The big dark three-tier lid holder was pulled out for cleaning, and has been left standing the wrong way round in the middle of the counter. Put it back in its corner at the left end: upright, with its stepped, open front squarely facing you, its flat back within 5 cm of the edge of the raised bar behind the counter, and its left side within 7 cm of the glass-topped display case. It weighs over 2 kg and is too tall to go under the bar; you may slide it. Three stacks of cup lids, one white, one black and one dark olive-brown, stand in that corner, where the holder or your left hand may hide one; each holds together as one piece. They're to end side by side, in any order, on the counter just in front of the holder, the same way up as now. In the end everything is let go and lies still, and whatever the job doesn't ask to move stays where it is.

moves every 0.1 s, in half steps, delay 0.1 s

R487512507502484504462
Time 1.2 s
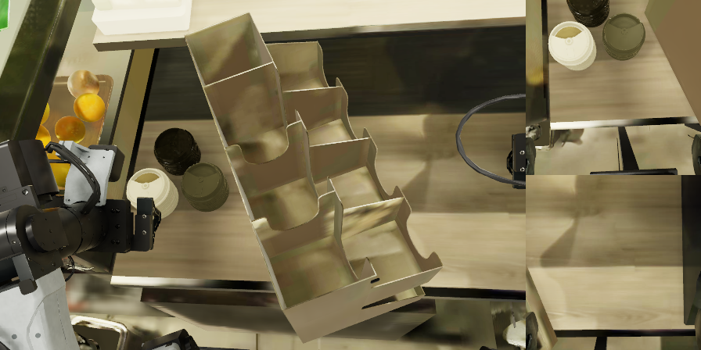C563 R580638318503589545600499495098 L432636305503589545600501491098

R473526512507468508462
R461532519511454509483
R453526518513446511500
R449518518517444513500
R449516518519442515500
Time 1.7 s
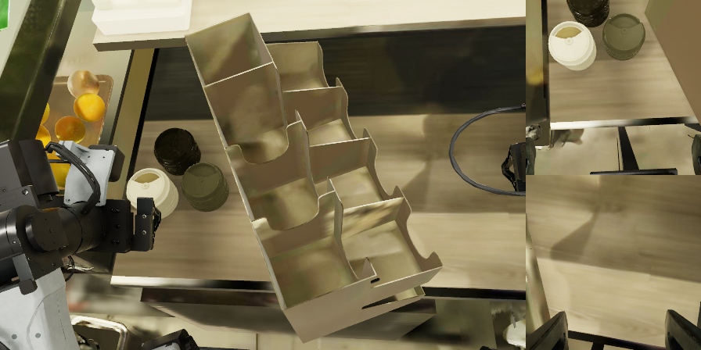C563 R575647321488589544598504518061 L432636305503589545600501491098

R447518518519442515500
R445520520519440515500
R448524522519440515500
R448528522517440515500
R448528522517440517500
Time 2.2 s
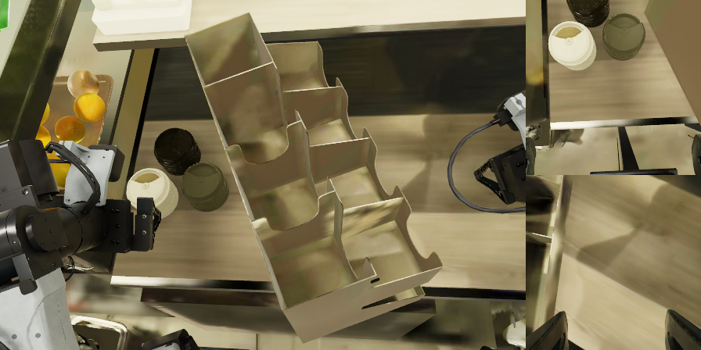C563 R567654324466584542586510550061 L432636305503589545600501491098

R446526522517440517500
R446524522519440517500
R448524522519440517500
R444524522521440516500
R442524523521438516500
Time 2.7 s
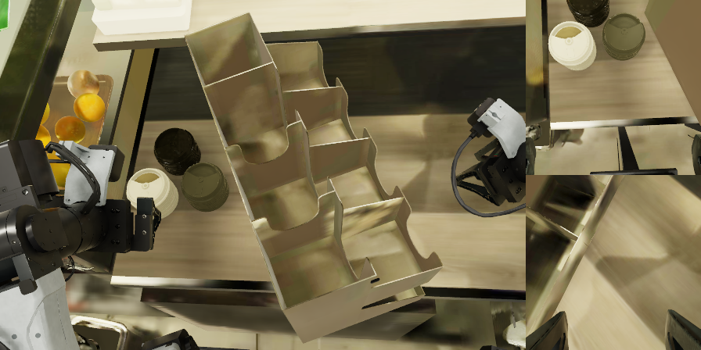C563 R560662327446578531564513576061 L432636305503589545600501491098

R441522521522440518500
R444520522522440518500
R446514524523440518500
R446508530527440518500
R448506532529442518500
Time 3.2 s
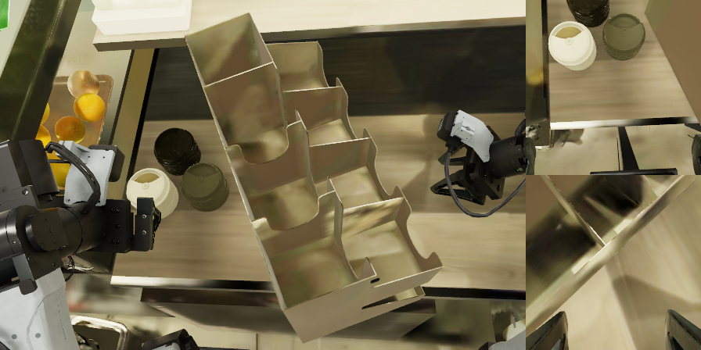C563 R551671329431572511531515594061 L432636305503589545600501491098

R449508534530442520500
R448512532528444520500
R450514530527446518500
R462504525525460514500
R468500521523470512500
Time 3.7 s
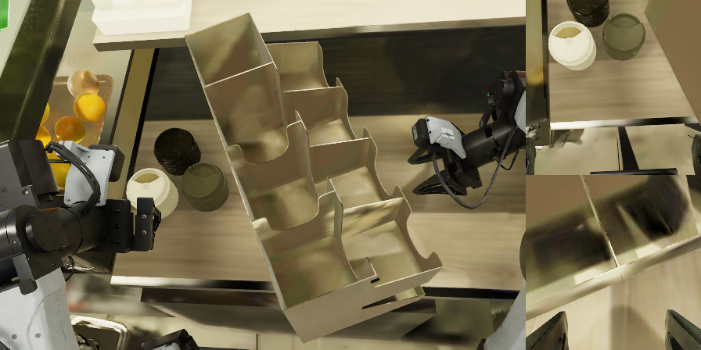C563 R544678332425565491497510599061 L432636305503589545600501491098

R469498516519476511500
R469500512515480511500
R471502512511482509500
R473498512509486509500
R475498514509488507500
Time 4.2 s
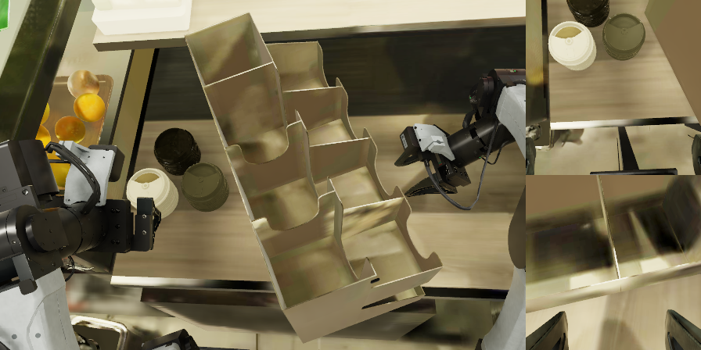C563 R540681332424564485485505599061 L432636305503589545600501491098

R475498512509488507500
R475498512509488507500
R479496512507490508500
R483492511506494506500
R487490513506496506500
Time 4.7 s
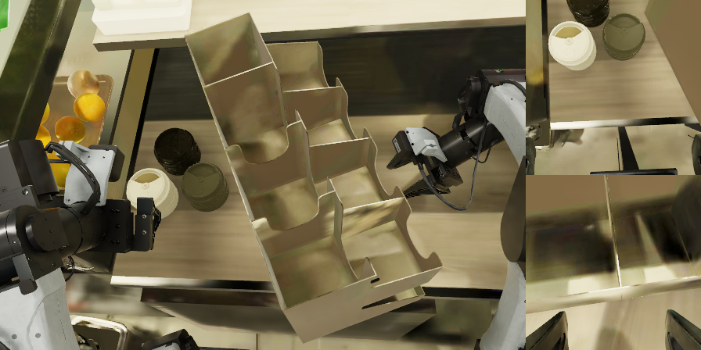C563 R538683332425563481479504598061 L432636305503589545600501491098

R489488513506498506500
R489488513506498506500
R489488513506498506500
R489488513504498506500
R489488513504498506500
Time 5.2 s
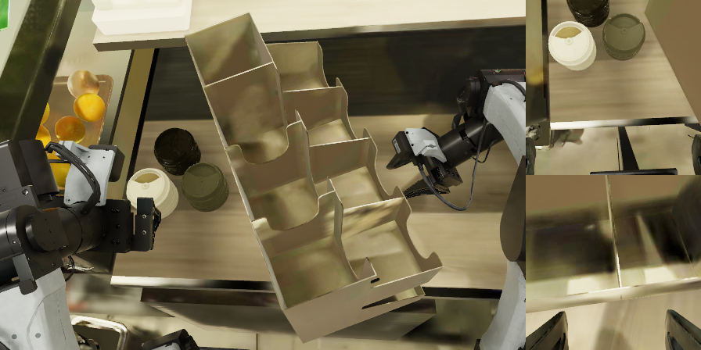C563 R538683332425563481478503598061 L432636305503589545600501491098

R489488513504500506500
R489490513506500506500
R489490513504500506500
R489488513504500506500
R489490513504500506500
R489490513504500506500
R466508505504492506500
R444526498504486506500
R448524496502486506500
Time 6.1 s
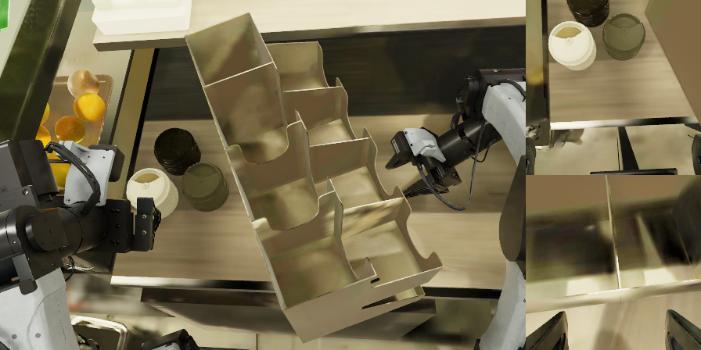C563 R536684333425564480475500597061 L432636305503589545600501491098

R445534486496488504495
R445540486498490504495
R434544481496492506500
R434542475494496504500
R444532480492502505480
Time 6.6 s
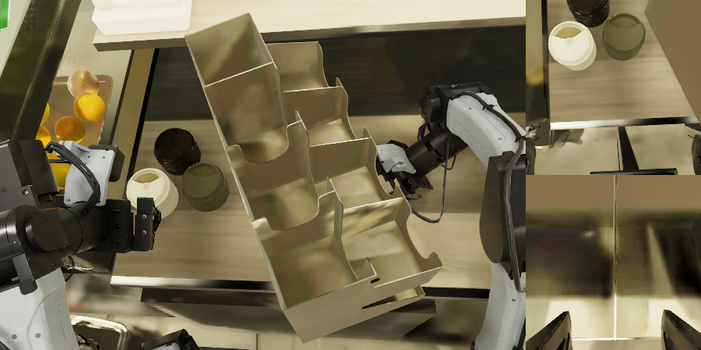C563 R525693330428564475466498594056 L432636305503589545600501491098

R453520484490504505480
R467502491492506507460
R478496496494504506463
R488494497496502504484
R490494497
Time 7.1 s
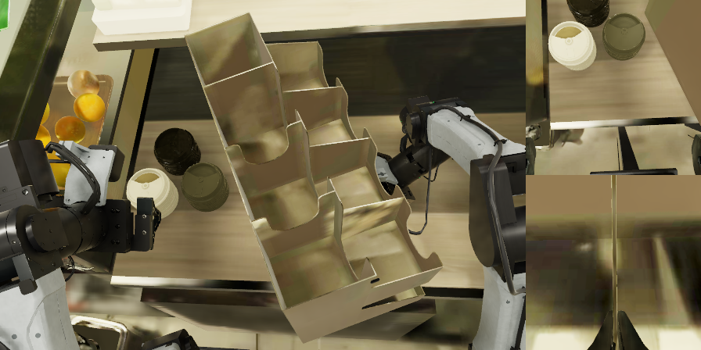C563 R520696328427563474467500594003 L432636305503589545600501491098

R490494497
R490494497
R498486496498508504499
R504478494498514504499
R511476493498520502499
R517476493496526502499
R522474494496530502499
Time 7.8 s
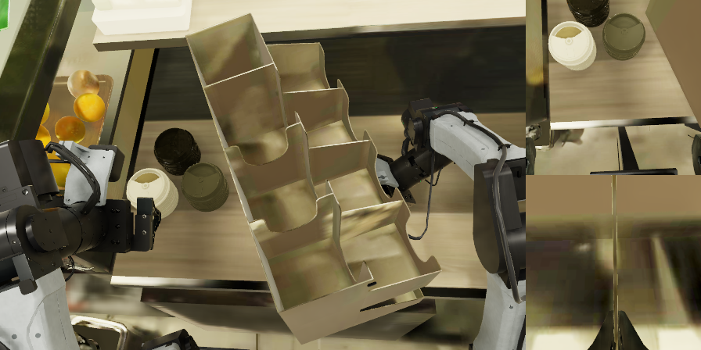C563 R520696327425563478471499596002 L432636305503589545600501491098

R528474498496534502499
R532472501494538502499
R537470505494542502499
R539470507494544502499
R541468509494546502499
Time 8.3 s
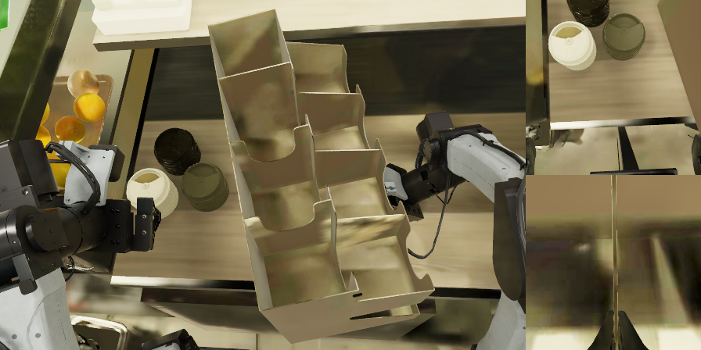C563 R524696323423563490487499599002 L432636305503589545600501491098

R541468507496548502499
R541468507496550502499
R543466507494552502499
R543466507494552504499
R542466505496554504499
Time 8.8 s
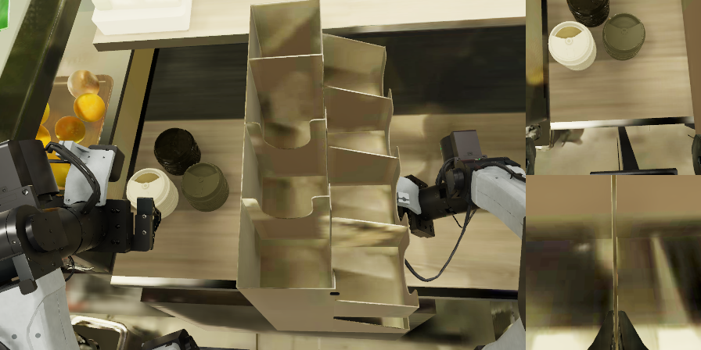C563 R530696319423563508509499600002 L432636305503589545600501491098

R542466503496556504499
R542466501496556504499
R542466501496556504499
R542466501496558504499
R542466503498558504499
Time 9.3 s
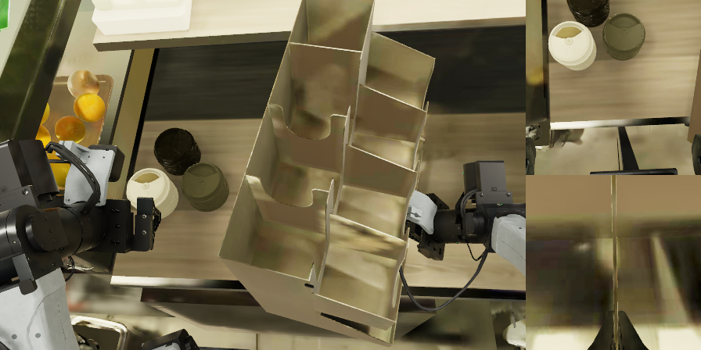C563 R535696313428564527534499594002 L432636305503589545600501491098

R540466503498560506499
R538466503498560506499
R537466505498562506499
R533468505500564506499
R529468508500564506499
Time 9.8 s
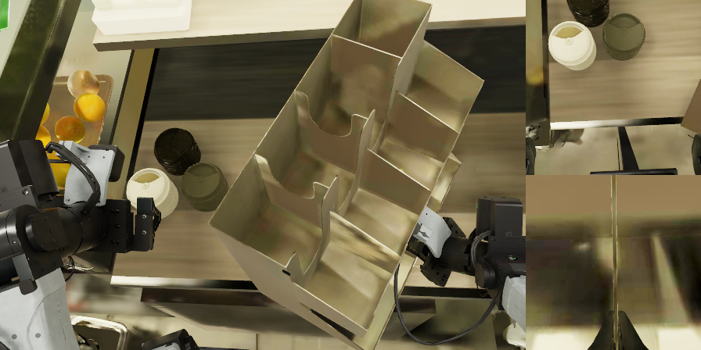C563 R538696307438564545557499582002 L432636305503589545600501491098

R523468508500566506499
R519468513500566506499
R519468517502570506499
R518468525503572508499
R520468530504576506499
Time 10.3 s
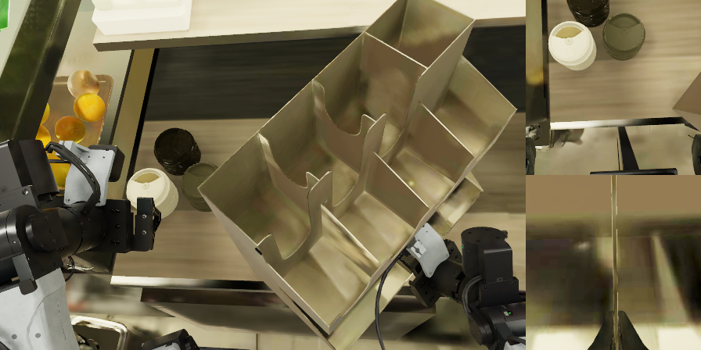C563 R535696301449565557574499567002 L432636305503589545600501491098

R521470538504582506499
R524472546506586506499
R529472558508590505499
R533470566510592505499
R538464577512596505499
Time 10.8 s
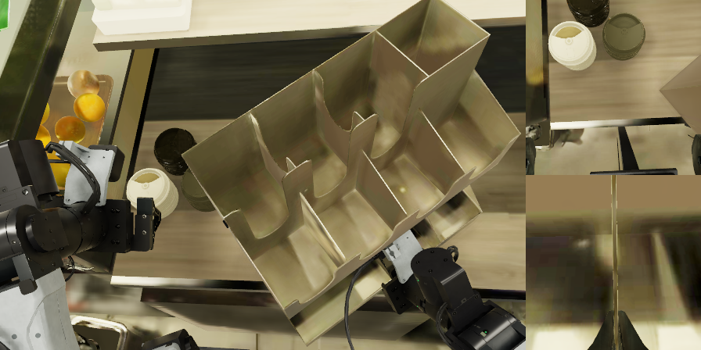C563 R528696302463567564586499550003 L432636305503589545600501491098

R538464581513596507499
R541464587517594507499
R543468587516590505499
R541468585518586503498
R539468583518582503498
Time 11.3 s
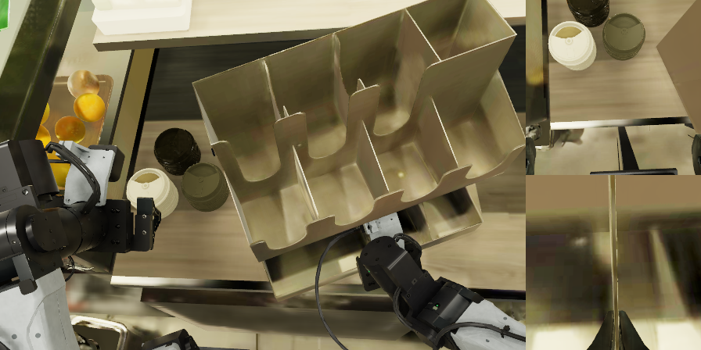C563 R524697313486569571598498521003 L432636305503589545600501491098

R536468581520580502498
R534468580520576504498
R500500500500500500498
R500500500500500500498
R511504485500494496498
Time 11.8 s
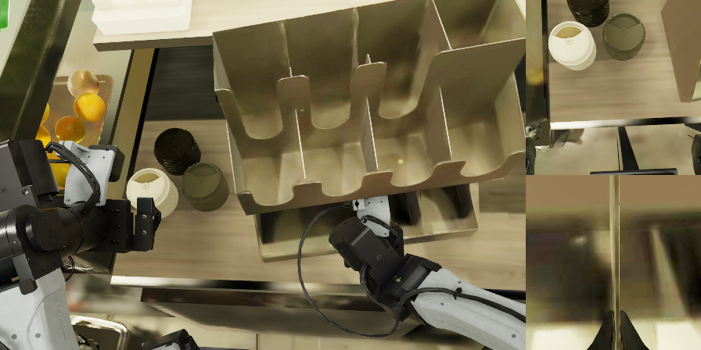C563 R523697318495569572600499508002 L432636305503589545600501491098

R512502495
R510502497500500496499
R504500500500500498499
R500500500500500500499
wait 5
R501490510504508500499
R502482520510514499499
R503474536514524499499
R504470550518536499499
R509466563518544499499
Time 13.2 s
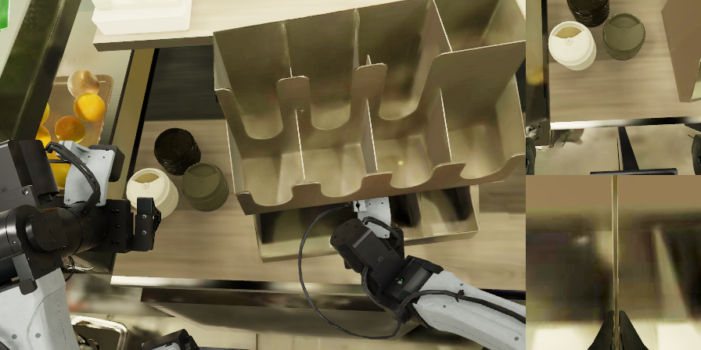C563 R521697320497569572600499505002 L432636305503589545600501491098

R516464571520552498499
R522464575522554498499
R530462576526556498499
R538464569526552496499
R541466565524548496499
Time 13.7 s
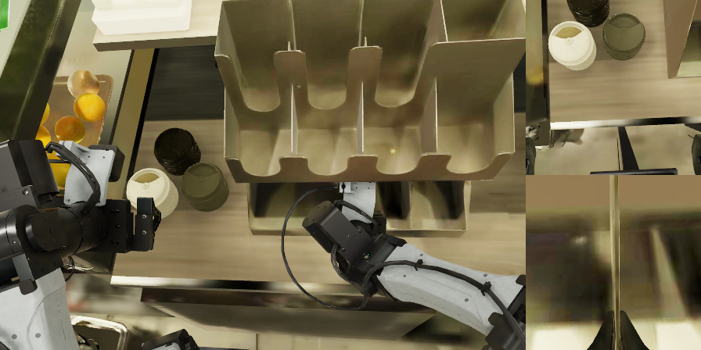C563 R518697328510569572599497488003 L432636305503589545600501491098

R523476538532528497539
R501486514542508497538
R502492498532502494531
R506492494517502487511
R508490499509504489505
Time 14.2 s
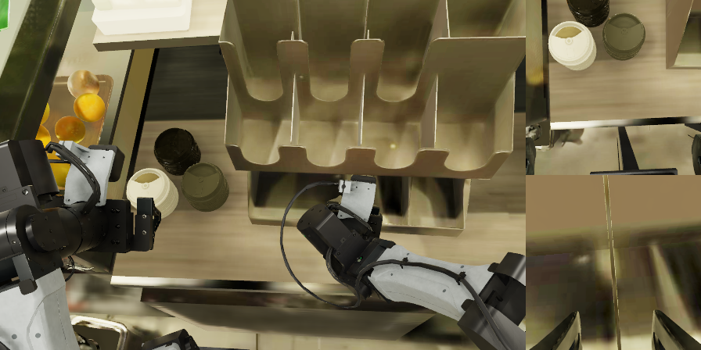C563 R519696331514557581598501482050 L432636305503589545600501491098

R506492502508502493500
R504494502506502494500
R502494502506502496500
R499476490519502492510
R498460480535502491510
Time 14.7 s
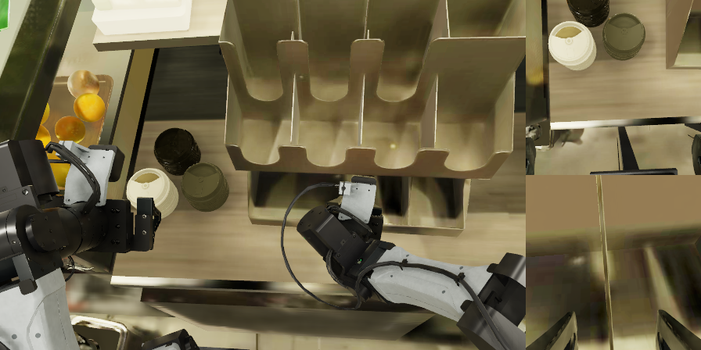C563 R519695331515555582598500482055 L432636305503589545600501491098

R497450456529502490505
R501442442519506490500
R498436444516508499500
R498444470517510509500
R511432463513506513500
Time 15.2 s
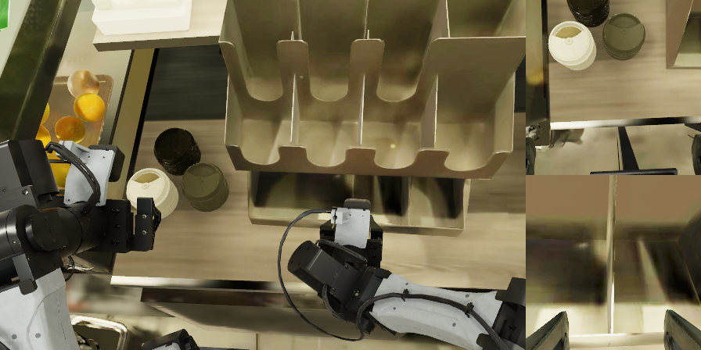C563 R518691319517548586599492485060 L432636305503589545600501491098

R524418444507500513500
R513424459511500517500
R503450484513504517500
R504482498509506507500
R502486500508504503500
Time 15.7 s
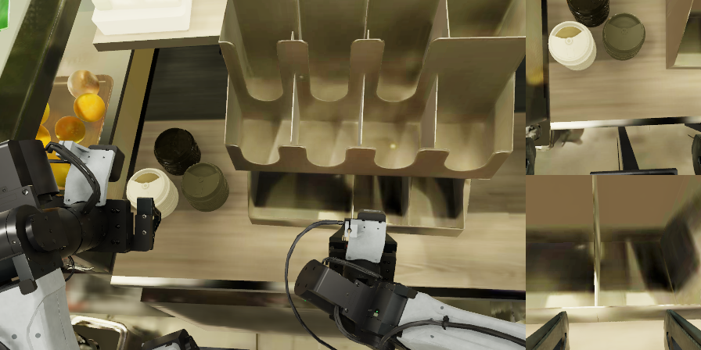C563 R520683312514549586599497486060 L432636305503589545600501491098

R502484502508504503500
R502484500508504501500
R502484500508504501500
R502484502508504501500
R502484502508502501500
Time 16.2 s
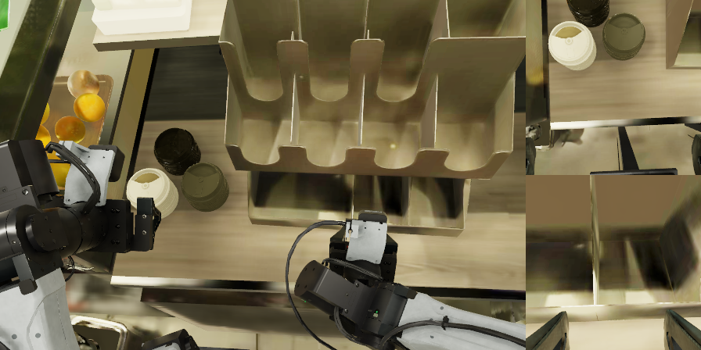C563 R520683312514549586599497486060 L432636305503589545600501491098

R502484502508502501500
R502484502508502501500
R502484502508502501500
R502484502508502501500
R512456505508502501500 L500520522502494500500
R523428508508502501500 L498540546502486500500
R529408512508502503500 L496556554500480498500
R525396516508500505500 L494562555498474498500
R522390518509500507500 L488564555498472498500
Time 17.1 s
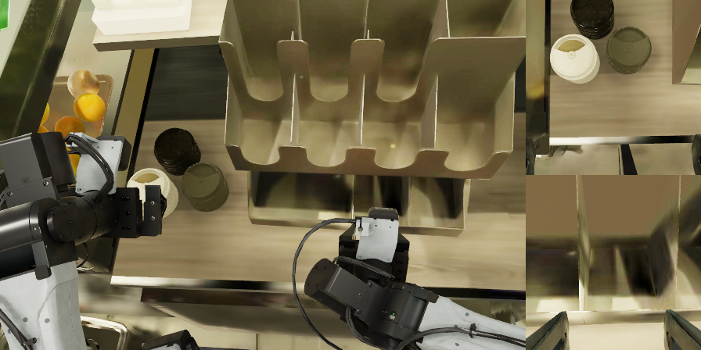C563 R525674312515548587599496486060 L432642314500587549600503496098

R520392519506498506500 L486564553496472498500
R520394519506496506500 L478566548496472498500
R521394516504496504500 L472568546496474498500
R523396514504496504500 L469568545496478498500
R523394514504496506500 L463568541498480500500
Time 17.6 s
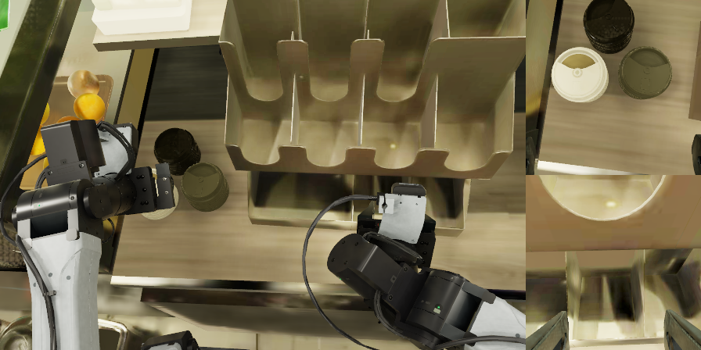C563 R532657314515546587599496486060 L429655326494587549600502509098

R523394512504494506500 L457568539498480500500
R523394512504494506500 L452568534496480500500
R523394512504494504500 L452572534496482498500
R525396512504494504500 L454572534496482498500
R523402512506494504500 L460568529496484498500
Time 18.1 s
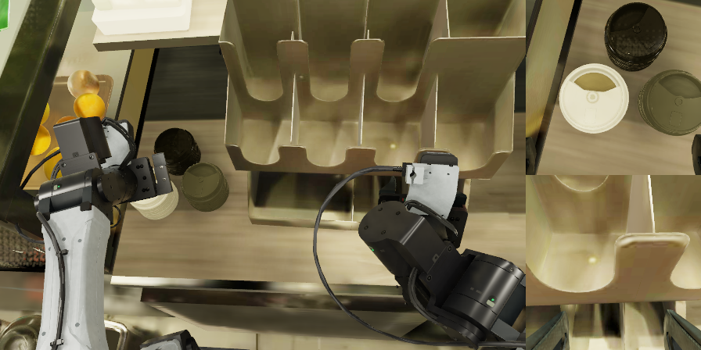C563 R538640316514547587599496486060 L420667336488586550598502520098

R515424509504494504500 L471552518496488498500
R513434507504494504500 L479546512496490498500
R511438509504496504500 L483542511498492500500
R509440511504496504500 L485544511498492500500
R507446510504496504500 L486542505496492498500
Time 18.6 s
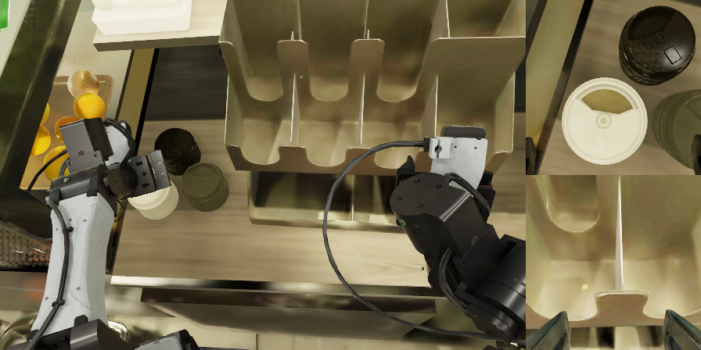C563 R541630318512545588599498487060 L416675340487586550597502524098

R505456510 L486536503496492498500
R505458508 L486530503496492498500
R505460508 L488528503498494500500
R505462508 L488528503498494500500
R505462508 L490530501496494500500
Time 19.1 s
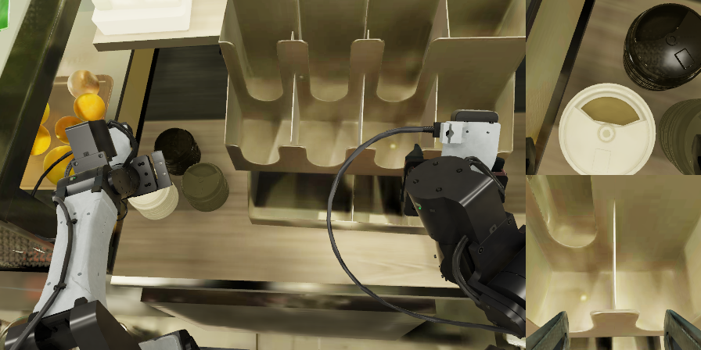C563 R542626319512546588599497488060 L415679342486586550597501525098

R502462506 L490528501496494498500
R500468504 L490524499496494498500
R500472504 L492518497498494500500
R502476504 L494514496
R502476502 L494514496
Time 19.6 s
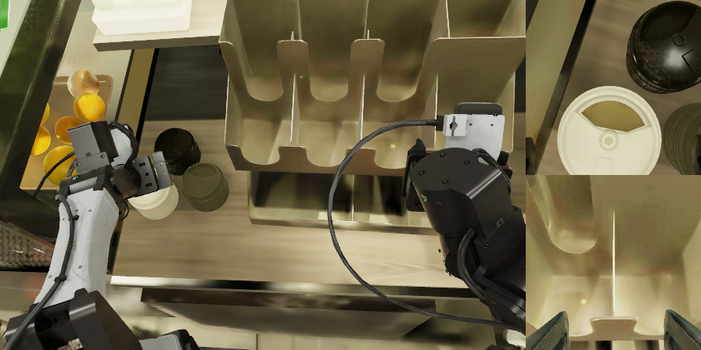C563 R542624320511546588599497489060 L414681343485586549597502526098

R502476502 L494512496
R502476502 L496512496
R500476502 L496512496
R502476502 L496510496
R502476502 L496510496
R502476502 L496510496
R502476502 L496510496
R502476502 L496510496
R500480502 L496510496
R500488502 L496508498
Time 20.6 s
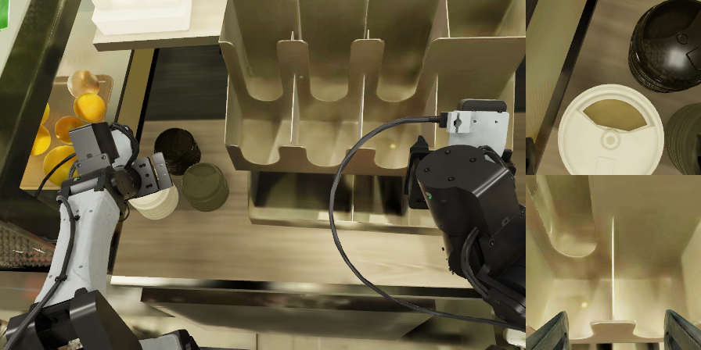C563 R543622320510545589599499489060 L414682342485586548596502527098

R500496502 L498506498
L498504500
L498504500
hold
hold
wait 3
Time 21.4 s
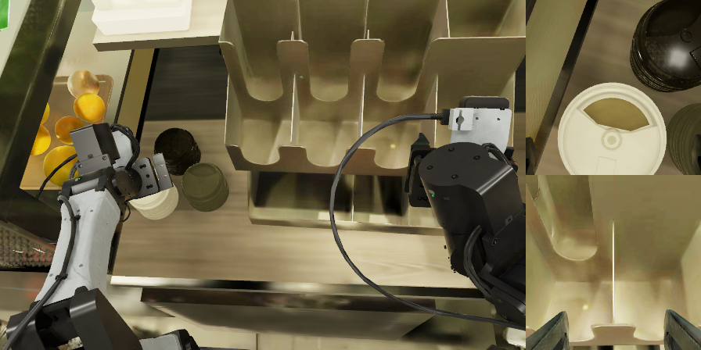C563 R543621320510545589599499489060 L414683342485586548596502528098

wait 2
L500508496
L499516490
L501532488
L501542490
L502546494
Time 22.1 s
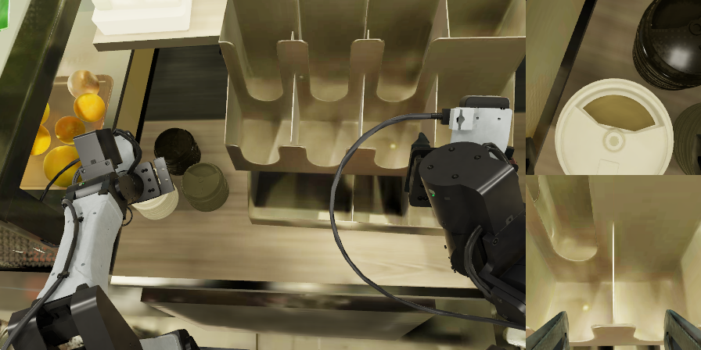C563 R543621320510544589599499489060 L414687342484586549596502528098

L502554494
L502558494
L504558494
L504550494
L504540494
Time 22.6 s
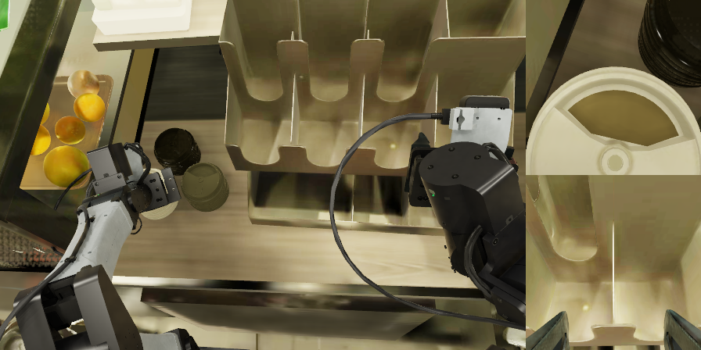C563 R543621320510544589599499489060 L414698341484586549596502529098

L504530496
L504522496
L504514496498502498474
L502508496498502498474
L502504498498502498481
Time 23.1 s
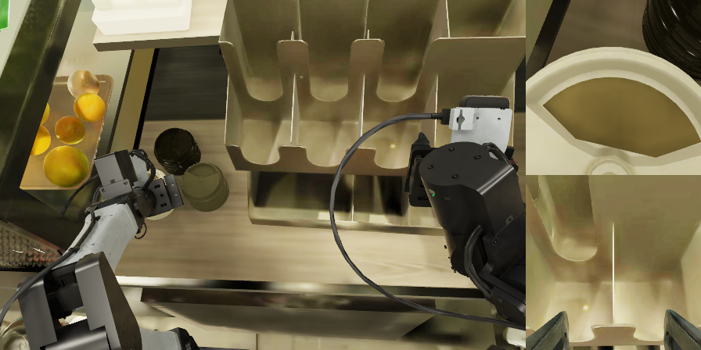C563 R543621320510544589599499489060 L414702341484586548596502529092

L504504498498502498481
L504504498498502500481
L504472496
L504442494
L501420486502500500490
L497406486510498501490
L492412473514492505490
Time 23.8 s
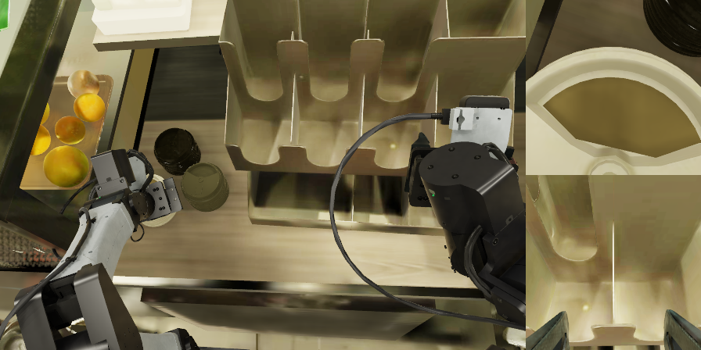C563 R543621320510544589599499489060 L414697335485590542596502529092

L492428454514488505490
L494452454512490503490
L497482438506488502490
L499498432502488500490
L501500432500488500490
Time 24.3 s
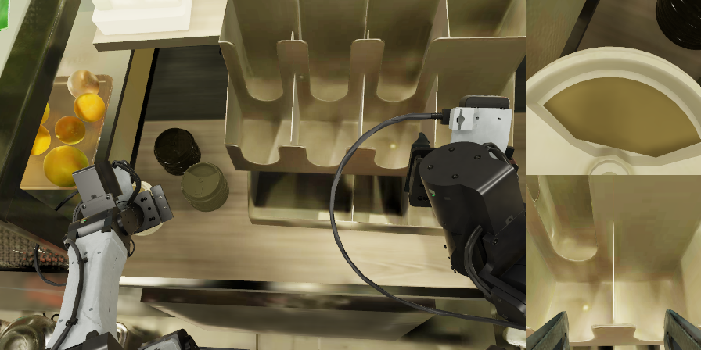C563 R543621320510544589599499489060 L413690324481587545593502537092

L500492450502490502490
L499500462502494502490
L499508468502494502490
L500512472
L500506478
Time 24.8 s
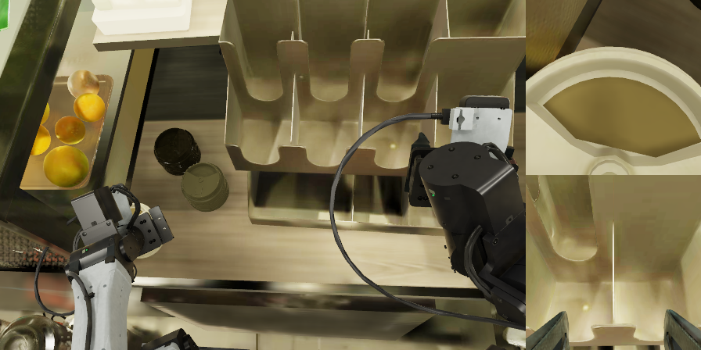C563 R543621320510544589599499489060 L413692316478587543591502542092

L499502484504498502490
L499500488
L501500488
L501500490504500502490
L501498492
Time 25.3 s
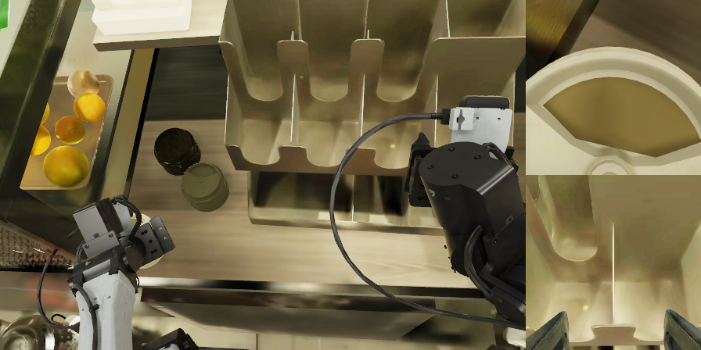C563 R543621320510544589599499489060 L413695312477588542590502544092

L502496498
L502492500
L502490502
L502490502
L502492502
L502492502
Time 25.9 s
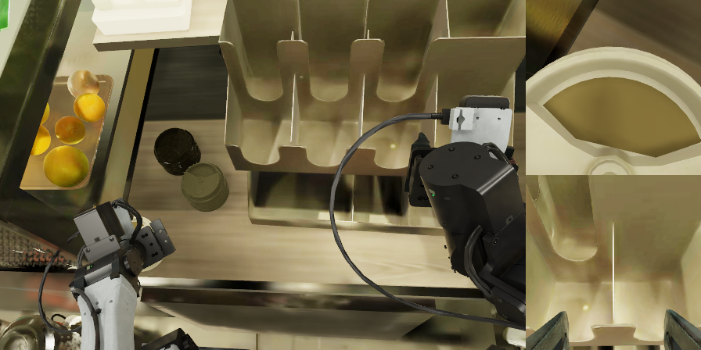C563 R543621320510544589599499489060 L413695311477587543589502545092

L502494502
L502494502
L502494502
L502496502
hold
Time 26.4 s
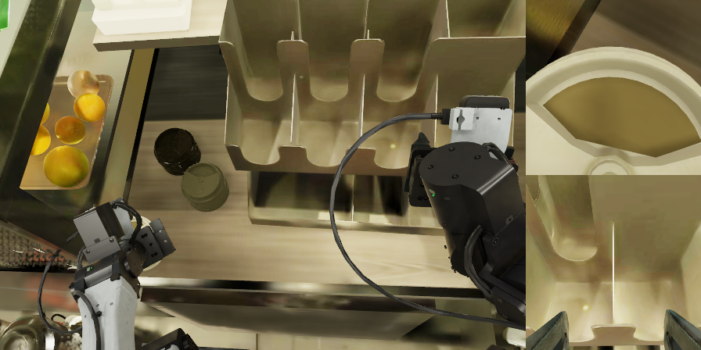C563 R543621320510544589599499489060 L413695311476587544589502545092

hold
hold
hold
hold
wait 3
L502510500
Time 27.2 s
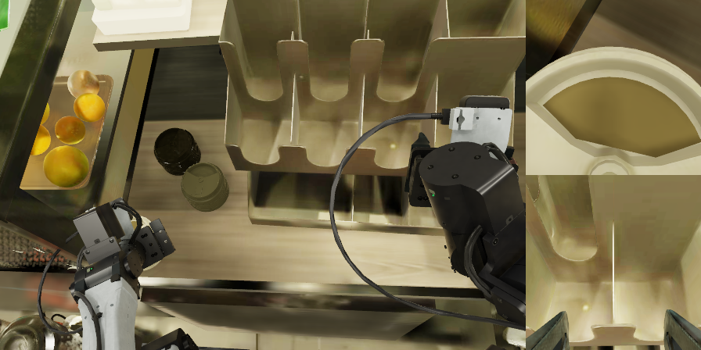C563 R543621320510544589599499489060 L413694311476587544590502544092

L502520498
L504528494
L506532494
L506528494
L504526496
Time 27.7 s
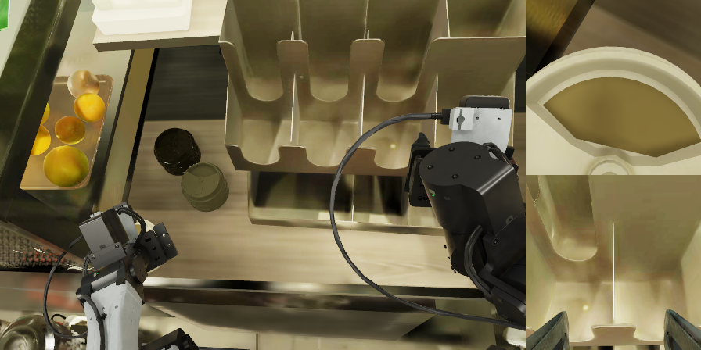C563 R543621320510544589599499489060 L413699311476586545590502544092

L504522496
L502520498
L502516496498498498514
L502510498498498498507
L502506498498498498506
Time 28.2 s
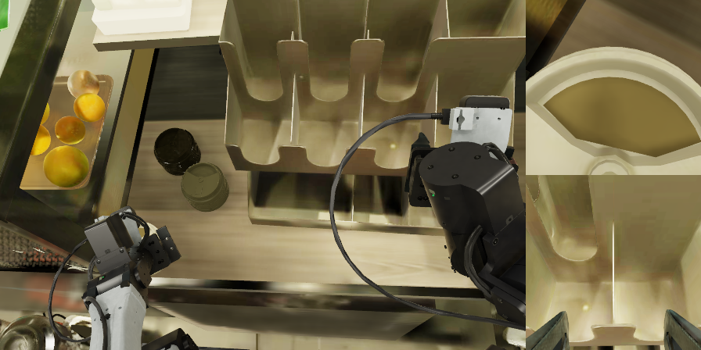C563 R543621320510544589599499489060 L413701310475586545590502544098

L502506498
L502506498
L502506498
L500466502
L498426506
L498390526502502500500
L498370548510506503500
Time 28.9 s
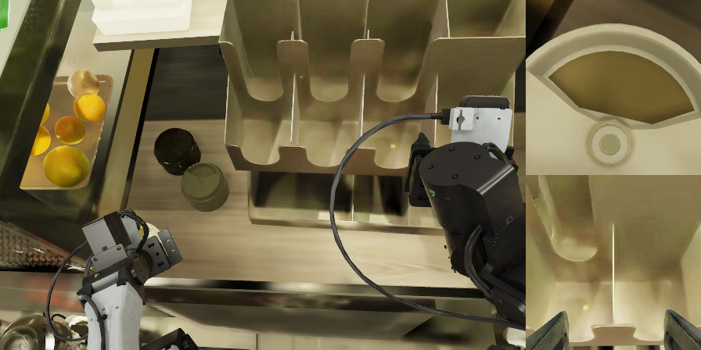C563 R543621320510544589599499489060 L414695309478588541590502544098

L521404559506514502500
L539438565500520500500
L543464559496520498500
L543474557494518498500
L545476563494520498500
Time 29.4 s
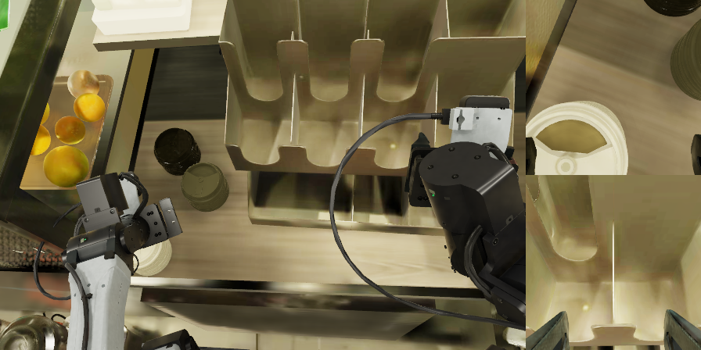C563 R543621320510544589599499489060 L421683321485588544596502529098

L551480568492522499500
L538482553496516500500
L540484553496516500500
L543484559496520498500
L547484565494522498500
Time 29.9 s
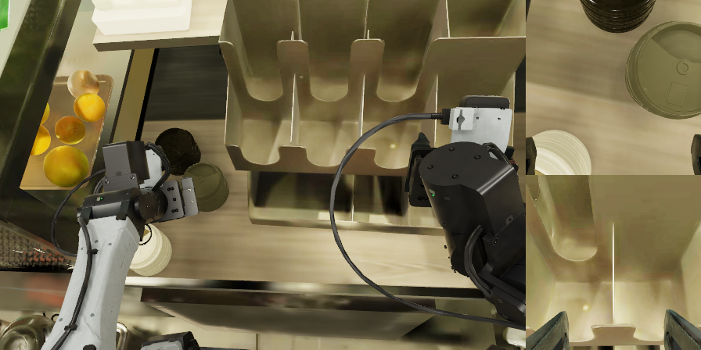C563 R543621320510544589599499489060 L431682332492591541599502514098

L540486553494520498500
L535496543496516498500
L529502538498514498500
L525506534498512498500
L521502534502510500500
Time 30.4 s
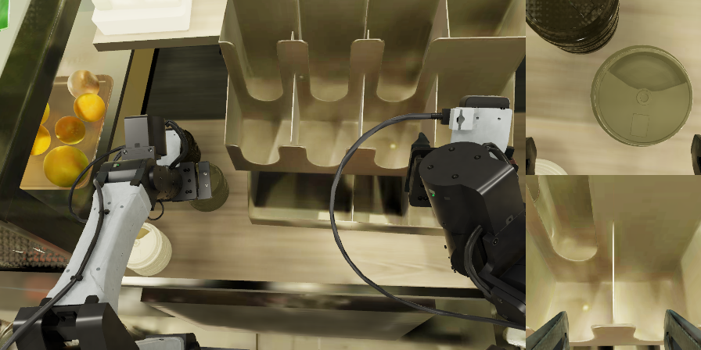C563 R543621320510544589599499489060 L437684339496593537600503504098

L519496533504510500500
L516494529502508498500
L516496529502508498500
L516496531502508498500
L518498531502508498500
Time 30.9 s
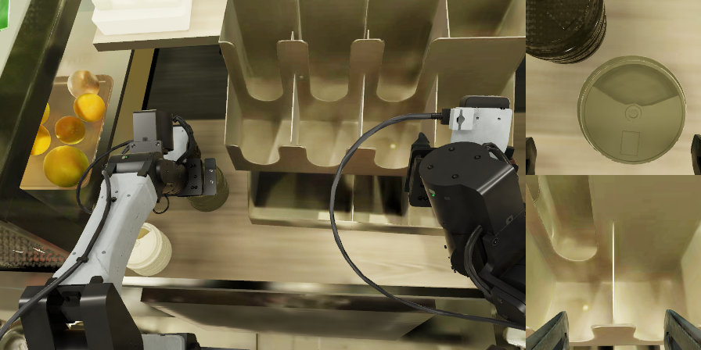C563 R543621320510544589599499489060 L439686342498593537600502500098

L514494527502506500500
L512490521
L508488519
L507488517
L505488518
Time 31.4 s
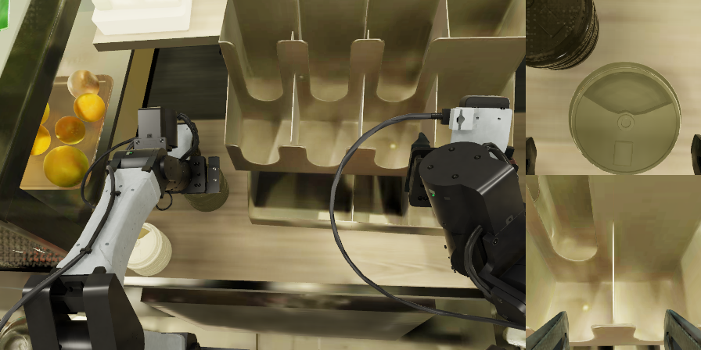C563 R543621320510544589599499489060 L440687343498593536600502499098

L505488518
L505488518
L505488518
L505490518
L505494512
L504498506
L502498504
L502498504
L502498504
L502498504
L502498504
L502498504
L502498504
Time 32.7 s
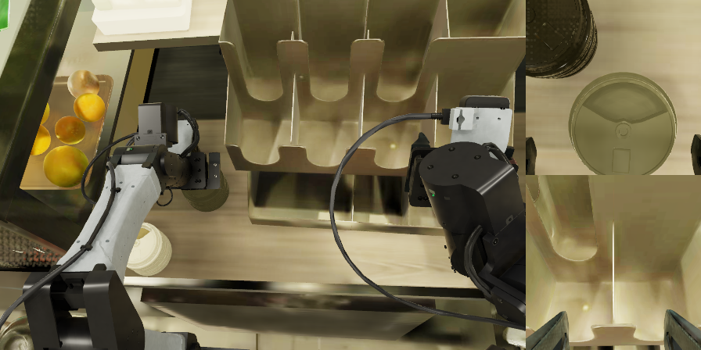C563 R543621320510544589599499489060 L440686345498593538600502498098

hold
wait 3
L506506494
L511512489
L509528489
L505544486
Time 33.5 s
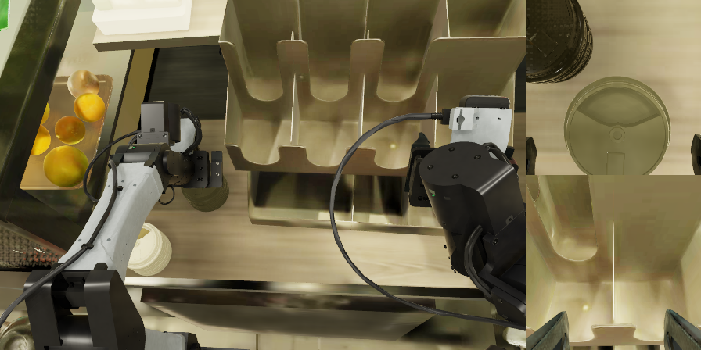C563 R543621320510545589599499489060 L442685346499592540600502496098

L498564478494498498500
L498572478492496499500
L498578478492496499500
L498580476492496499500
L498572476492496499500
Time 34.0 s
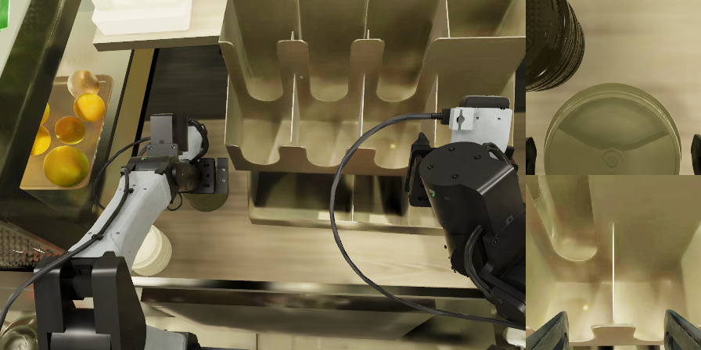C563 R543621320510545589599499489060 L442696347500591541600502496098

L498562476492496499500
L498550476492496499500
L496542476492496499500
L498534478492496499474
L498528478494496498474
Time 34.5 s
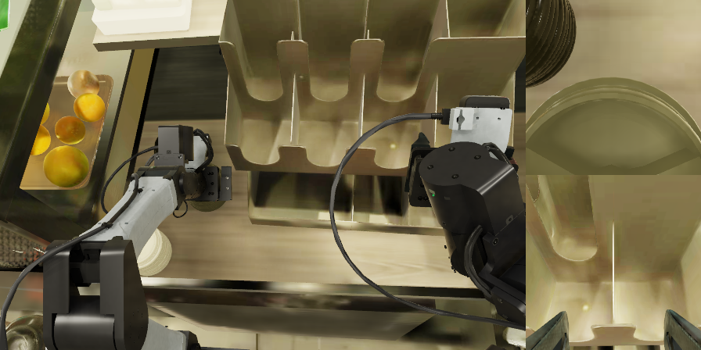C563 R543621320510545589599499489060 L442702346499592540600502496092

L498524478494496498480
L498524476494496498481
L498524476492496499481
L498490474492496499490
L498456472494496498490
L499434460496500498490
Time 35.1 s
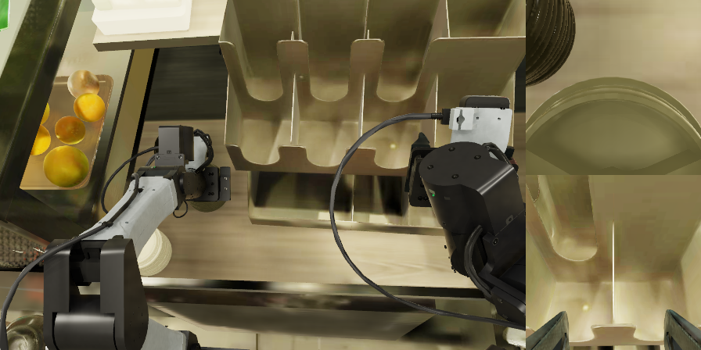C563 R543621320510545589599499489060 L442701343499594535600502496092

L501420458506502500490
L504432448512506499490
L507454433510510499490
L507484413504512500490
L512508401496514500490
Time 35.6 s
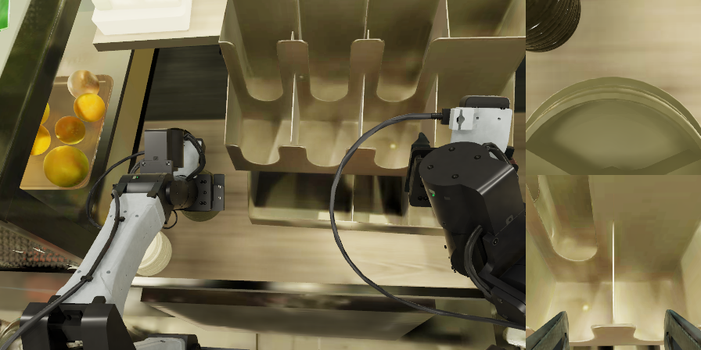C563 R543621320510545589599499489060 L443689333501592539600502492092

L516510400498514500490
L519510404498514498490
L536510417498514498490
L555512432498516500490
L554516444498512500490
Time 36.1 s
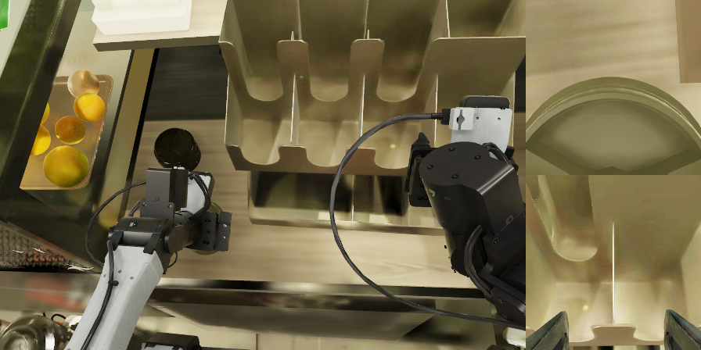C563 R543621320510545589599499489060 L451688317507592539597502478092

L553518456496504500490
L551520466496500502490
L550520472496498502490
L536522479496494502490
L523526486498492502490
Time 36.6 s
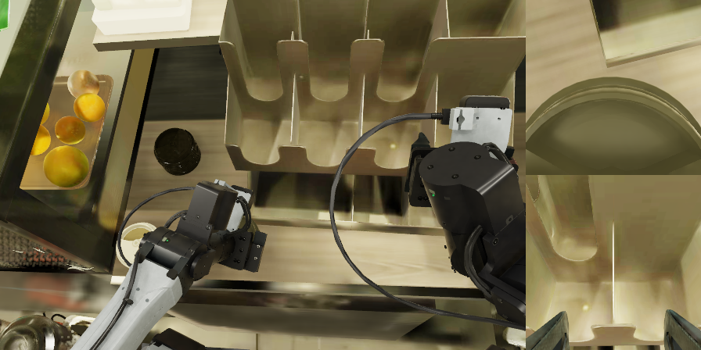C563 R543621320510545589599499489060 L466690311512592536594501466092

L515528489500490502490
L507532487498490504490
L501534486496490504490
L497532488496492504490
L495530488498492504490
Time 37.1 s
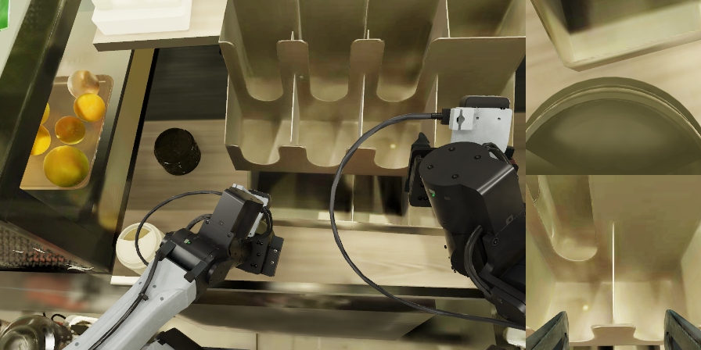C563 R543621320510545589599499489060 L471692310513592537594500466092

L495530486498494504490
L495530486498494504490
L495528488498494504490
L491524491498492504490
L485522491498492506490
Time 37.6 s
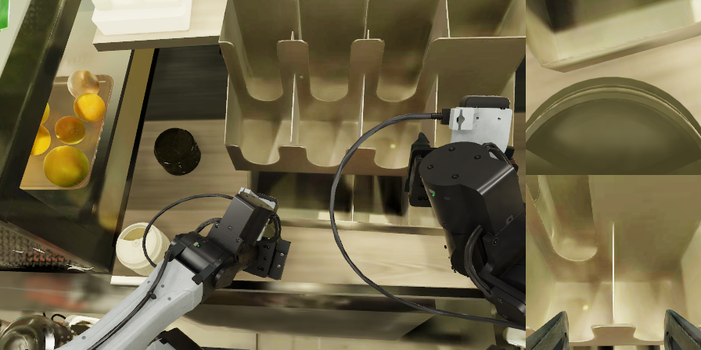C563 R543621320510545589599499489060 L474694309514592537594500465092

L483520491498492506490
L483518493498492504490
L483518493498492504490
L483518493498492504490
L483518493498492504490
L483518493498494504490
L483518493498494504490
L483518493498494504490
L483518493498494504490
L483518493498494504490
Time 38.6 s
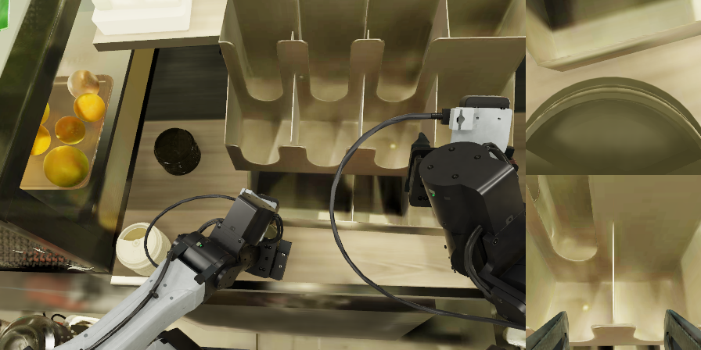C563 R543621320510545589599499489060 L473695309513592537594501465092

L486512495498494504490
L490506497
L494502498
L494502498
L494502498
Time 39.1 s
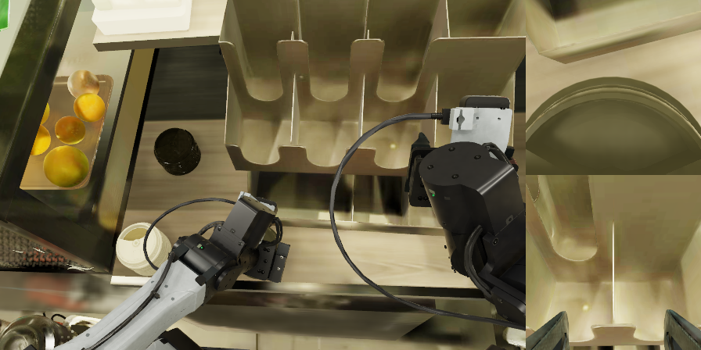C563 R543621320510545589599499489060 L472696308510593536594502467092

L496502498
L496502498
L496502498
L496502498
L496502498
L496502498
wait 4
L500508500
L502518502
L502522502
L502524500
L500522498
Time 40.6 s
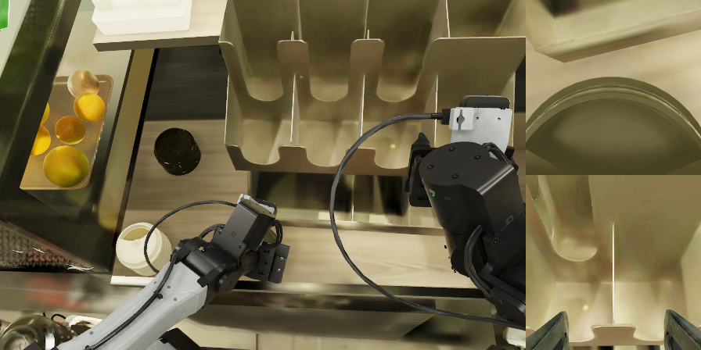C563 R543621320510545589599499489060 L472699308511592537595502468092

L500518500
L500512500500500500514
L500508500500500500507
L500504500498500500505
hold
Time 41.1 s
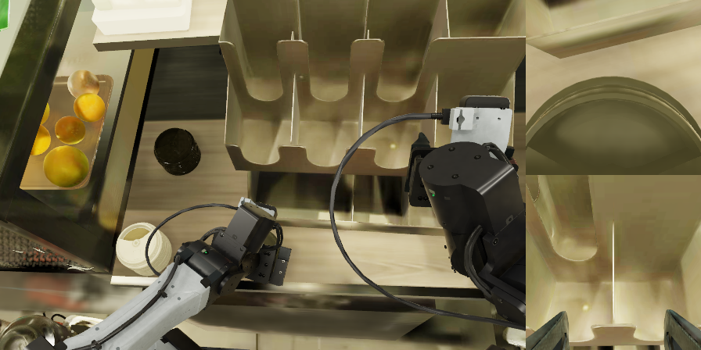C563 R543621320510545589599499489060 L472701308511592537595502468098

hold
L504502502
L506464504
L507426508
L510390521506500496500
L513374535511498491500
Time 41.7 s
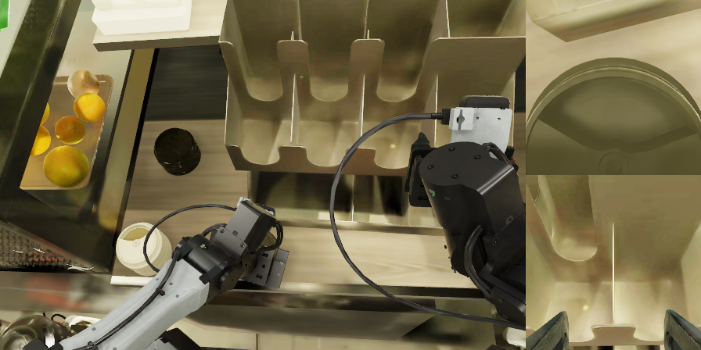C563 R543621320510545589599499489060 L471695307507594532595504468098

L479390540510494493500
L451408542508490493500
L437432539508490495500
L439444535508494495500
L438452533506496496500
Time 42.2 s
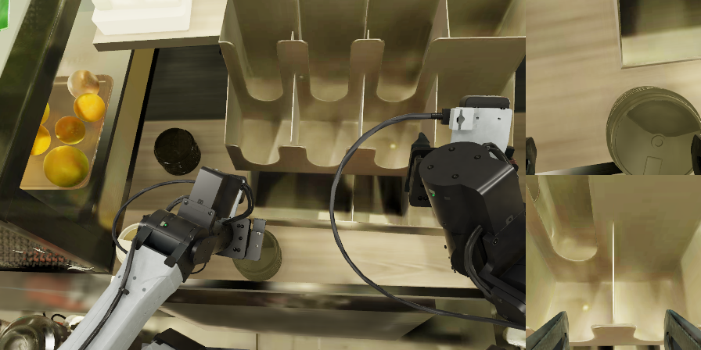C563 R543621320510545589599499489060 L459681314503593536598504482098

L462462523506502496500
L464462527506504496500
L454462532504502496500
L443460541506498498500
L448470554504498498500
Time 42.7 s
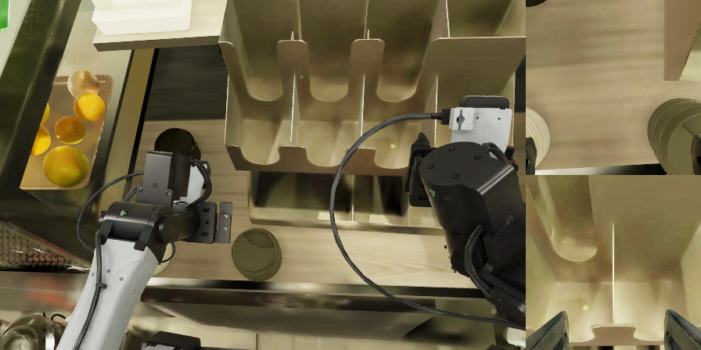C563 R543621320510545589599499489060 L445676319500593537600503491098

L455480564502498498500
L463484567504498496500
L472488576506498498500
L478490584506498498500
L479494592506498498500
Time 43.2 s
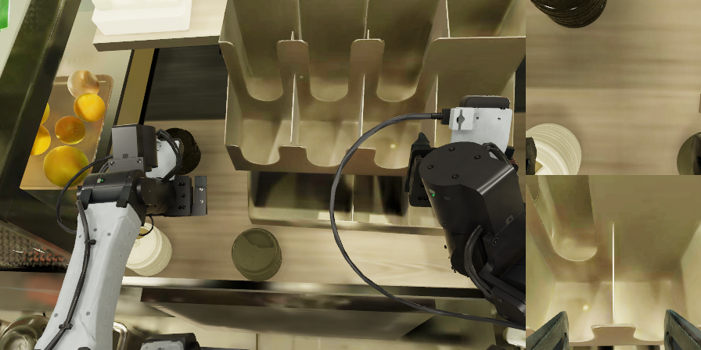C563 R543621320510545589599499489060 L436676331498594535600503499098

L487492567506500498500
L485492567506498498500
L482490578506496498500
L477496594506492498500
L483496568506494498500
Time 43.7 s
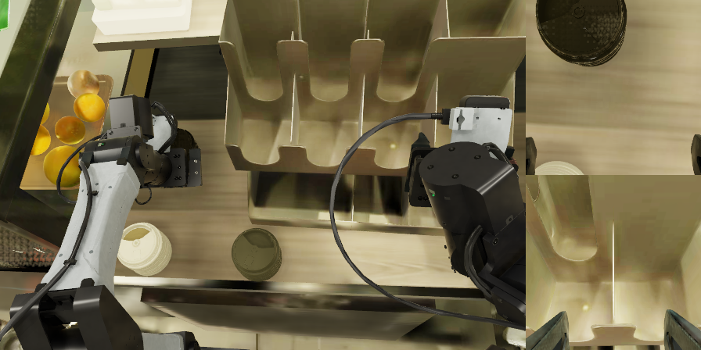C563 R543621320510545589599499489060 L432679345496594535600503503098

L483496568506494498500
L480494574506492498500
L477498584506490498500
L479502568506492498500
L484504555506492500500
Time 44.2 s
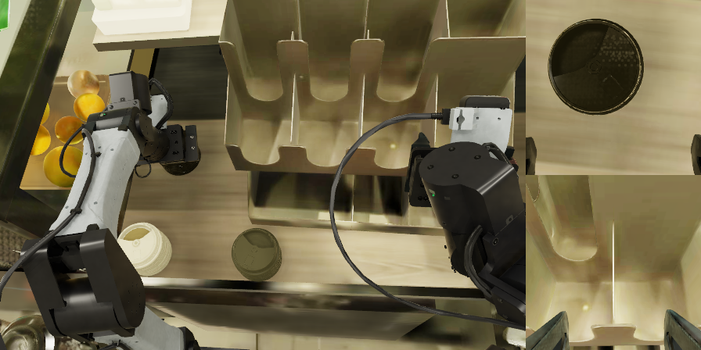C563 R543621320510545589599499489060 L429682357495594535600502508098

L488504547506494500500
L487506543506494500500
L489506539504496500500
L489504535
L491500533506496500500
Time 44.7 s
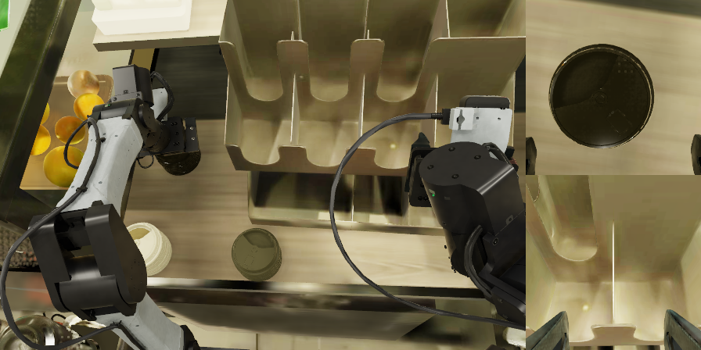C563 R543621320510545589599499489060 L428685363495594535599502510098

L490500531506496500500
L490500531
L490502531
L490500529
L492494523
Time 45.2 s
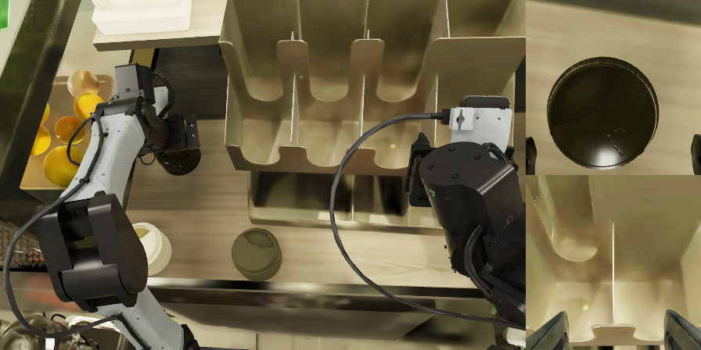C563 R543621320510545589599499489060 L427687365494594535599502511098

L494490521
L494488521
L494488521
L493490519
L493490519
L493490519
L493490519
L493490519
L493490519
L493490519
L495494514
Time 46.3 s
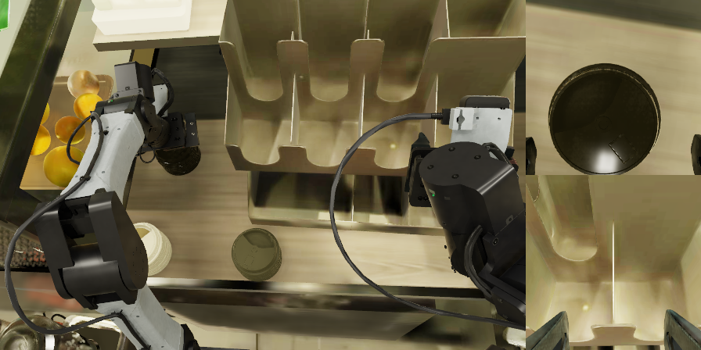C563 R543621320510545589599499489060 L426686367494593536599502512098

L499498508
hold
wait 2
L496506500
L492512497
L493530492
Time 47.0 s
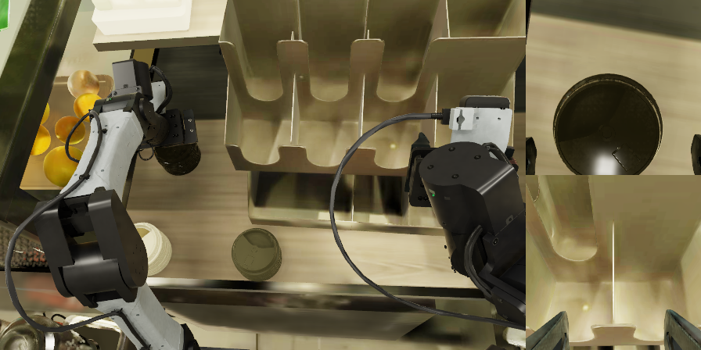C563 R543621320510545589599499489060 L425686369493592539599502513098

L497548486
L502568480492502499500
L504576478490502499500
L506580477490502499500
L506578475490502499500
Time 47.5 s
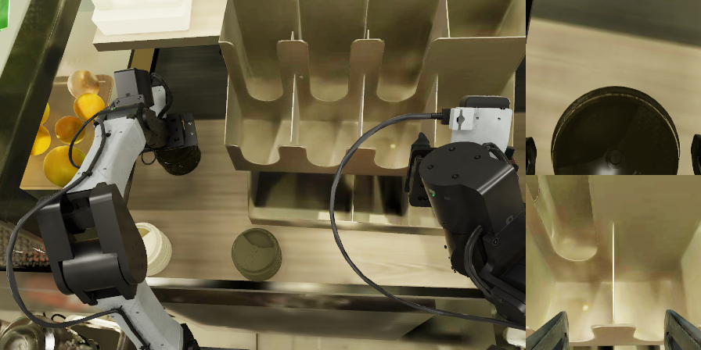C563 R543621320510545589599499489060 L424694370493591541599502514098

L506568475490504499500
L506560475490504499500
L506548477490504499500
L506544477492502499500
L506534477492502499474
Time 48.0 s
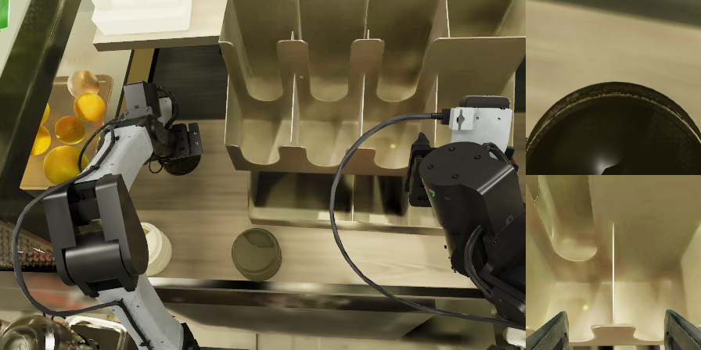C563 R543621320510545589599499489060 L424701370493591540599502514098

L506530475492502499474
L506526477492504499481
L506526475492504499481
L506526475492504499481
L506492473490502499490
L506456471490502499490
L511436457494504498490
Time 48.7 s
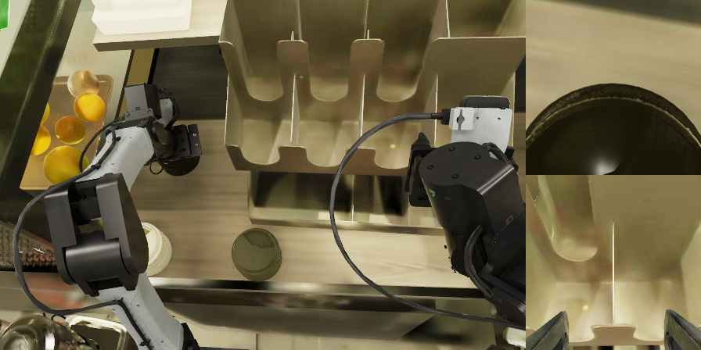C563 R543621320510545589599499489060 L424701368493593536599502514092

L516420451502506500490
L523426438508510501490
L530452417506512500490
L533482403500514500490
L537496403498514500490
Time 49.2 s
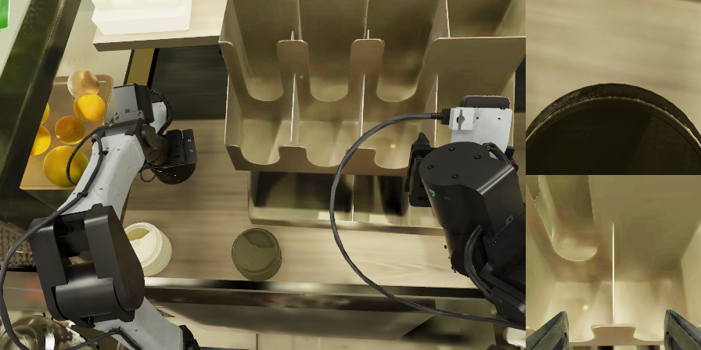C563 R543621320510545589599499489060 L426691355493593537599502513092

L541496405500516500490
L543492406502518500490
L535492431504516500490
L535496431502516498490
L538502421500516498490
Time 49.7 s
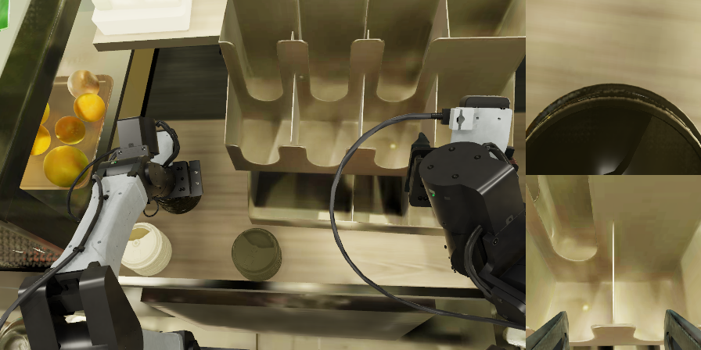C563 R543621320510545589599499489060 L431690340495593537600503508092

L541502407500518498490
L534500427500516498490
L534504425500514498490
L536512419498516498490
L537514411496516498490
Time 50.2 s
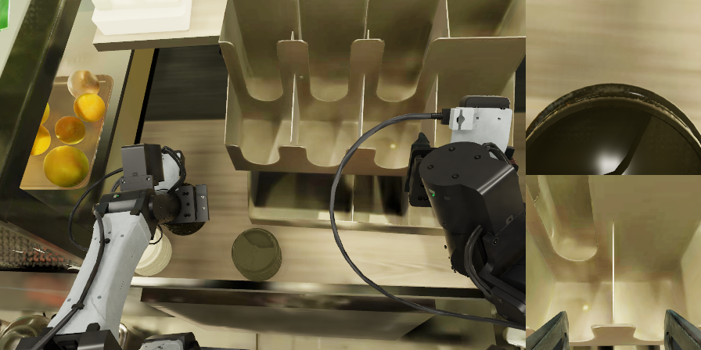C563 R543621320510545589599499489060 L436690326497592539600502502092

L530510425498514498490
L525518440498512498490
L522528446496510498490
L520532450494508498490
L517530457496508498490
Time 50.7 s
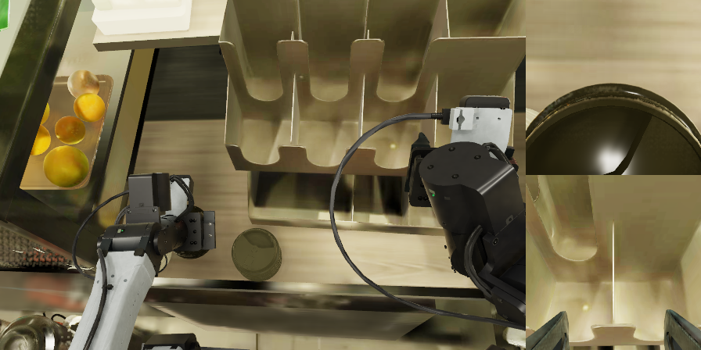C563 R543621320510545589599499489060 L439691317499592539600502497092

L513524463496506498490
L513524465496506498490
L513522467498506498490
L513524467498506498490
L512522469
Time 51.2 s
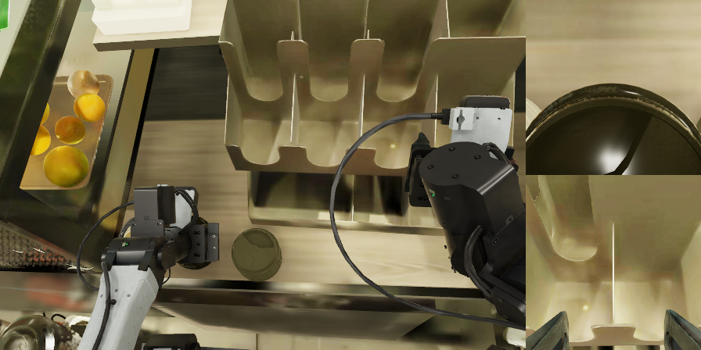C563 R543621320510545589599499489060 L440694313500592539600502496092

L510518475
L510514479
L509514483
L509514483
L509514481
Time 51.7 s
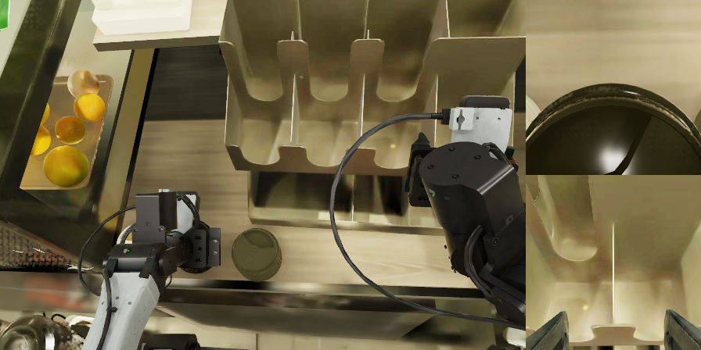C563 R543621320510545589599499489060 L441695312500592539600502495092

L509514483
L509514483
L507514483
L507514483
L507512483
L507512483
L507512483
L507512483
L507514483
L507510487
L507506491
L506506494
L506506494
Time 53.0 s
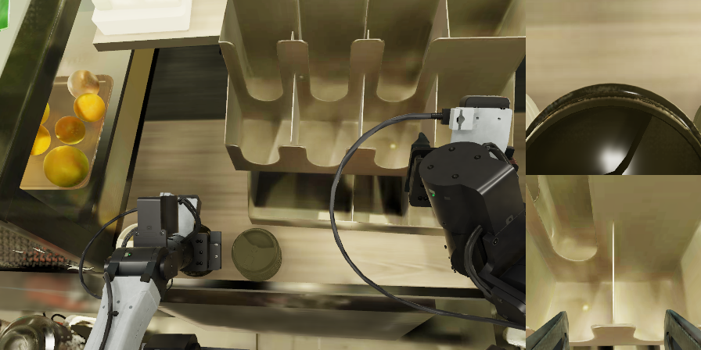C563 R543621320510545589599499489060 L441696311500592539600502495092

L506506494
L506504494
L506504494
L506504494
L504504494
L504504494
L504504494
L504504494
L504504496
L504516498
L504526500
L504532500
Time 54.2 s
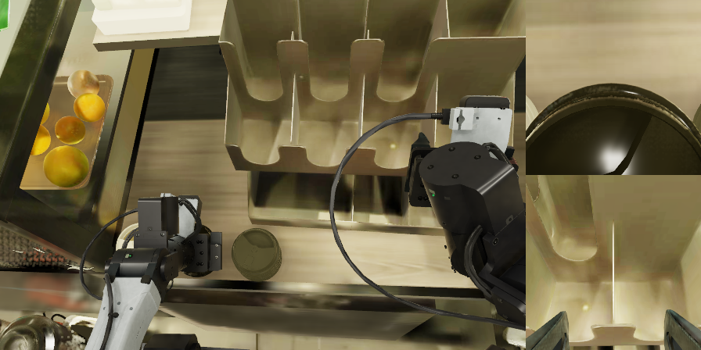C563 R543621320510545589599499489060 L441697311500592540600502494092

L506532498
L506526496
L504522496
L502516496496500500514
L502512496496500500507
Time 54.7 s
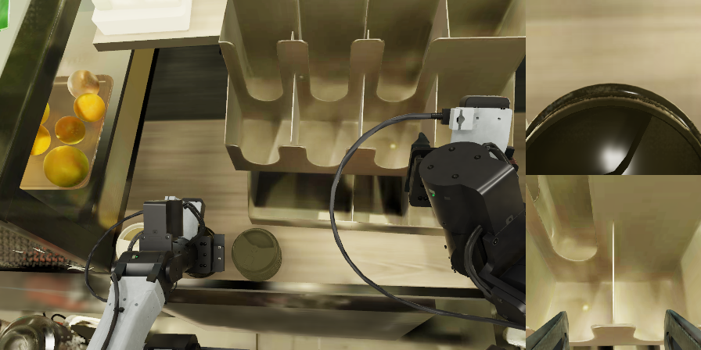C563 R543621320510545589599499489060 L441701311500592539600502494092

L502510496496500500506
L502508496
L502508496
L500508498
L500478500
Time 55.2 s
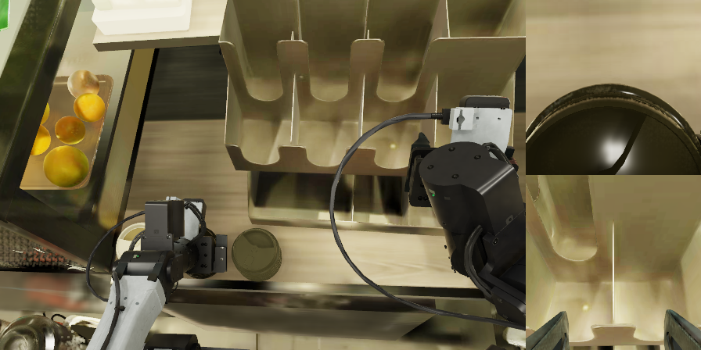C563 R543621320510545589599499489060 L442701311501592539600502494098

L500448504
L501428512
L504408526512500499500
L508404519512500499500
L509412517512500499500
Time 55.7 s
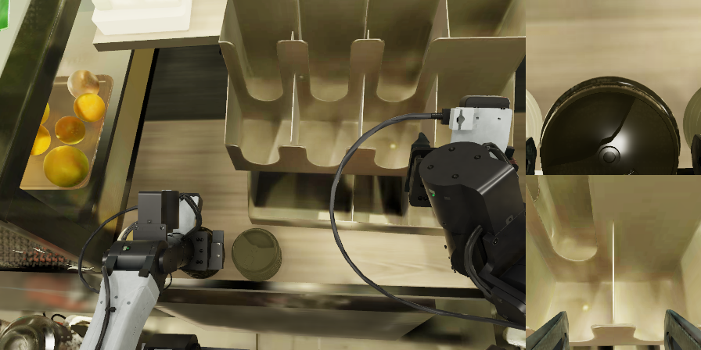C563 R543621320510545589599499489060 L442690310501593535600502493098

L521414510516500499500
L532416497518500499500
L536414493522498500500
L538414493526494500500
L539418489526492498500
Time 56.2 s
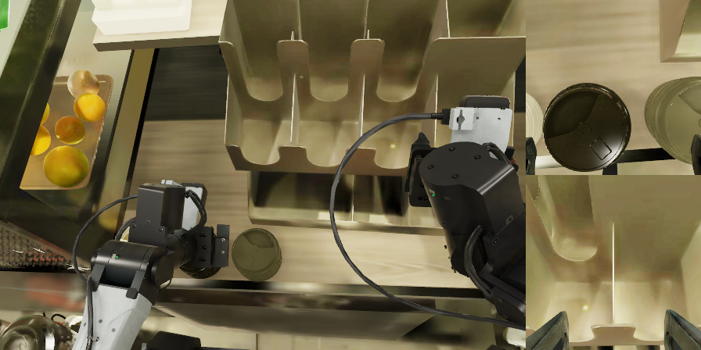C563 R543621320510545589599499489060 L450675308505589545599501488098

L539420487526490498500
L522436494520486498500
L520436496522484498500
L525432492524486500500
L535418491528488498500
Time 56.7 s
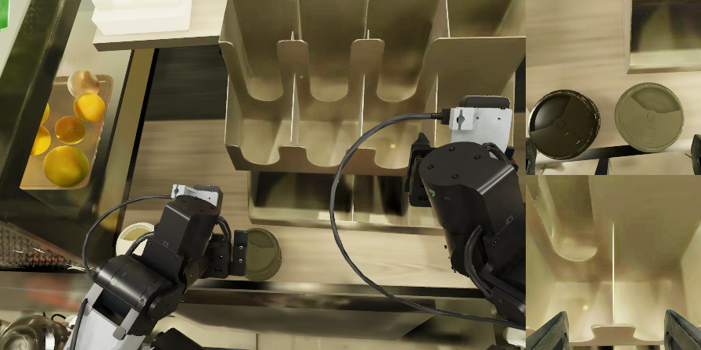C563 R543621320510545589599499489060 L460664304507583555599502485098

L518432501524484496500
L517430515526480496462
L526430520526484498462
L538422525528488498482
L537424535528488500500
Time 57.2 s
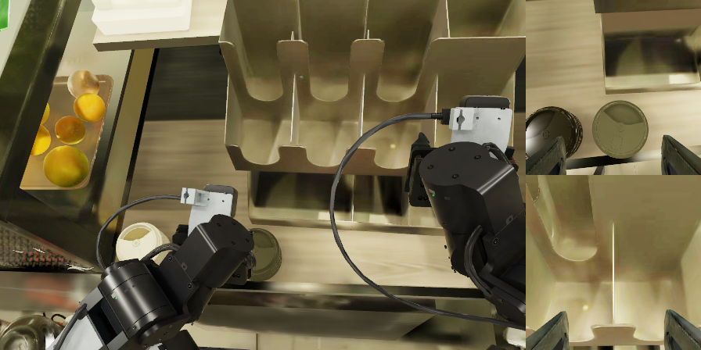C563 R543621320510545589599499489060 L469651304509574566599500486060

L534424546528488500500
L536424553528490500500
L525440540522492500500
L527442540522496500500
L534434544524496500500
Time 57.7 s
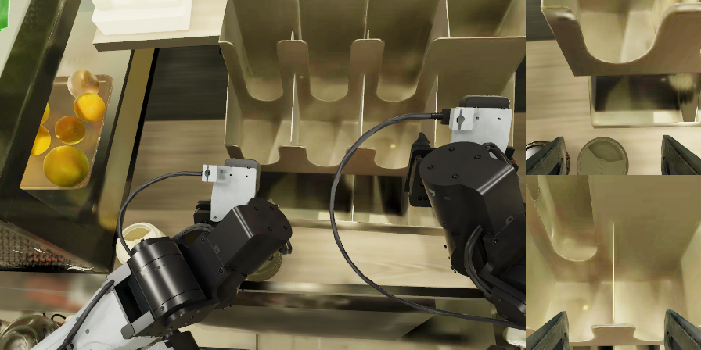C563 R543621320510545589599499489060 L478642311507566575599501490060

L544426551526498502500
L531444538521498506500
L529446540521500506500
L532440546520500504500
L534438549520500504500
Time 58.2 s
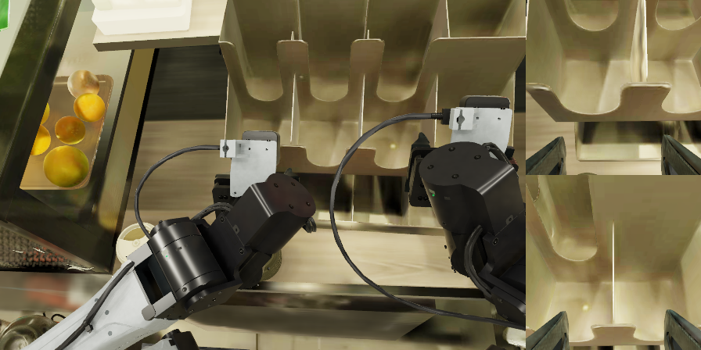C563 R543621320510545589599499489060 L487631320509555583599499490060

L523454540517500507500
R501504512 L511468541515498509500
R502508522 L505476542511496507500
R500514528 L503482542509496507500
R496522526496496496500 L503484538509498507500
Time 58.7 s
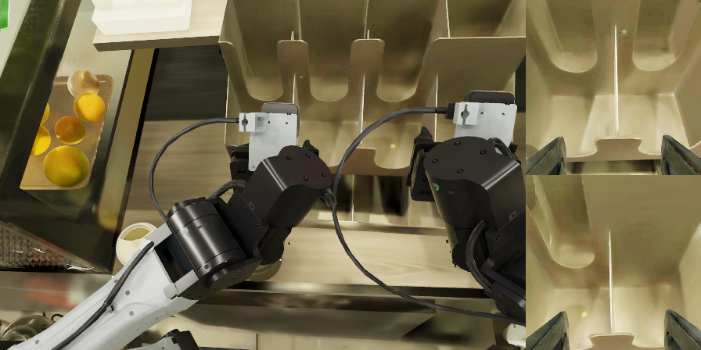C563 R544620323511543590599501487060 L492627327509550586599500489060

R494524521494496496500 L504486532506500506500
R493522519494496496500 L504488526504500506500
R493520519496496498500 L506490526
R495520518 L506488526
R495520516496496498500 L506484526506500502500
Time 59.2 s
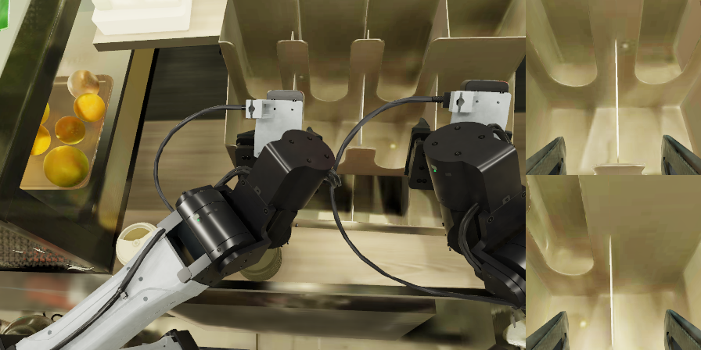C563 R544622327511543589599500487060 L493627331508548587599502490060

R495520512496496498500 L506484522
R495518508496496498500 L503488516
R494516504496496498500 L501492512
R494514504 L501492510
R494514504 L501490510
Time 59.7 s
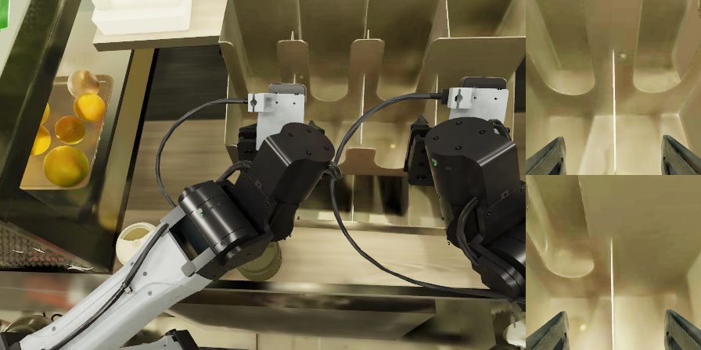C563 R544622328511544589599500488060 L493626333508547588599502490060

R496514504 L501490510
R496514504 L501490510
R496514504 L501490510
R496514504 L501490510
R496514504 L501492508
R496512502 L498492504
R496510502 L498496502
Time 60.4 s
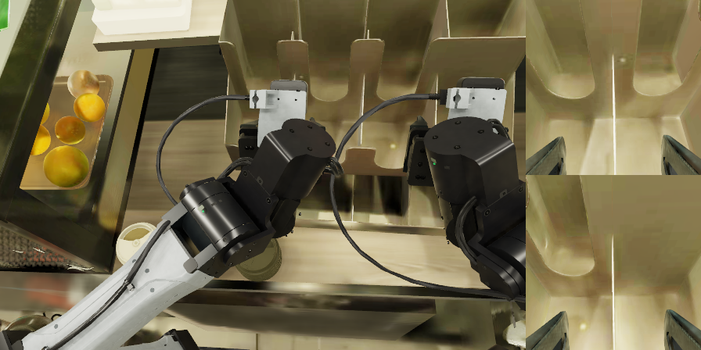C563 R544623328510544589599500488060 L493626334508547588599503490060

R496508502 L498496502
R496508502 L498496502
R496508502 L498496502
R496508502 L500496502
R496508502
R496508502
R498508502
R498506500
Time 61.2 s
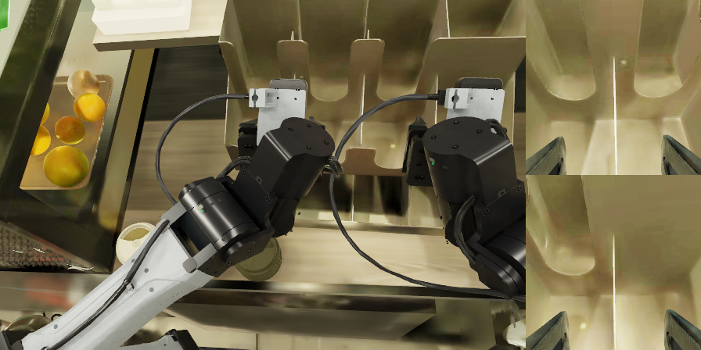C563 R543624328510545589599499489060 L493625334508546588599503490060

hold
hold
hold
R504520520 L501522514
R509540537 L506544530
R512556547 L505570540496502504500
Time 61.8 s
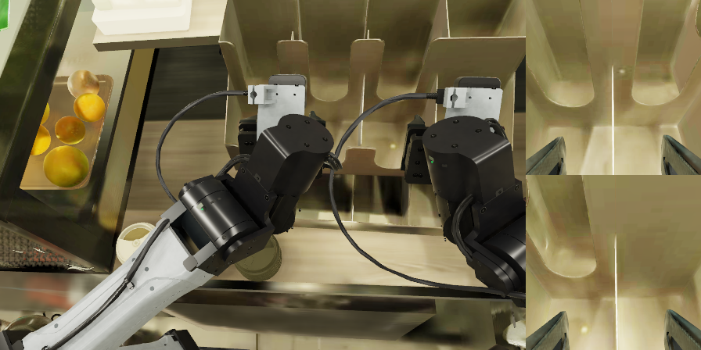C563 R544626331511543590599501488060 L494623337509542590600498491060

R506560550494496496500 L507588542491504511500
R501548542496496496484 L507580536489504511484
R499538532496496496484 L506568526491506511484
R499522516498496498460 L503552512493506509460
R500510506498498500460 L502540500492504507460
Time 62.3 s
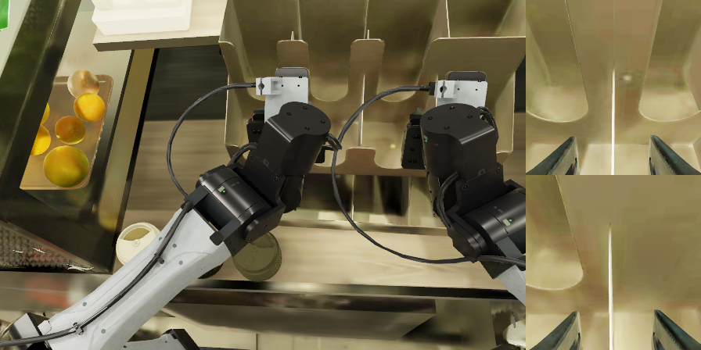C563 R545635340510544589599500489033 L495633345508543590600500491027

R502506500498500498468 L502534496492504507473
R502512498494500496495 L500532496492502505494
R502512498 L500532496492500505500
R502512498 L498530496492500505500
R502512498 L498532496492500505500
R496500498 L492518497492500505498
R488486499 L484504497492500505498
R476486502 L472504498494500502498
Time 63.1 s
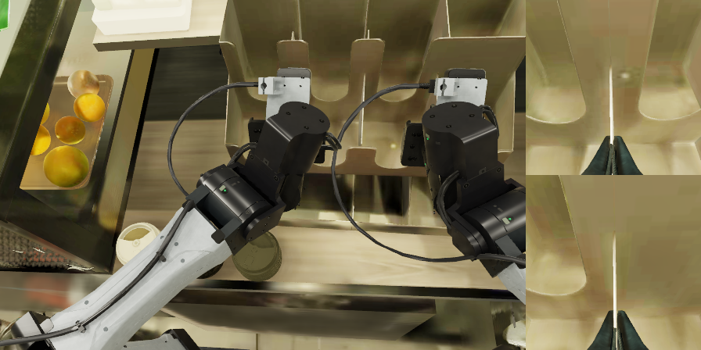C563 R545634340511544589599499488002 L495633345509544589599501489002

R466486503 L460504499
R448488504500498500499 L440506497
R434488505 L427508494496496502498
R422488506 L413508493496494502498
R416486507500494500499 L407506491498494502498
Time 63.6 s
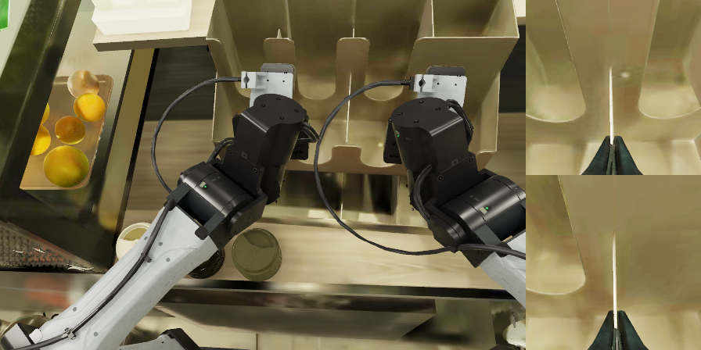C563 R537634341513545588599499486002 L487633347510546588599501488002

R412486507502494498499 L403506492498494502498
R414486507502494498499 L403506492498494502498
R414486505502494498499 L405506491498494502498
R414486503 L405506491
R414486503 L407506491
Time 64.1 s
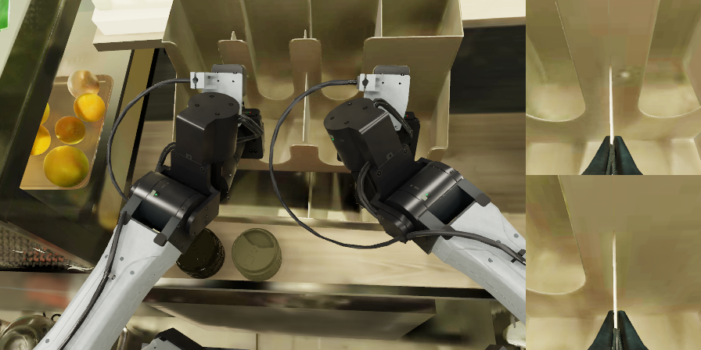C563 R521634343511545589599499488002 L471633348509547588599501489002

R414486503 L407506489
R414486505500494498499 L407508491500494502498
R416486505 L409506491
R418486502 L411508491
R418486502 L411506489
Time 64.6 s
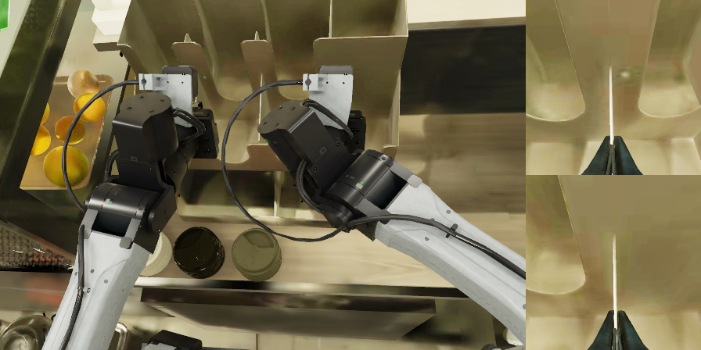C563 R504634345510545589599499490002 L454633349508547588600501491003

R420486502502494498499 L413506489
R420486502 L413508489
R422486502 L415506491500494502498
R420486502 L415506491
R430486503 L425508492
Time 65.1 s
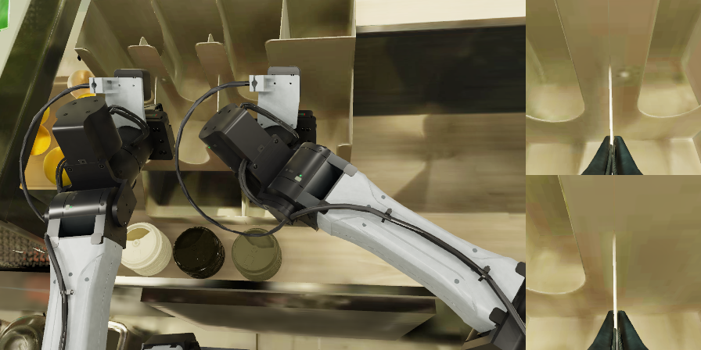C563 R488634347508545589600499492002 L438633349507546588600501492003

R440488503 L435506495
R458494503 L452512496
R470500502502498498499 L464520497
R484500501502498498540 L478520496498498500540
R490500501502500498540 L484520495496498500540
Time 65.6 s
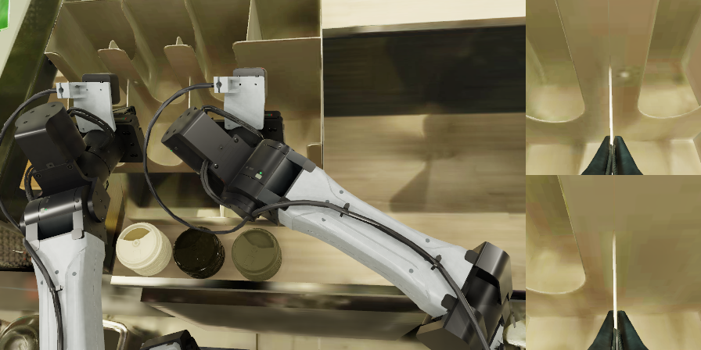C563 R479634347507545589600499493019 L428632349505545589600501494018

R490498501502500498540 L492522495496498498540
R492496499502500500520 L502522496494502498519
R492492499502500500509 L504524496494502498510
R492490499 L504522496
R492490499 L504522496
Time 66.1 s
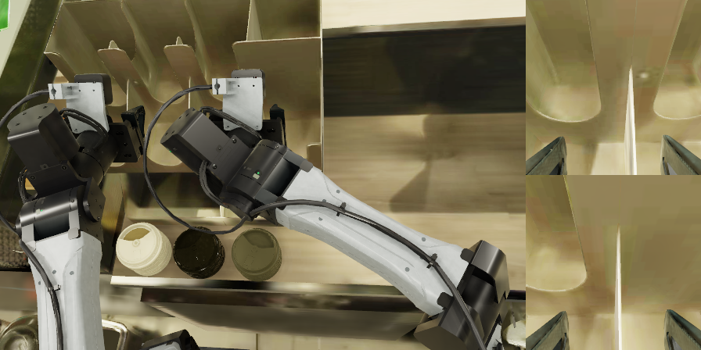C563 R479636347507546589600498493060 L426632349503545589600502496060

R494490498 L504522496
R494488498 L504522496
R492470477 L502504476496502496500
R491452457 L503488456496502496500
R489434439506500504500 L505466437
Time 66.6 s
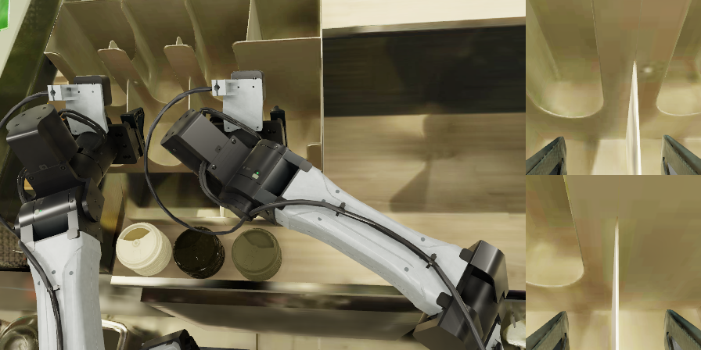C563 R479635345508548587600494495060 L425635347503549587600501497060

R489426433509502509500 L509438431506504500500
R502434428509504509500 L512430427510506501500
R511436431511506511500 L514442429510506501500
R517442438511508511500 L517460438506508502500
R524434446513508515500 L518470448506508502500
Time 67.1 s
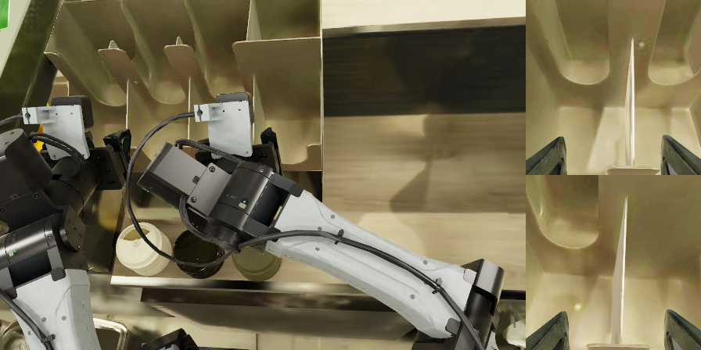C563 R477632331508550586599489497060 L425627333502549587600500498060

R528428454516508519500 L517478457506508502500
R529430458516506519500 L517482461504506500500
R529442462513506513500 L517484465504506500500
R527460466509506507500 L516484471504506500500
R522470470508506505500 L514484473504506500500
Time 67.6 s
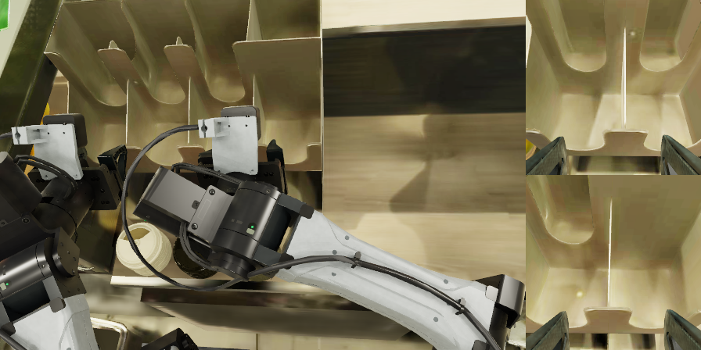C563 R480626325506548588600495495060 L425625326502548588600501497060

R520470472509504507500 L514484475504506500500
R522466472508504505500 L514486477504506500500
R524464472508504505500 L516486477504506500500
R522462478509504507500 L514486479504506500500
R519462482509504509500 L515486485504506500500
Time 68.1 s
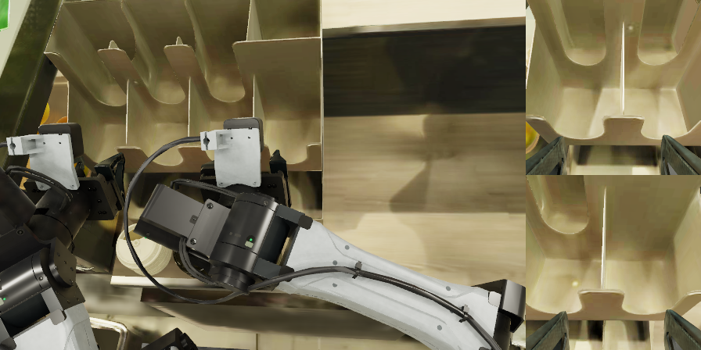C563 R480627321507548588600495495060 L425624323502548588600500497060

R519464486509504507500 L515488491504506500500
R517466489508502505500 L513490493504504500500
R517466489508502505500 L513490491
R517466489508502505500 L513492491
R515466489508502505500 L513492493
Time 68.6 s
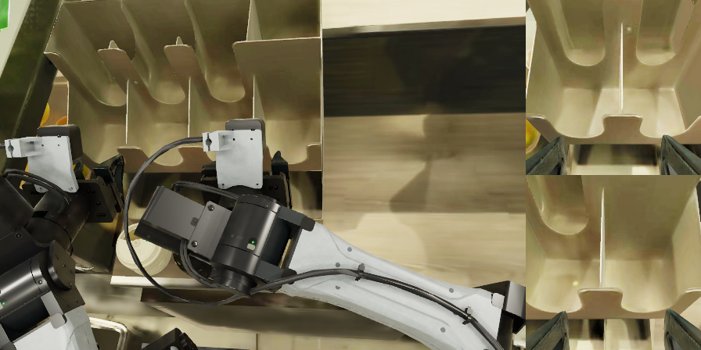C563 R481626321507548588600496494060 L426624322502548588600501497060

R515466489508502505500 L511494493
R515466489508502503500 L510494493
R515466489508502505500 L511494493
R515466489508502505500 L511494493
R515466489508502505500 L511494493
R515466489508502505500 L511494493
R515466489508502505500 L511494493
R515466489508502505500 L511494493
R513470491508502503500 L511494493
R510482495506502502500 L511494493
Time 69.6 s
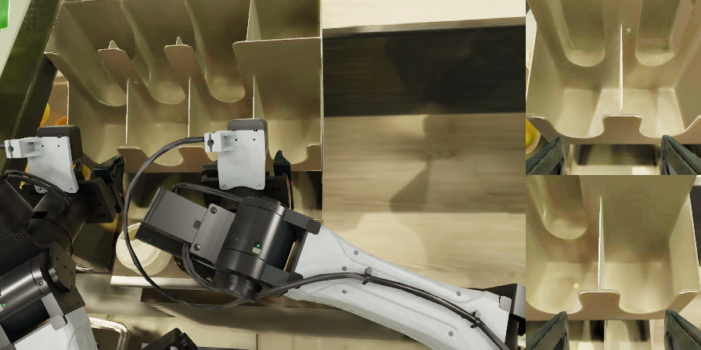C563 R482623320506545589600498494060 L426623322502547588600501497060

R504494500 L511494493
L512494495
L508498497
L504500500
hold
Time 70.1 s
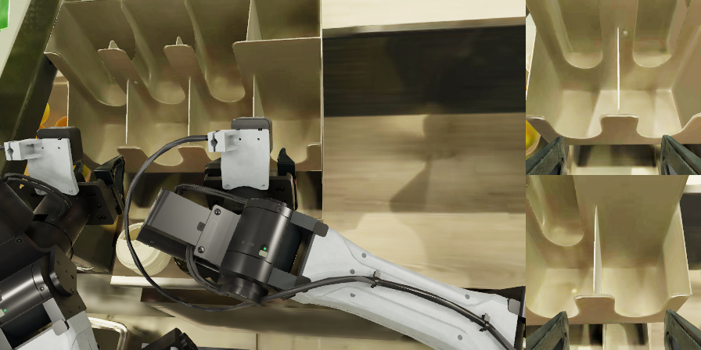C563 R483622320507544589600498494060 L426623321503546589600501496060

hold
hold
hold
hold
hold
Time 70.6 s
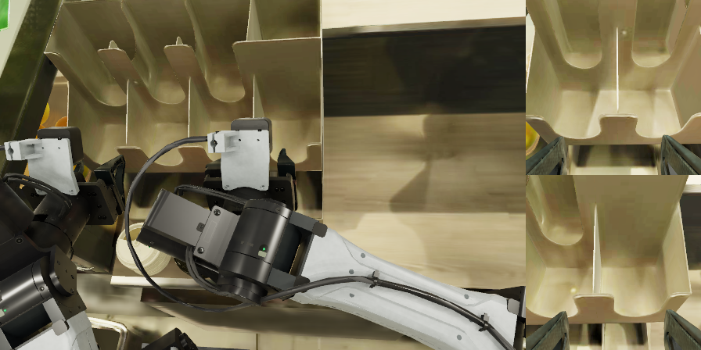C563 R483622320507544589600497494060 L427623321503546589600501496060

hold
hold
hold
hold
hold
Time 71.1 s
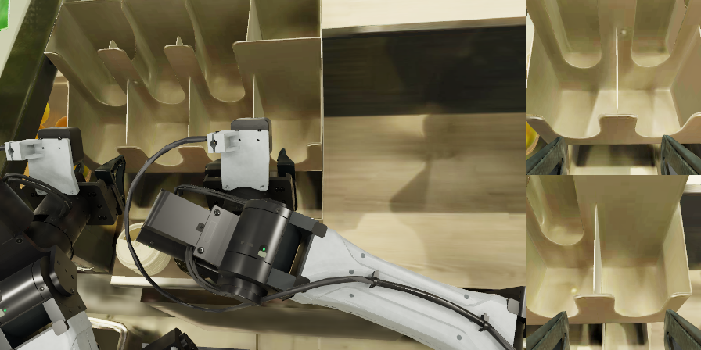C563 R483622320507544589600497494060 L427623321503546589600501496060

hold
hold
hold
hold
hold
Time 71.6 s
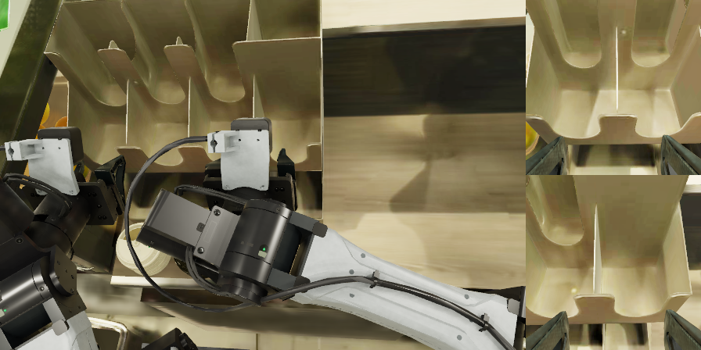C563 R483622320507544589600498494060 L427623321503546589600501496060

done
